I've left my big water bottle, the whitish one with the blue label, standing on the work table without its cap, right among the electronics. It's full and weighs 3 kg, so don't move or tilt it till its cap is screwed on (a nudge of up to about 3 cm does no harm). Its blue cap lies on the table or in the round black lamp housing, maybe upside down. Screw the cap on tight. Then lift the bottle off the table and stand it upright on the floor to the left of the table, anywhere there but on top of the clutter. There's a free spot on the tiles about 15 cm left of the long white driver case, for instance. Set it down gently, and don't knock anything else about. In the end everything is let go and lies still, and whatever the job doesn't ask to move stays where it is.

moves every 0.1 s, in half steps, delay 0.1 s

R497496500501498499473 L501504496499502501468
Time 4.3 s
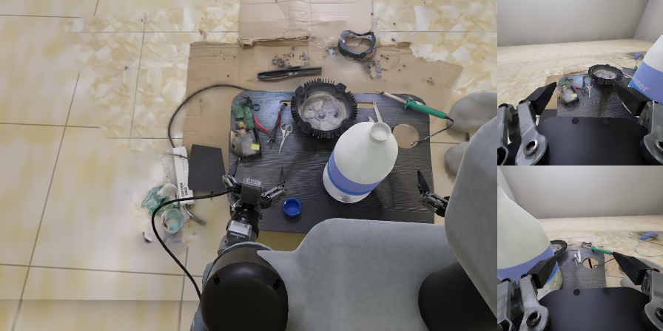C570 R604701325489523597599500512102e622652168 L503706331522526594597501477101e471652176

R496492501504496499473 L504506490496504501468
R493480501508490494480e538490507 L507514479490510504476e434470511
R492476500511486491495e547488509 L510518470487516507493e420460514
R487466502517480488500 L518526459483522512500
R482462502520478486500 L518532450480524512500
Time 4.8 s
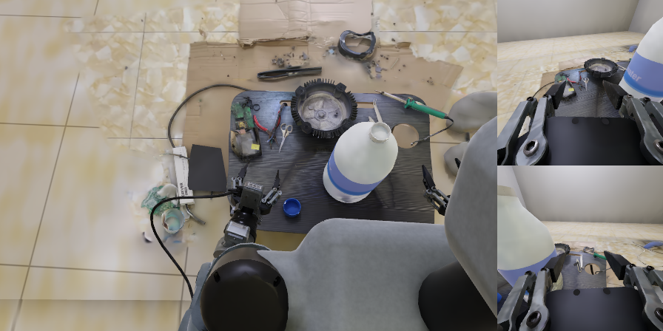C570 R601695325480515597597493522075e628650169 L505710325530536588594503466070e461646178

R483458503521476484500 L518532447478526512500
R483454503522474486500 L516534446476528513500
R484452504524474484500 L519530446479528513500
R484454504524476484500 L519532446478528512500
R483454506524476484500 L518532447478526512500
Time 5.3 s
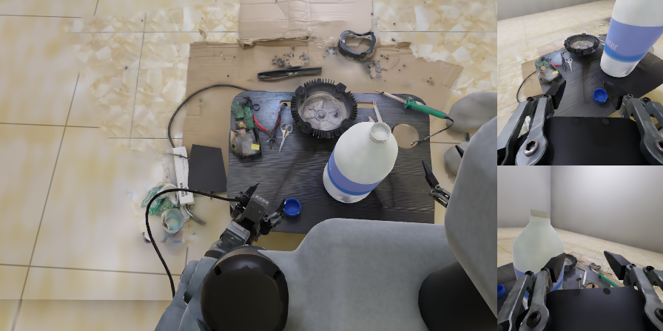C570 R596683326459499591588474539075e639650174 L510719311545557569583503444070e448637182

R482454504522474486500 L516528452479526513500
R482452504522474486500 L516524457482522510500
R482450504524474484500 L514518466486518509500
R476448505522474483500 L508514474492512506500
R470446505522476483500e532518536 L505508486494508503500
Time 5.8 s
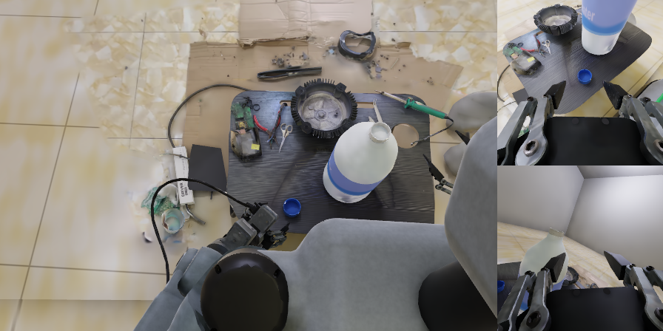C570 R590670326438489578573454551075e651652182 L513725301550569552571500430070e439634188

R462440502521476484500e526522536 L503504491
R458434500521476484500
R472454500515484490500
R469458500515484490500
R459450499515480487500
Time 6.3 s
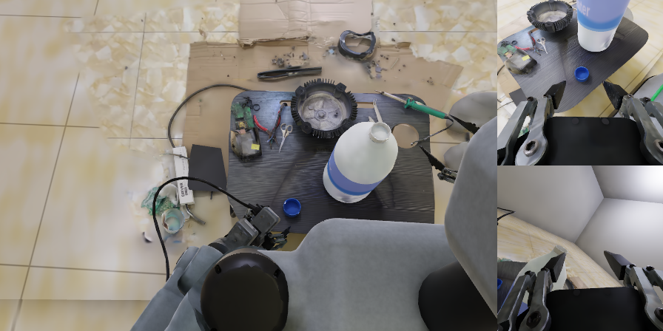C570 R582659326425486565558439554075e658655191 L514726300551571550570500429070e438634189

R466454500513484490500e522518538
R465454499514484489500e520520542
R460446500517480486500
R465454499514482489500
R465456499514484489500
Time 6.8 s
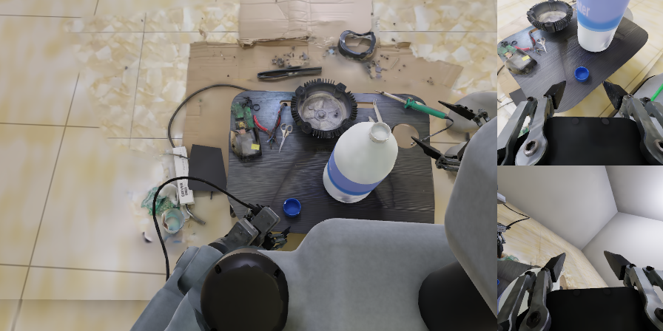C570 R572646326413488549541426554075e667657205 L514725300551571550570500429070e438634189

R458450498517480486500e538502576
R465456496514482489500e528506563
R465456499514482489500
R458450498515480487500
R469458500514484489500
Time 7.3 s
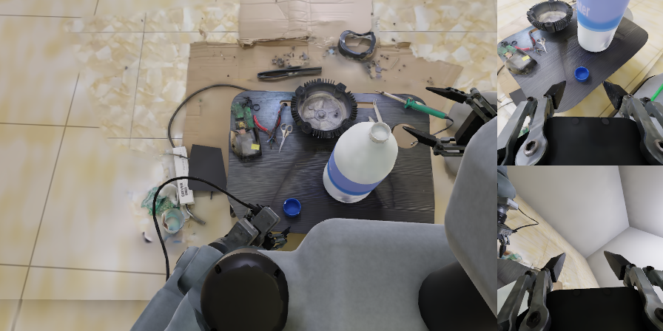C570 R562635326406493532523416549075e676655222 L514725300551571550570500429070e438634189

R473464502513486490500
R472464503513486490500e518486573
R473464502511486491500e511498569
R482474502508490494500
R486482503506494494500
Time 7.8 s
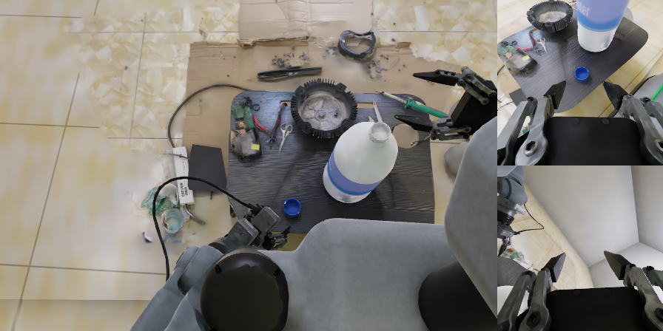C570 R555626325402498520511410543075e682650239 L514725300551571550570500429070e438634189

R486484503506494494500
R487484502506494494500
R490484502504494499500
R490486502504496499500e489522528
R494490503e490520521
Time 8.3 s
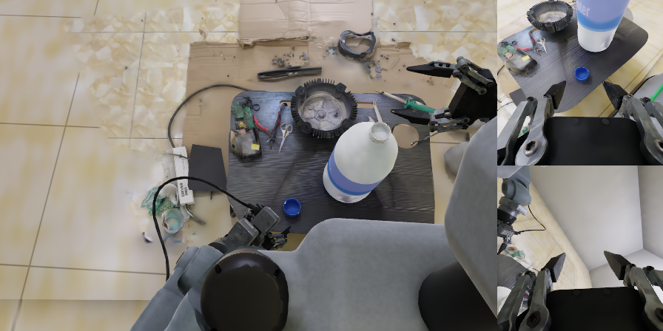C570 R552623325401501515506409540075e681652248 L514725300551571550570500429070e438634189

R494490500503496497500
R493488501503496497500
R494490503503498497500
R497496500
R499498501
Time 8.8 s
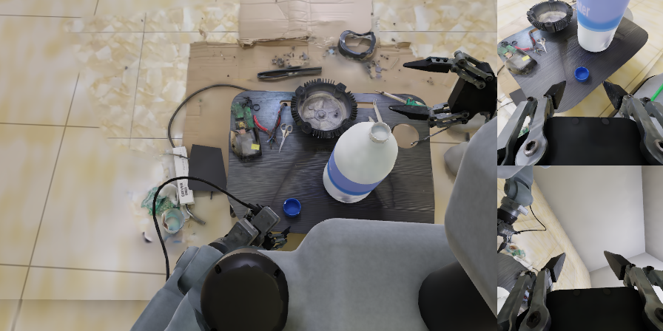C570 R551621325401503513503408538075e680654252 L514725300551571550570500429070e438634189

hold
hold
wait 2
L504512507
L507522513
L514542522
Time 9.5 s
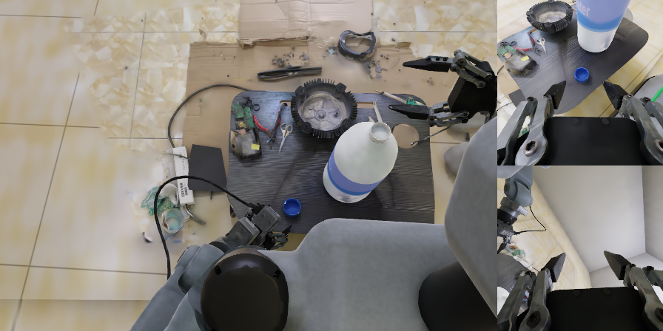C570 R551621325401503513503408538075e680654252 L515727301551570550570499429070e438638191

L522558529
L517548525
L516542521
L517540522
L516540521
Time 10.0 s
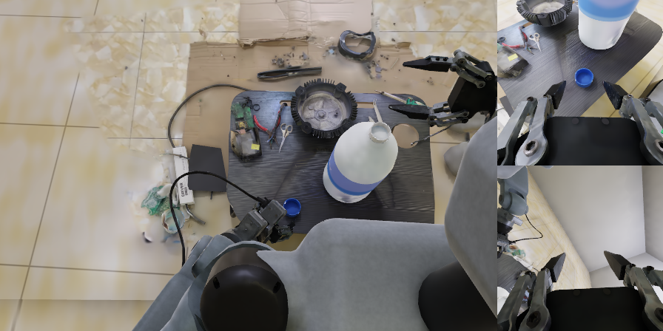C570 R551621326401503513503408538075e680654252 L519738307551570549570500428070e437651197

L512532517
L506520508
L507514507
L509516508
L509516508
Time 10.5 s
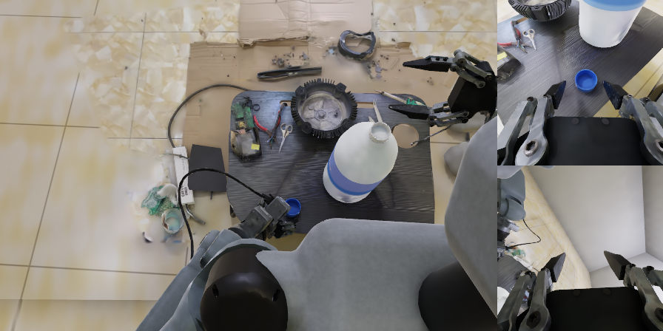C570 R551621326401503513503408538075e680654252 L522743311551570549570500428070e439658200

L507514507
L506514506
L504510504
L504510504
L506510506
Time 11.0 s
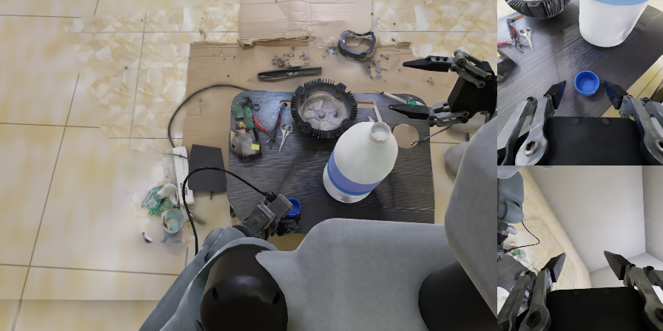C570 R551621326401503513503408538075e680654252 L523746312551570549570500428070e440662202

L503508503
L500504500
hold
hold
L504506496
L507510493
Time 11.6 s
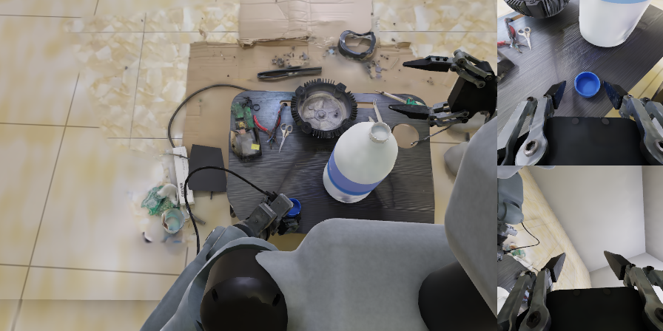C570 R551621326401503513503408538075e680654252 L524747312551571550570500429070e441663202

L506508494500500500460
L501504499500500500460
L500502500500500500460
L500500500500500500460
L501500499500500500460
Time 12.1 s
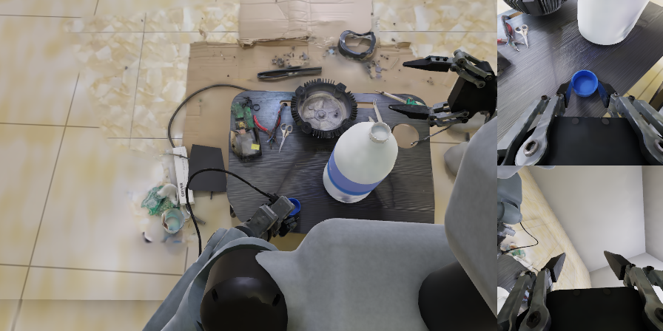C570 R551621326401503513503408538075e680654252 L524748312551571549570500429046e441663202

L503500500500500500460
L500490497
L496480496
L490456490
L486440486
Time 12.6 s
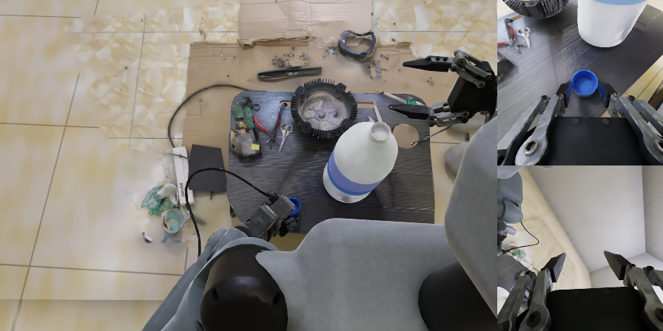C570 R551621326401503513503408538075e680654252 L523744311550571550570500429046e440659201

L489416486501502496490
L490404487501504490490
L493402496503508483490
L497406503501508479490
L500416511501510473490
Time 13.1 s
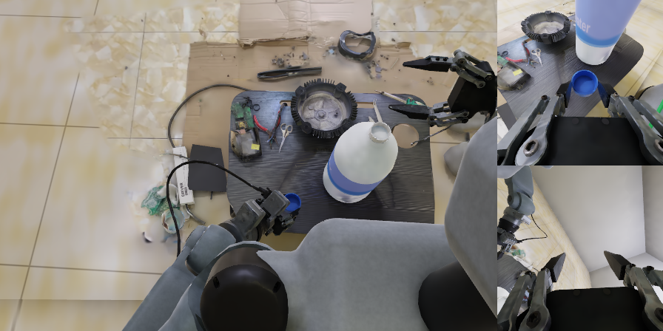C570 R551621326401503513503408538075e680654252 L522721309561564547567491426046e435648198

L507416515501512467490e483484512
L502424518501512467490
L504426518501512467490
L504426521502512466490
L504424521502512466490
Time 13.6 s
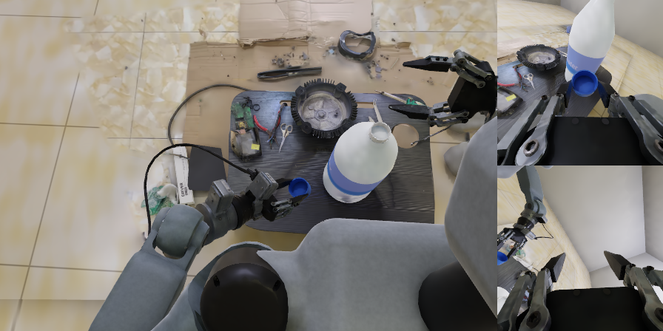C570 R551621326401503513503408538075e680654252 L526699312584539539551471419046e432647201

L504426521501510467490
L507424521502510466490
L509424520502512466490
L509426520501512465490
L510424518501512465490
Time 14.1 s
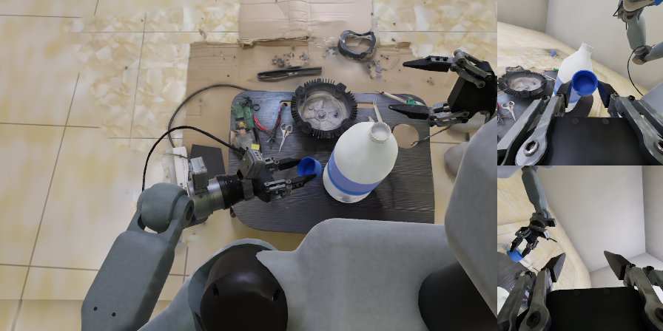C570 R551621326401503513503408538075e680654252 L528680316594512531533460415046e430654209

L510424518501512465490
L510424518501512465490
L510424518501512465490
L512424517501514465490
L513422515501514465490
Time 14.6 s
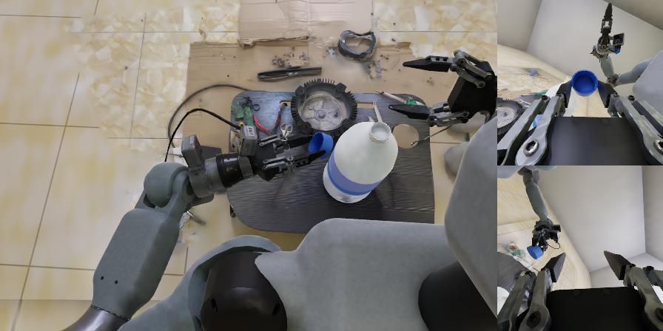C570 R551621326401503513503408538075e680654252 L531657321595477519506453412046e430665222

L512422517501512465490
L512420517501512465490
L512420517501512462490
L513420515501512462490
L513422515501514465490
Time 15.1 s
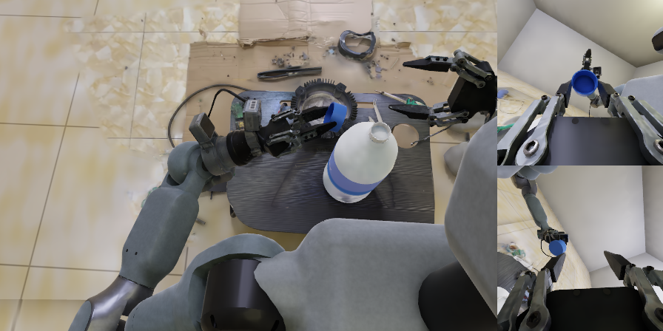C570 R551621326401503513503408538075e680654252 L534637325584446509481455413046e437678234

L511422514501514465490
L510434513501510470490
L509446511501508476490
L506464508500506483490
L504478504500504489490
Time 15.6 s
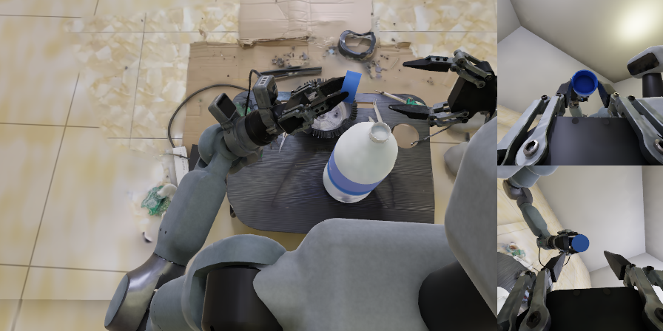C570 R551621326401503513503408538075e680654252 L536621328569428502463463415046e446689244

L503490503
L501496501
hold
hold
R492500500500500500495
R483500500500500500495
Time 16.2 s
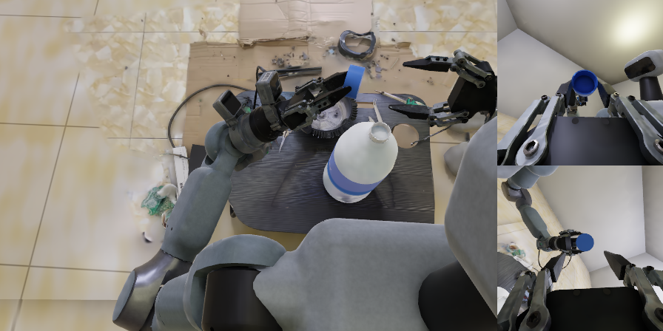C570 R550621326401503514503408538074e679655254 L536620328567426501462464415046e449690246

R466498500
R455496501
R467496496
R473498496
R470500502
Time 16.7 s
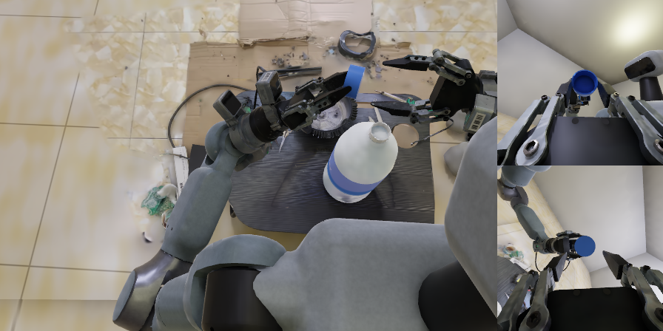C570 R543621327401503514503408539071e676659260 L536620328567426501462464415046e449691246

R469496498
R475496497
R484498499
R487498499
R486498500
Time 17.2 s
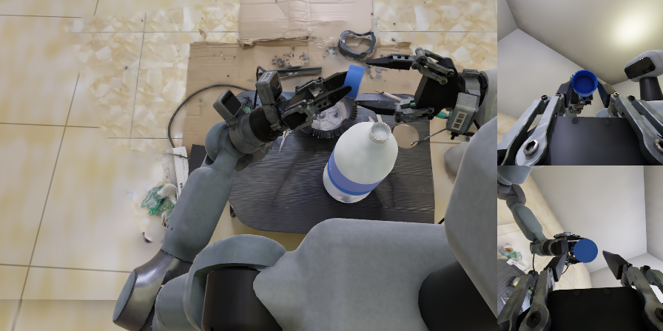C570 R538621327401503513503408539071e673663266 L536620328567426501462464415046e449691246

R484498499
R487500499
R487500499
R489498500
R493498499501498501460
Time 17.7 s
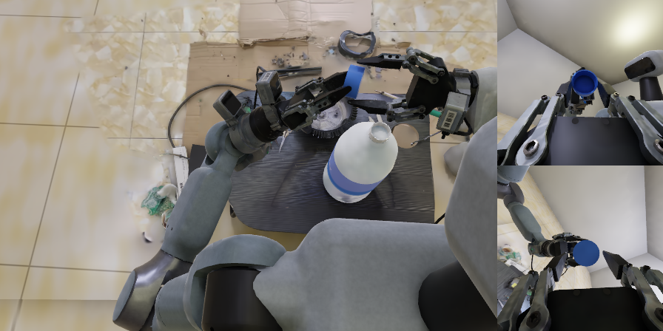C570 R535621327401503513503408539071e671664269 L536620328567426501462464415046e449691246

R499498499501500501460
R501500501500500500460
R500502500500500500460
R500502500500500500460
R500502500500500500460
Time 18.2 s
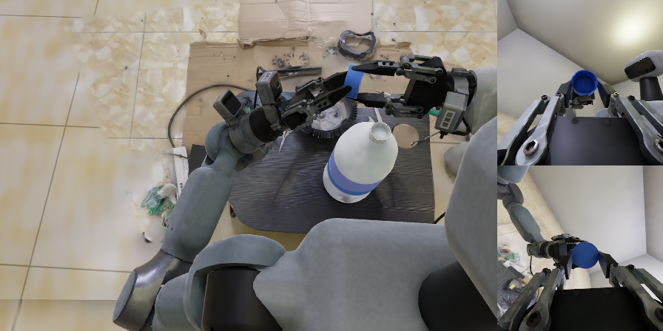C570 R534620327401502513503408538047e670665269 L536620328567426501462463415046e449691246

hold
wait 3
L500500500500500500522
L500500500500500500522
L500500500500500500520
L500500500500500500507
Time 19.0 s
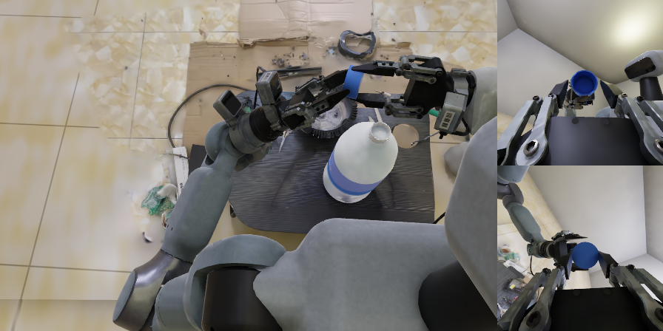C570 R534621327401502513503408538047e670665269 L536620328567426502462463415066e449691246

hold
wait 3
L493506499
L487514499
R508498497 L479530502500500503500
R517498494 L475542503501498504500
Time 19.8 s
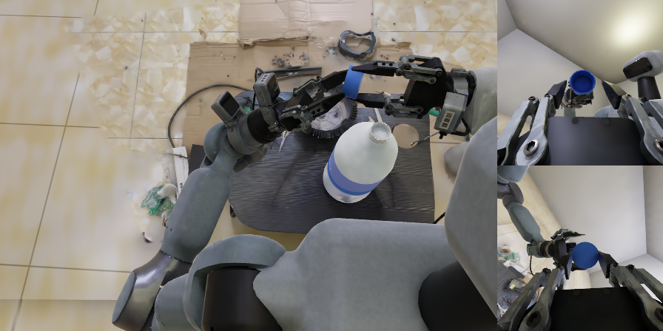C570 R535621327401502513503408538047e671663269 L534622327567426500461464415067e447690245

R525502494500498494490 L476554505504494510532
R531506494500496489490 L480562503506494517532
R537510502500496480490 L492562503509492523524
R538516507500494475490 L503560503510490527507
R533522515500492469490 L513558498513488530500
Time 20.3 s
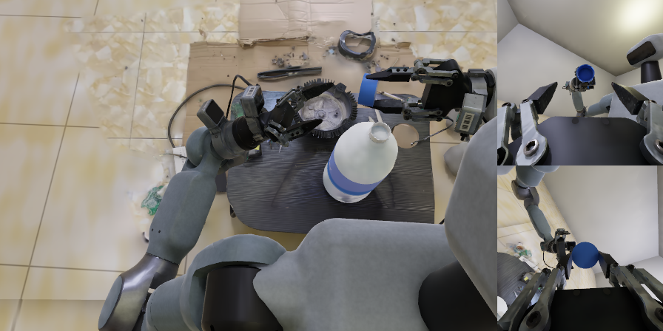C570 R542624325402516508489409539047e675657269 L532636328578437500472466410099e442685243

R526528520498492465490 L516556498514488531500
R521528521497490466490 L518554498514488531500e460466498
R520528520497488466490 L520552497514488531500e459462496
R520528522498490465490 L521554496513490532500
R519526521498490465490 L521552496514490531500
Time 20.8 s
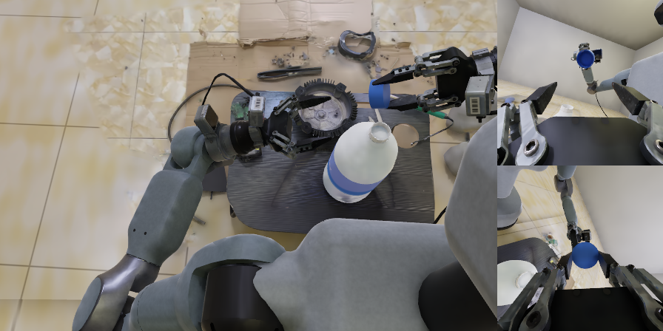C570 R548633329412547497456419539047e673647283 L537650327592461502491473404099e434678241

R519526521497490463490e488434561 L520552497514490531500
R519528521497490463490e489424557 L520552494514490531500
R523530520497490463490 L520552494514488531500
R520530520497488463490 L520550494514488531500
R520530522497488463490e499364527 L518548493516490530500
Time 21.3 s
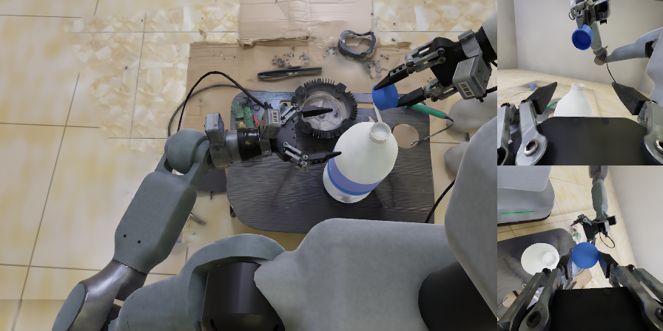C570 R553641332433573487428440534047e669629297 L542664327599488509508487401099e430672238

R524532521498490462490 L518546493514492528500
R527534524498492462490 L517540494510492524500
R523532520498490462490e463356517 L514532494509494520500
R526532522497490460490e448354516 L508522494506496514500
R526532522497490460490 L504514496504498510500
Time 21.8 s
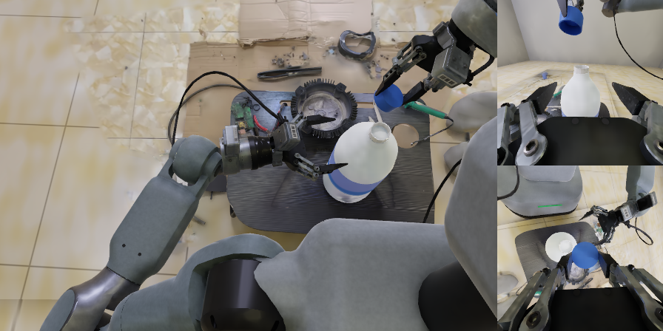C570 R559649336459589479411465528046e663599303 L545673327599506515515498401099e427669236

R526534520498490462490 L501508499
R524532515498490465490
R518528496498492470490e429416504
R513526481500494475490e445438499
R505516483500496486490
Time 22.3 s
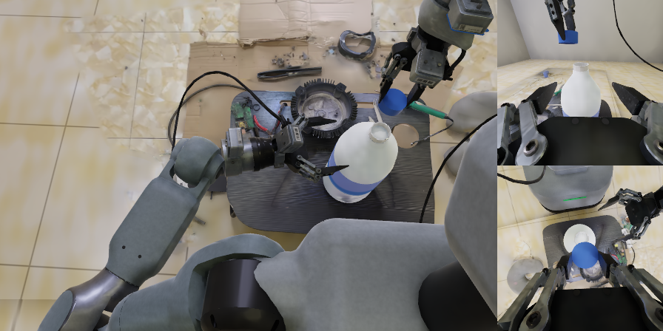C570 R564658337491596475402496519046e646573306 L546674326598508516516500401099e427668236

R500510480499498493490
R498508479e480462483
R495508476500498497490e474452478
R501506482
R498504484
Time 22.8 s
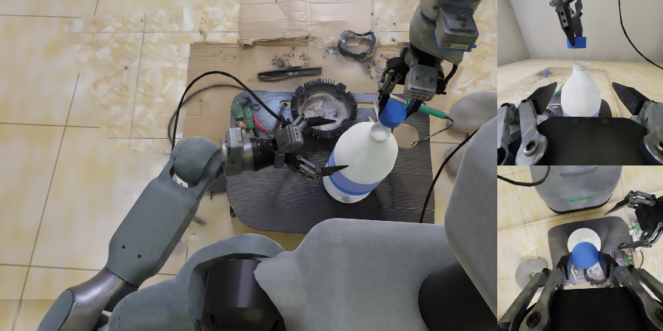C570 R564660332494596474402499518046e641566303 L546675326598509516516500401099e427668236

R497504486e477466483
R497504486e473458479
R500502486
R498502487
R499502493
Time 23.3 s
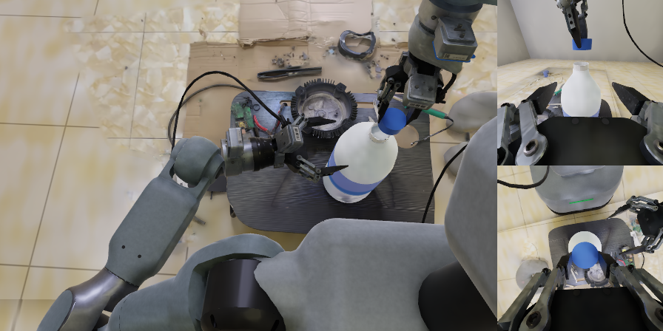C570 R563660329495596474402499518046e638560300 L546675326598509516516500401099e427668236

Re486486495
Re486486495
hold
hold
hold
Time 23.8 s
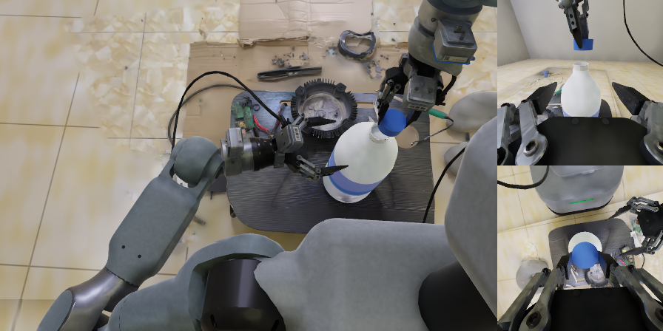C570 R563661328495596474402500518046e636558299 L546675326598509516516500401099e427669237

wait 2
R500502500 L511502503
R499506501 L523504505
R499512504e483490500 L545506511
R500518506e480490503 L557508516
R501510504 L541502509
R501508504 L534500508
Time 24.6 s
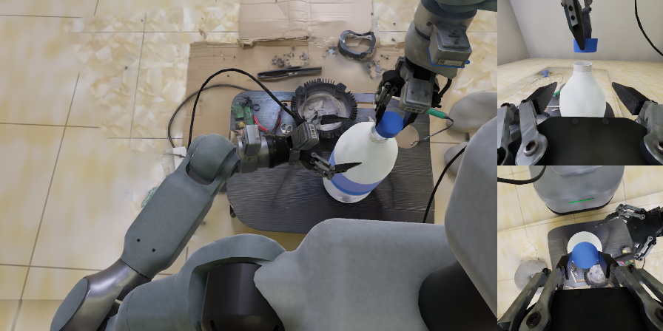C570 R563663329495596474402500518046e634557299 L555677329598509516516500401099e431674241

R500510506 L535504509
R500512506 L535502507
R499510504 L528502505
R499504504 L518500504
R500504503 L516500504
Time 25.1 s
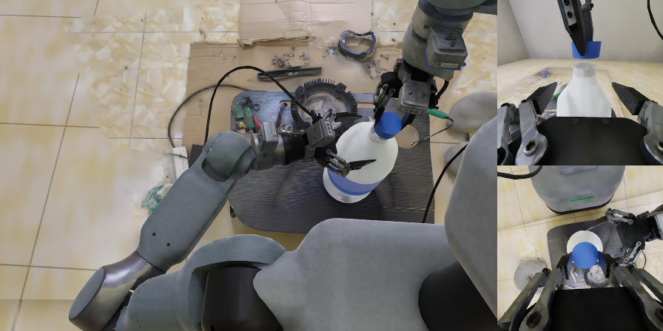C570 R563665330495596474402500518046e634558300 L562678331598509516516500401099e434679245

R500504503 L516500504
R500504503 L517498503
R500504503 L517498503
R500504503 L513500501
Re492496500 L510500501
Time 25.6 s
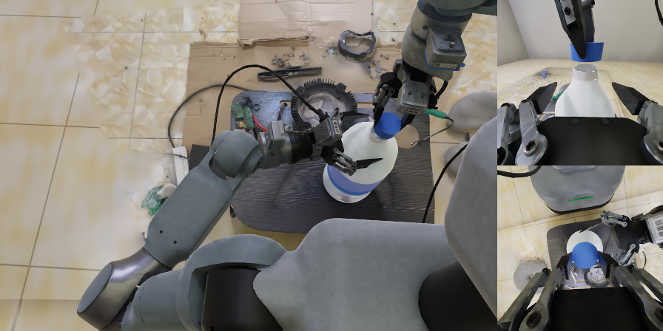C570 R563666330495596474402500518046e634558300 L565678331598509516516500401099e436681247

Re492496500 L511500503
L510498501499500499460
L506498500499500499460
L503498500501500499460
L501498499501500499460
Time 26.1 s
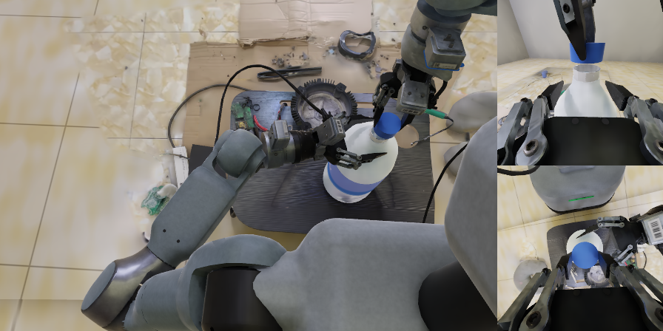C570 R563666330495596474402500518046e633557300 L566678332598509516516500401077e437682248

L501498499499500499460
L501498499499500499460
L503498500500500500460
hold
hold
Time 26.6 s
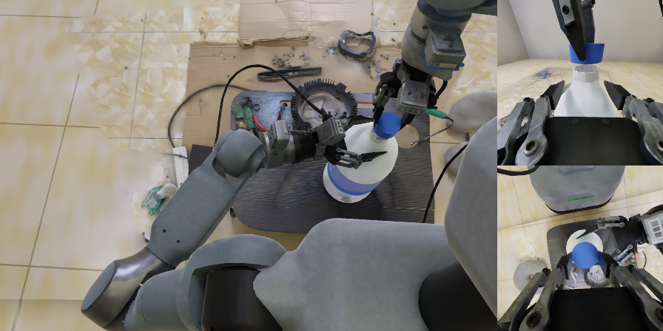C570 R563666330495596474402500518046e633557300 L566678332598509516516500401074e437682248

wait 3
R497504500
R496508499
R499516499
R501522499
R501516496
R501516496
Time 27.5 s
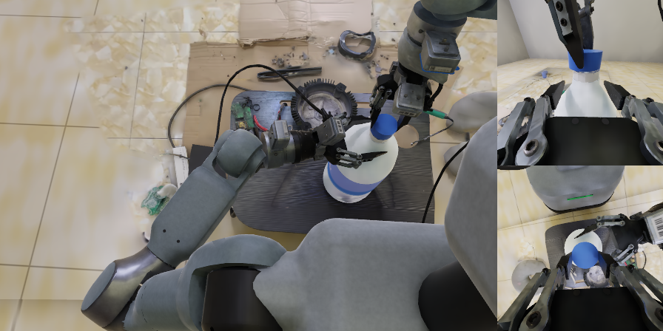C570 R562669330494596474402499518046e632558302 L566678332598509516516500401074e437682248

R503518500
R503516500
R504514501
R504516501
R503516500
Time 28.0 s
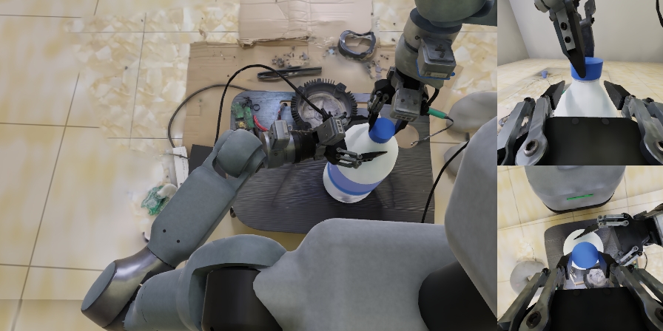C570 R562672330494596474402499518046e632559303 L566678332598509516516500401074e437682248

R503510500500508497490e509512508
R503510500500516497490e511510503
R503510500500528497490
R504510501501538499490
R504510501500540500490
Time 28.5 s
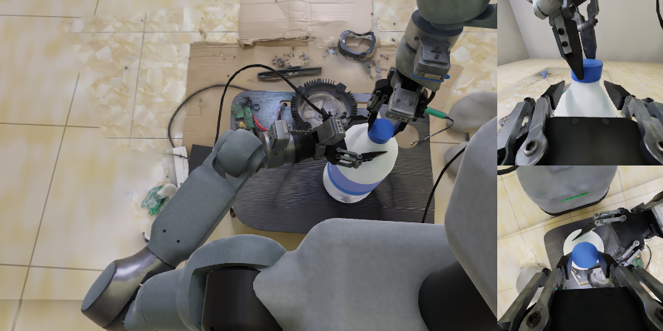C570 R562672330491597476407500536046e634559302 L566678332598509516517500401074e437682248

R504508501500540500490
R504508501500540500490
R504508501500540500490
R504510501501540499490
R504510501500540497490e527508490
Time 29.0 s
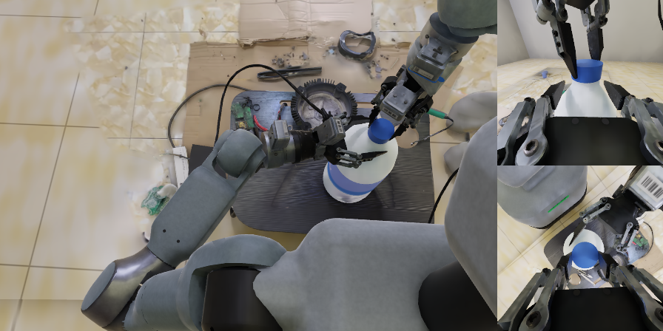C570 R561672330482596480426500567046e639558297 L566678332598509516517500401073e437682248

R504508501500540500490e530512490
R504508501500538500490
R504508501501538499490
R504508501501538499490
R504508501500540500490
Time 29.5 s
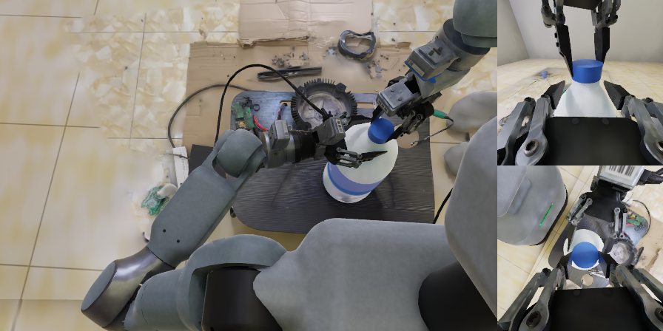C570 R561672331477596488454500589046e644558293 L566678332598509516517500401073e437682248

R506510500500540500490e522508488
R506508500501538499490e517502486
R504506501501538499490
R506504500500538497490
R506502500501538499490e494480477
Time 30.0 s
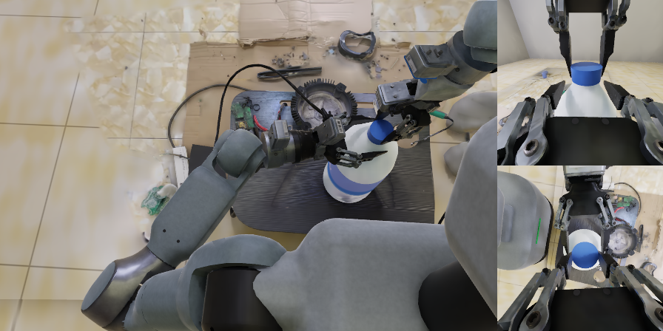C570 R561673331474596496489501599047e647557289 L566678332598509516517500401073e437682248

R506500500501538499490e487472473
R507500501501538499490
R506502500500538497490
R506502500500536497490e477472478
R506502500501536499490e463460472
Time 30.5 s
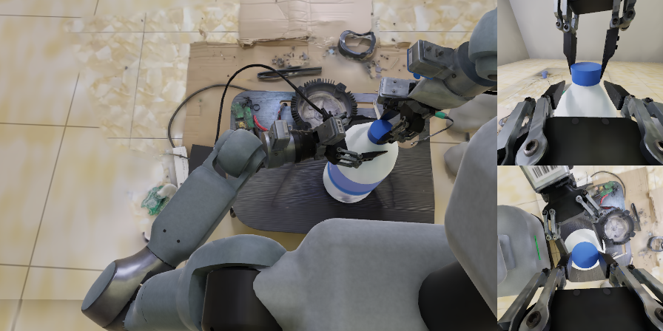C570 R562673331474596505525501597047e645553284 L566678332598509516517500401073e437682248

R507502501501538499490
R506502500501538499490
R506500500501536499490e446456470
R506500500501536499490e427448463
R507500501501538496490
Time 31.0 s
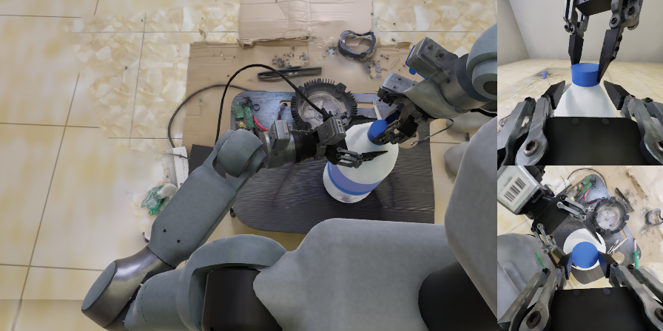C570 R562673331477596514557501582047e635544278 L566678332598509516516500401073e438682248

R506500500500538497490
R506500500501536499490
R506500500501520499490
R503500500
hold
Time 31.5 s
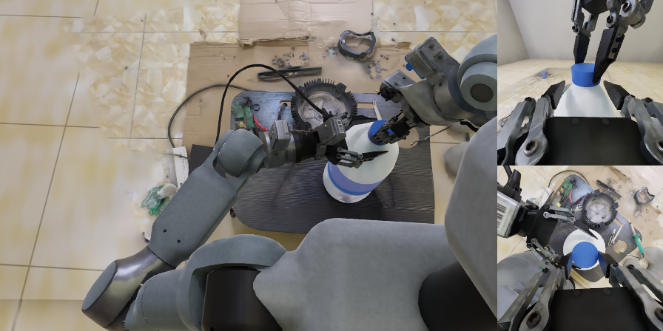C570 R562673331482596519575501567047e625538273 L567678332598509516516500401073e438682248

hold
hold
hold
R503500500500500500516
R503500500500500500516
R503500500500500500514
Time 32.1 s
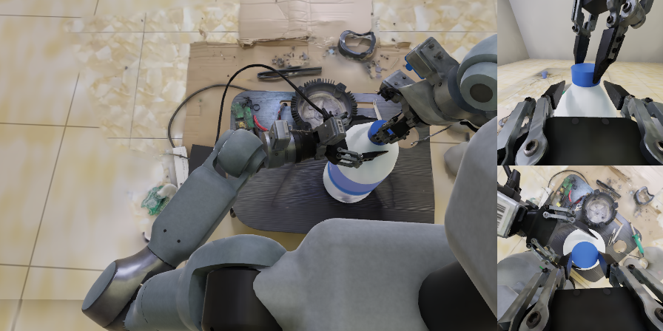C570 R563673332482597519575500566052e625538273 L567678332598509516516500401073e438682248

R499500499500500500505
hold
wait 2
R499498499500492500500
R499498499500484500500
R497498497499476501500
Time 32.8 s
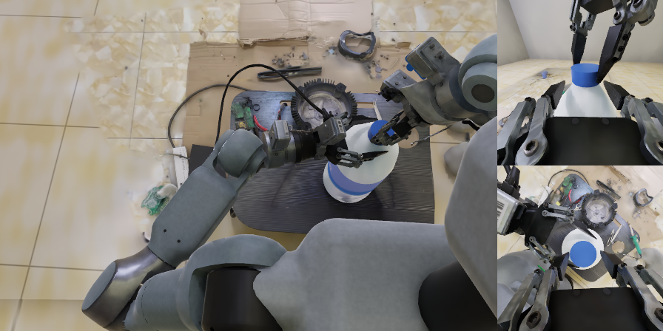C570 R563673331482597519571499571061e626538273 L567678332598509516516500401073e438682248

R496498499499468501500
R496498501499466501500e511508508
R496500501499466501500e496500504
R501500504500466500500
R499498504500466500500
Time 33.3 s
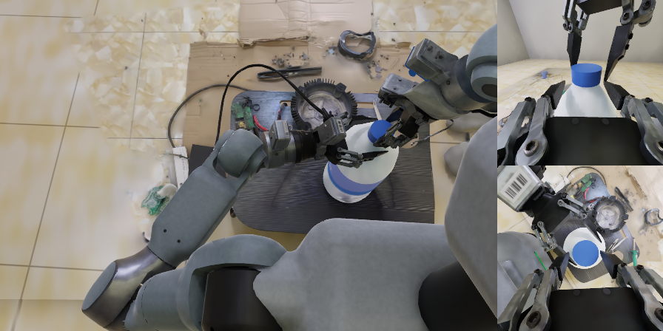C570 R563673331477597511545500589061e630540275 L567678332598509516516500401073e438682248

R497498503500466503500e489498506
R494498503500466503500e479494504
R504500504501466499500
R500500506500466500500
R500500503499466501500
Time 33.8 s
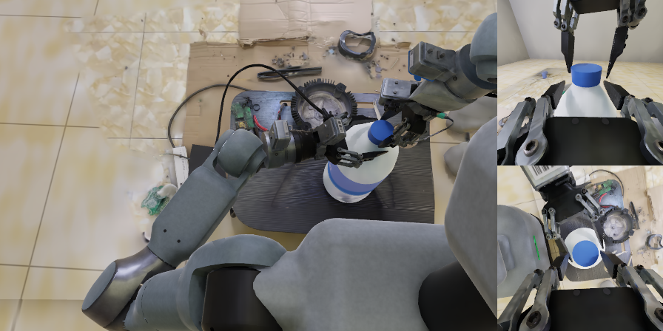C570 R562673330475597503513500599061e630541278 L567678332598509516516500401073e438682248

R499498504500466500500
R497498503500466500500
R496500504500464500500
R497500503500464500500e516520527
R497500503499464501500e520522528
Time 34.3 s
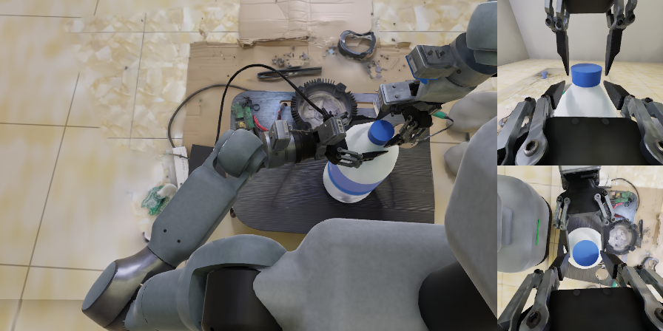C570 R563673331475597496484500599061e630543282 L567678332598509516516500401073e438682248

R493498501499466504500
R496498504501466501500
R497498503500480500460
R497500503500494500460e507508510
R499500501500500500460e510508504
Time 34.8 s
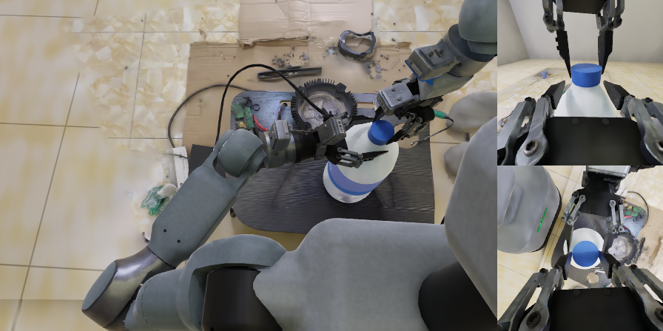C570 R562673331477597489460501592047e632547287 L567678332598509516516500401073e438682248

R497500500500500500460
R499500501500500500460
R500500500500500500460
R499500501500506500490
R499500501500514500490
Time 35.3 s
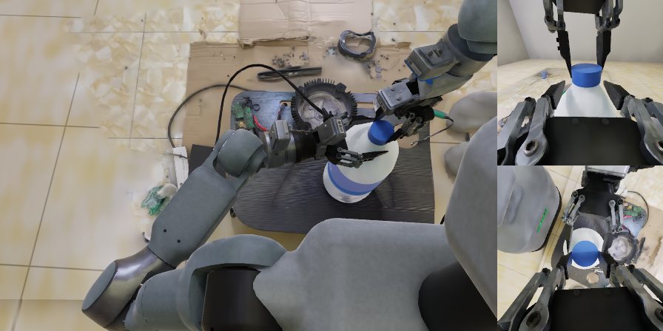C570 R562673331477597489461501592047e633547287 L567678332598509516516500401073e438682248

R499500501501526501490
R500500500501534501490
R500500500501536501490
R500500500500536500490e517500486
R500500500500536500490e510496484
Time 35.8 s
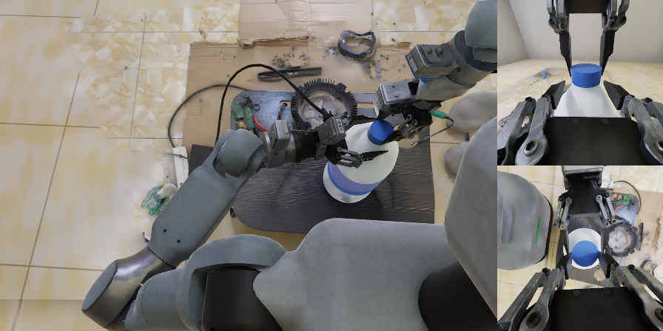C570 R562673331474597497490501599047e635546283 L566678332598509516516500401072e438682248

R500500500500534500490
R501500501500534500490
R501500501501536501490
R501500501503536500490e463468469
R501500501501534499490e446462467
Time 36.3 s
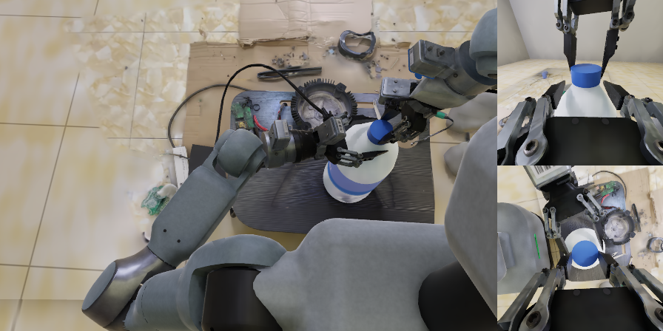C570 R562673331474596505522501597047e635545280 L566677332598508516517500401072e438682248

R500500500500500500490 L500504497
R500500500500500500490 L500504497
R500500500500508500490 L500504497
R501498499 L500504497
L500504497
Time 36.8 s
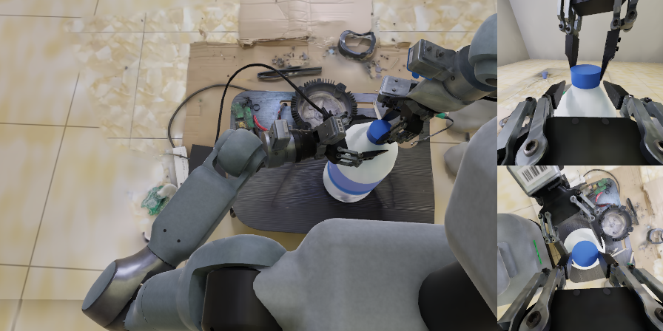C570 R562673331475596507528500596047e630541277 L566677332598508517517501401071e438682248

L500504497
L500504497
R500498500500506500490 L500504497
R501498501500512500490 L500504497
R501500501500522500490e472484483 L500504497
R500500500500500500490 L499506499
R500500500500500500490 L499506499
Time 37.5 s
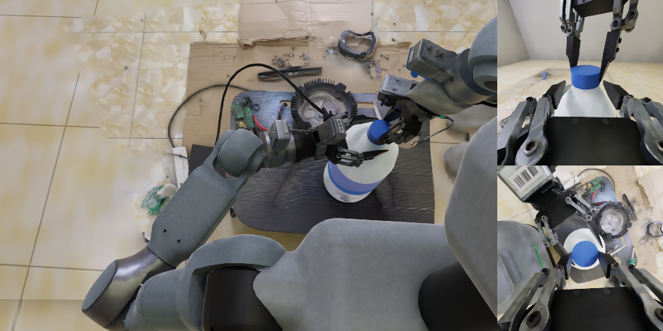C570 R562673331475597509533500594047e628540275 L567677332598508517517501401070e438682248

R499500501499508501490 L499506499
L499506499
L499506499
L499506499
R500500500500500500523 L499506499499500501518
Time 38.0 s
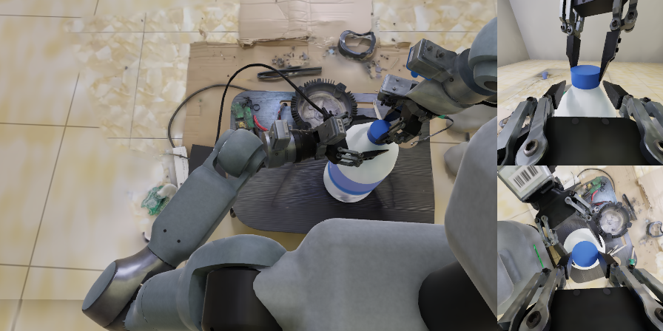C570 R562673331475596509537500593047e627539275 L567677332598508517517501401070e438682248

R500500500500500500523 L499506499499500501518
R500500500500500500521 L499506499499500501516
R500500500500500500507 L500502500499500499506
hold
hold
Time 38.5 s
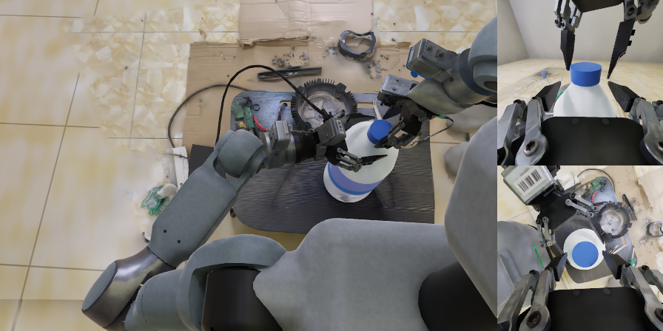C570 R562673331475596509537501593069e627539274 L566678332598509516517500401087e438682248

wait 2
R504488499
R507476499
R524462501 L500496500
R542454505e506484445 L500494500
R558464515e504486448 L500490500
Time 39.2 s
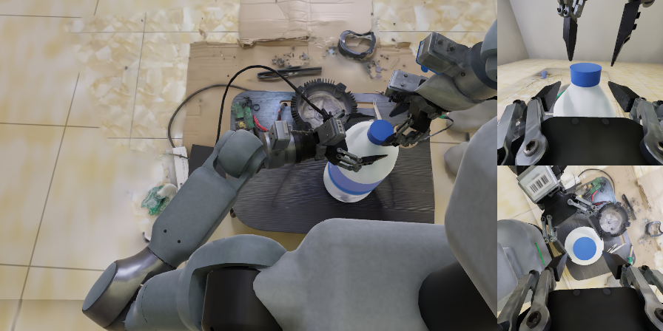C570 R566666330475596508536501593069e630538269 L567678331598508516516500401087e438682248

R570476520 L499486501
R562486516 L499484501
R560490519 L497486503501500504482
R567496520e505500486 L496486504502500510482
R568498522e500498489 L496484504502500510487
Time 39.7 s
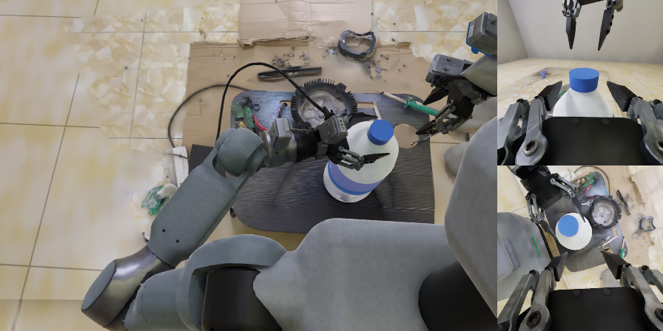C570 R582663335475596509536501593069e634538262 L566675331598511516516499401074e437682249

R550500515 L497486500
R538500512 L496494501500500506500
R537498511 L494498503499498510500
R535498512 L496494504500498508500
R527498510e501500499 L499492501501500507500
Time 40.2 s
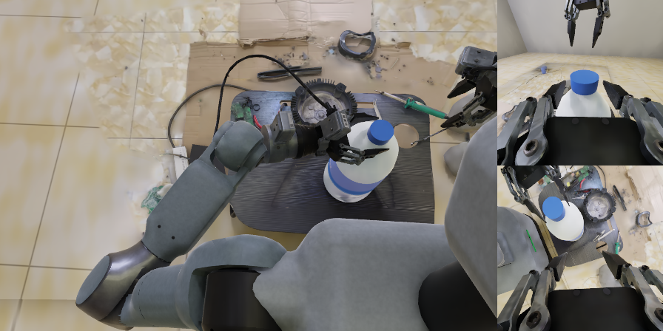C570 R592663338475597509536500593069e635538261 L566674331597517516516499401070e435680251

R524500507e500500500 L497496503501500507500
R521500507 L497496503
R513500504
R510500504 L499500501500500503500
R513500501 L497500503500500506500
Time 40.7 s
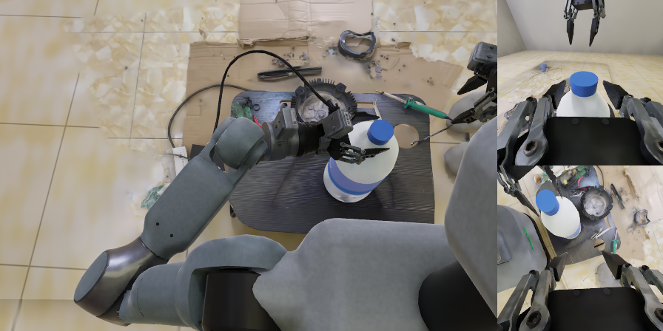C570 R597663339475596509536500593069e636539260 L565674331597521516516500401070e434679253

R516500504 Le486484514
R516500504 L500498500499500504500e483482514
R510500504
R504502501
hold
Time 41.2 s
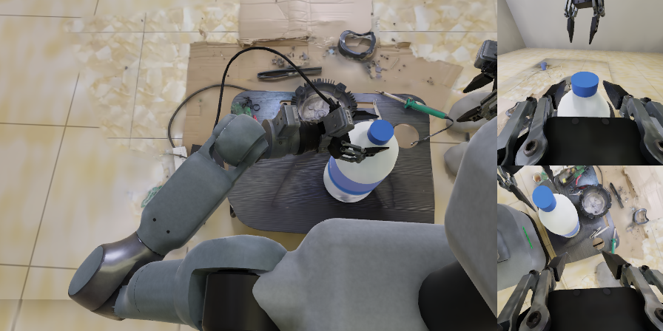C570 R599663340475596510537500593069e637539260 L565673331596523516516500401070e433677255

hold
hold
hold
hold
hold
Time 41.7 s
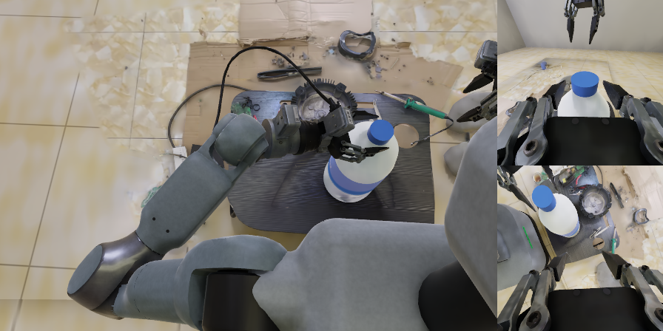C570 R600663340475596509537500593069e637539260 L565673331596524516516500401070e432677256

hold
L496500499
L493500499
L494500500
hold
L499500499500500500460
L499500499500500500460
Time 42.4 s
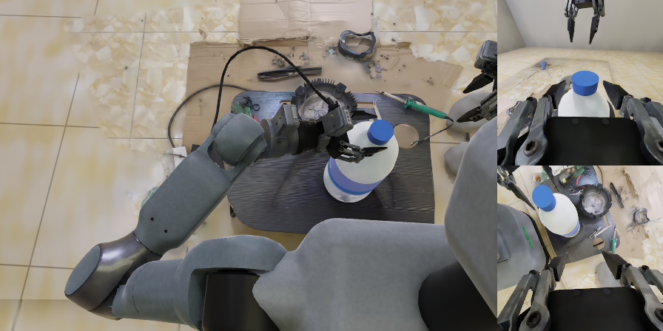C570 R600663340475596509537500593069e637539260 L565673331596524516516500401065e432676256

L499500499500500500460
L500500500500500500460
L500500500500500500460
L500500500500500500460
hold
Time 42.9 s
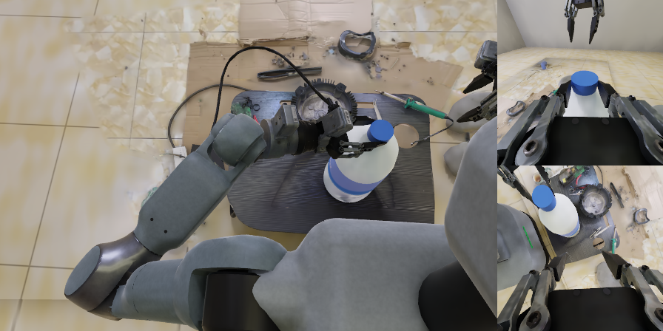C570 R600663340475596509537500593069e637539260 L564673331596524516516500401047e432676255

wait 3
L500498500
L501494499
L503486497501500496490
L506478497501500493490
L510468496503500491490
L511456494503500489490e499498504
L513444493504502487490e496496507
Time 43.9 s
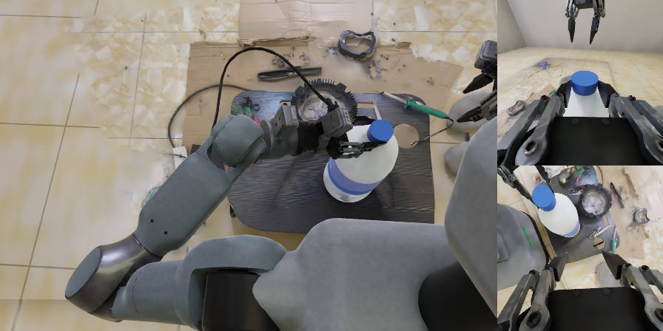C570 R600663340475596509537500593069e637539260 L564673332596523517518498402047e432676255

L515432487505504486490
L517420486507504487490
L515408487510504487490
L515402490513504487490
L513408493511504489490e490486527
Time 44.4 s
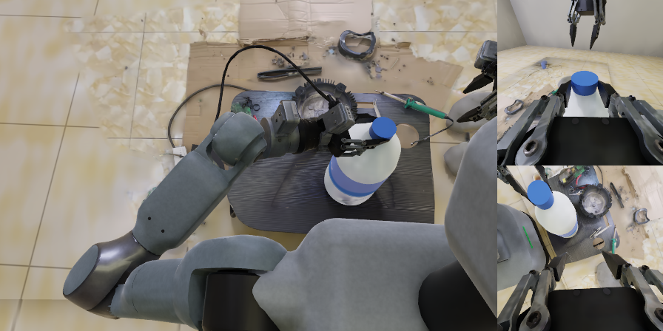C570 R600663340475596509537500593069e637539260 L565668331596523517518496402047e431675256

L511424491510504487490e486482526
L513436487511504489490
L514444486508504489490
L514444486508506489490
L513446487508506489490
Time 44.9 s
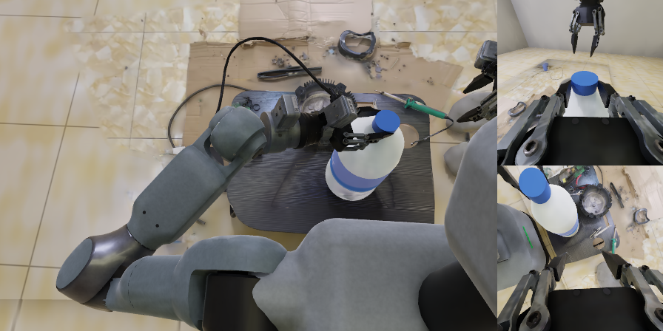C570 R600663340475596509537500593069e637539260 L565664332596522517519497402047e429673259

L511448489508504489490
L510450490508504489490
L510450490508504489490
L511450489508504489490
L511450491508502489490
L508448491508504489490
L504448490508504489490
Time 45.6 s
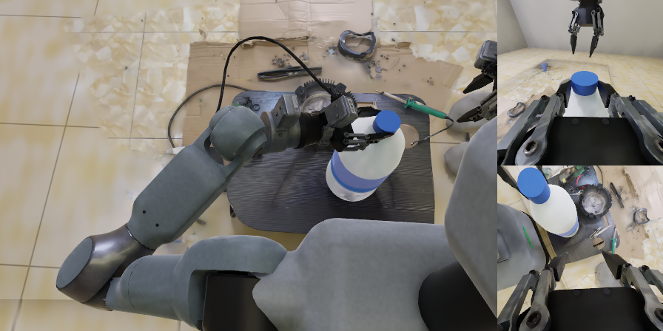C570 R600663340475596509537500593069e637539260 L565664332596522517518497402047e428672259

L497446492508504489490
L491444494508504489490e479472504
L482444499510506490490e473464505
L476446502510506490490
L468444507508504489490
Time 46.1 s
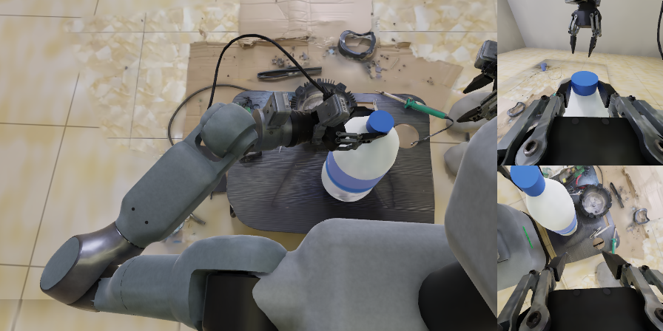C570 R600663340475596509537500593069e637539260 L559663331596522514516497401047e424666258

L462442508508504489490
L453444508508504489490
L446446509508504489490
L441446515507504490490
L437444519508502491490
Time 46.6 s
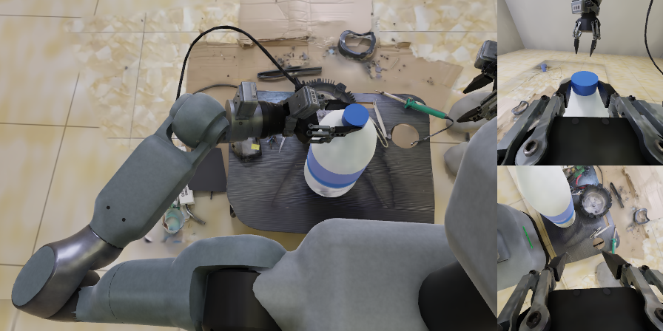C570 R600663340475596509537500593069e637539260 L545660334597521512513497401047e419658253

L437444522508500491490
L435444523507498490490
L435444523507498490490
L437444525507496490490
L437444528508494491490
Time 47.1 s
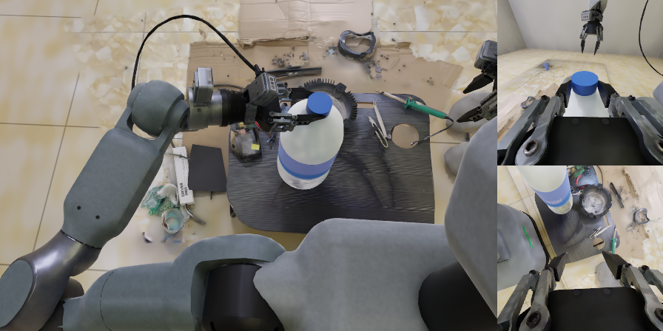C570 R600663340475596509537500593069e637539260 L528657339597522514515497401047e416652248

L435444529510492490490
L435444529508490489490
L435448529508490491490
L434450528507488493490
L432452529507486493490
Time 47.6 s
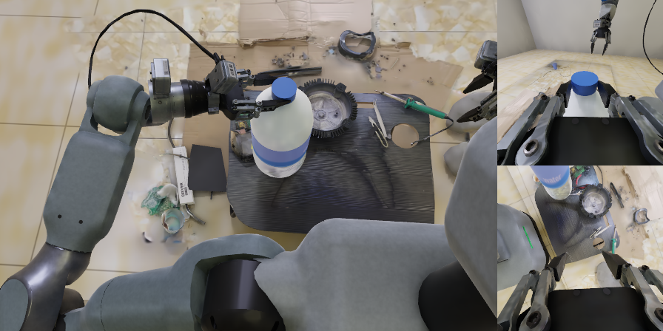C570 R600663340475596509537500593069e637539260 L511653346595521522524497403047e417654243

L432452529510484493490
L434452528510484493490
L432454526508482494490
L432454526508482494490
L431456525510482493490e505502480
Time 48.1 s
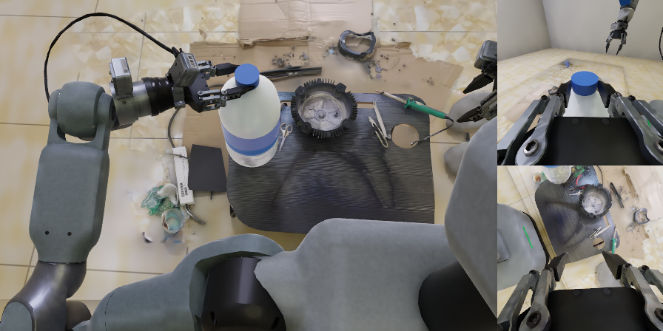C570 R600663340475596509537500593069e637539260 L493652353590521537539497408047e420657237

L431456525510480493490e505502480
L431454525508480494490
L432452523510482496490
L434454525513482496490
L431456525513480496490
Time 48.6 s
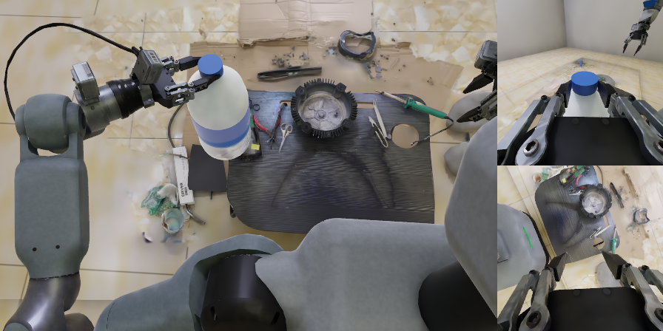C570 R600663340475596509537500593069e637539260 L477652358583521551553497415047e421658232

L431456525510482496490
L432456523510482496490
L434460522511482497490
L434464522511482497490
L435468521513484498490
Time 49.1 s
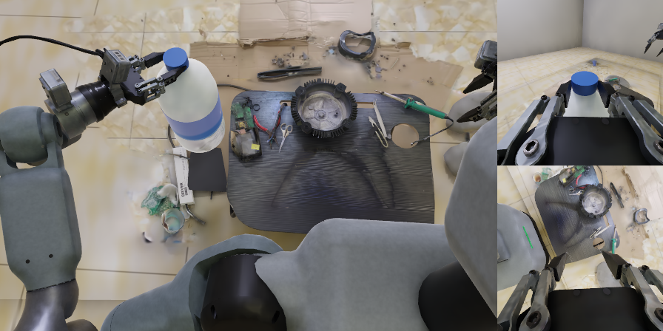C570 R600663340475596509537500593069e637539260 L458655365572521566568496427047e424661229

L438470521514484497490
L439474519514482497490
L439474519513482498490
L441478518513482498490
L444480518514482500490
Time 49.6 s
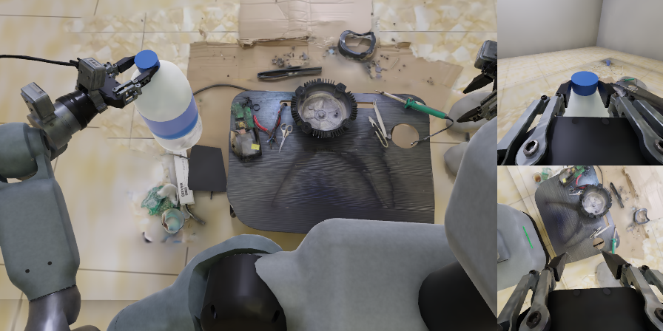C570 R600663340475596509537500593069e637539260 L441663368559522577580496440047e426664227

L445484516514482500490
L446486518514482500490
L473472513514490497490
L475472514514492500490
L466472517517488500490e504506501
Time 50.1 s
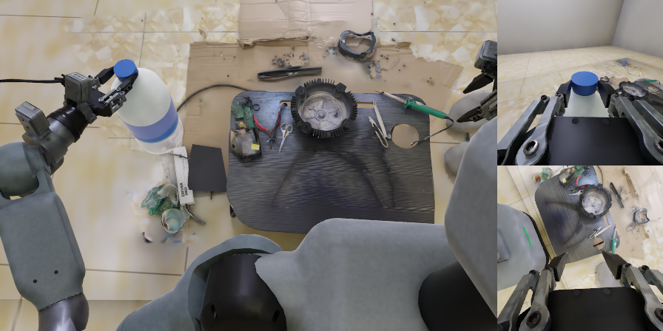C570 R600663340475596509537500593069e637539260 L429672370548523585588497452047e430667224

L472464517514490500490
L468470516514490500490
L462472519516488501490
L473464516516492501490
L469464517516492501490
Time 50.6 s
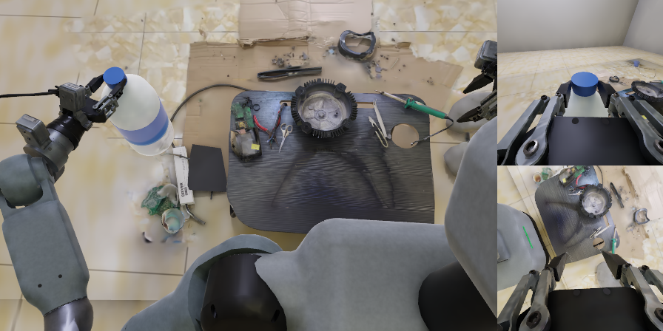C570 R600663340475596509537500593069e637539260 L419681371537524590593497462047e431668223

L461462523518488501490
L473458522517492500490
L469464520516490501490
L461462526518488501490
L473452524517492503490
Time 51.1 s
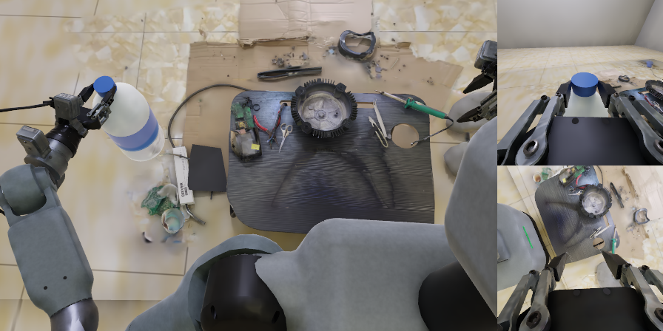C570 R600663340475596509537500593069e637539260 L410689372528524593596496472047e433671223

L466458523517492503490
L458460526520490503490
L471454524517492503490
L466460523516490504490
L459460527518490504490
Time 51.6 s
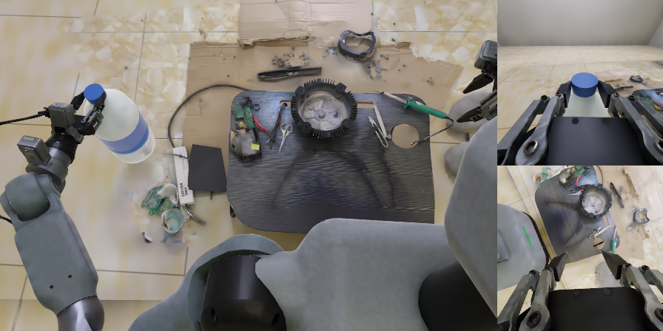C570 R600663340475596509537500593069e637539260 L399697372517524595598497483047e435674225

L454472527517488503490
L451476527517486503490
L456472527518488504490
L464466532518492504490
L469464531518494504490
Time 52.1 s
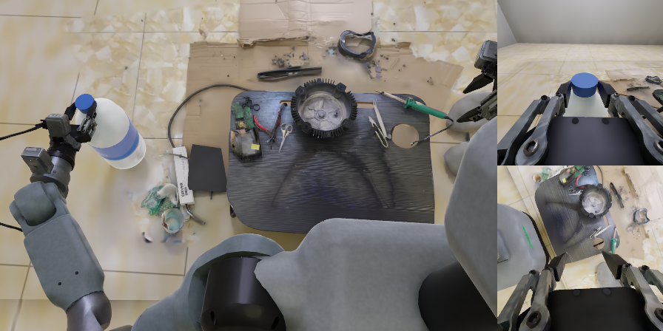C570 R600663340475596509537500593069e637539260 L388711372506525597600497494047e437677228

L473466530517494505490
L478466529517496505490
L482466527516498504490
L489464526516498504490
L495464526514500505490
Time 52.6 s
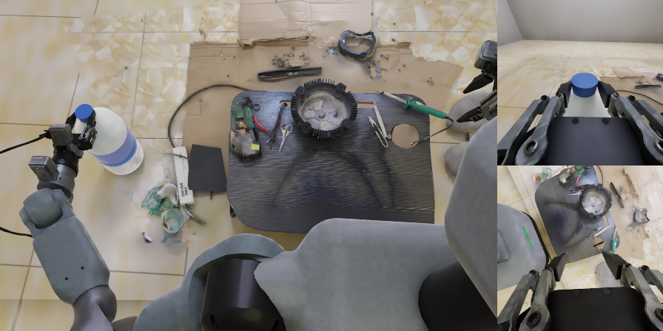C570 R600663340475596509537500593069e637539260 L384722371502527596600497499047e438679231

L496460527514502505490
L495460526513502504490
L495460523510500504490
L496470518507500504490
L497478514507500504490
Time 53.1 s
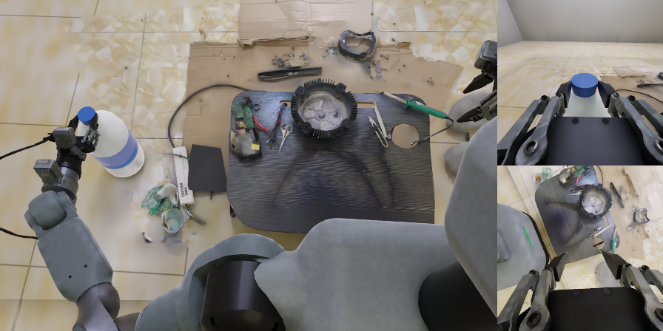C570 R600663340475596509537500593069e637539260 L384724372502525597600498498047e439680232

L496482513506500503490
L496488510
L497492509
L497498506501500501490
L497504503
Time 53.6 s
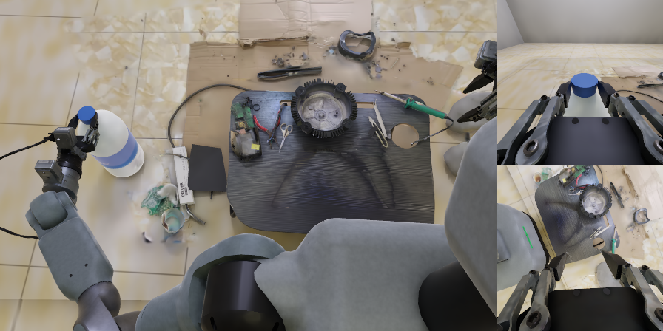C570 R600663340475596509537500593069e637539260 L384724372502523597600499498047e439681233

L499508501499500501490
L499508501
L499508501
L499508501
L499508501
L499508501
L499508501
L497508500
L497508500
L499508501
L499508496
L500508492
L498508487
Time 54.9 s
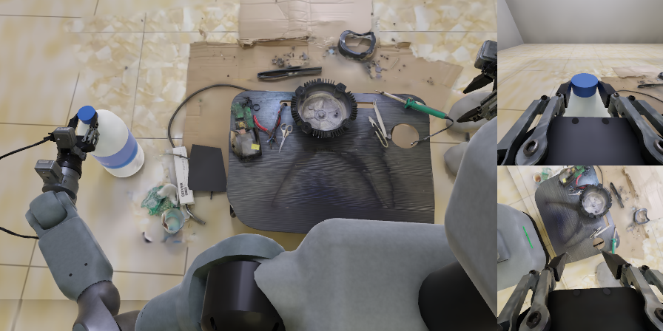C570 R600663340475596509537500593069e637539260 L384724372502523597600500497047e439681233

L498506484
L497506483
L497506486
L496504487
L496504487
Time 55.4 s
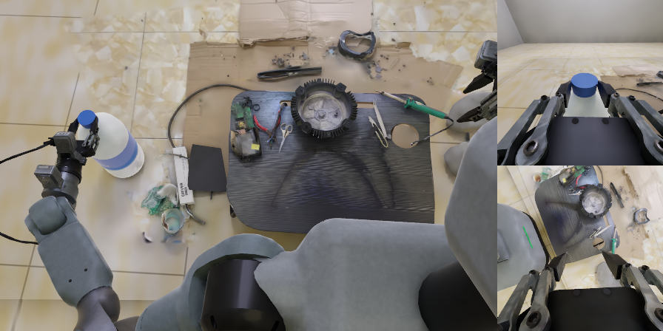C570 R600663340475596509537500593069e637539260 L385725369503524597600500497047e439680230

L494502492
L494502494
L494502497
L494502497
L494502497
L494502497
L494502497
L494502497
L494502497500498500529
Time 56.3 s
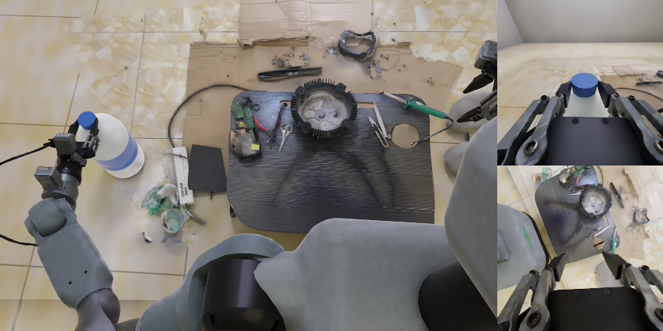C570 R600663340475596509537500593069e637539260 L385724369503524597600500497047e440680230

L494502497500498500529
L494504497500498500525
L501504499500500500509
hold
hold
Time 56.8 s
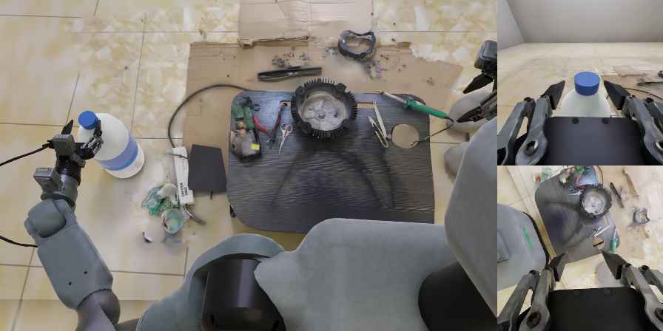C570 R600663340475596509537500593069e637539260 L384725368502524597600500498074e440680229

hold
hold
L500494486500500500525
L500488472500500500525
L498470442500500500518
L499452421500500500506
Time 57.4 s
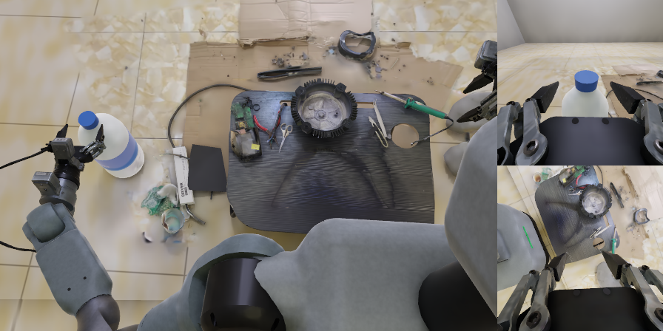C570 R600663340475596509537500593069e637539260 L384722362502523597600500498098e441678224

L498440414
L500432417
L501444439
L501462459
L503480483
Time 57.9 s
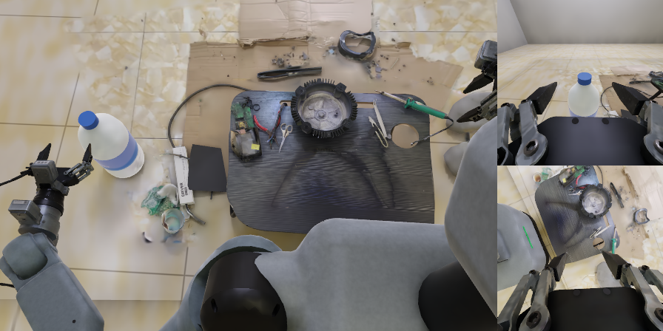C570 R600663340475596509537500593069e637539260 L384710345502524597600500498099e444673209

L500492494
hold
hold
hold
hold
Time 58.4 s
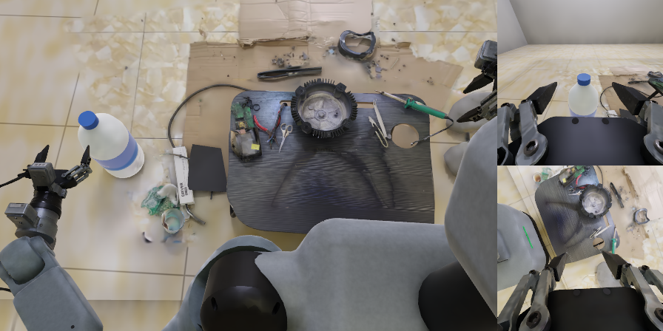C570 R600663340475596509537500593069e637539260 L384709344502524597600500498099e445672207

hold
hold
hold
hold
hold
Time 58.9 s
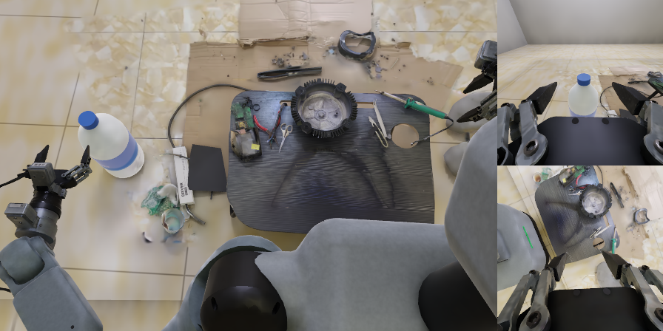C570 R600663340475596509537500593069e637539260 L384709344502524597600500498099e445672207

hold
hold
hold
hold
hold
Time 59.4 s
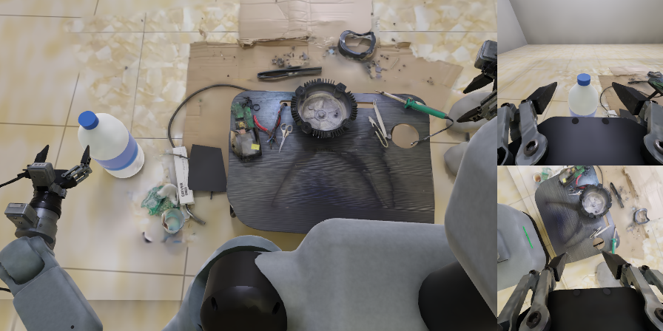C570 R600663340475596509537500593069e637539260 L384709344502524597600500498099e445672207

done
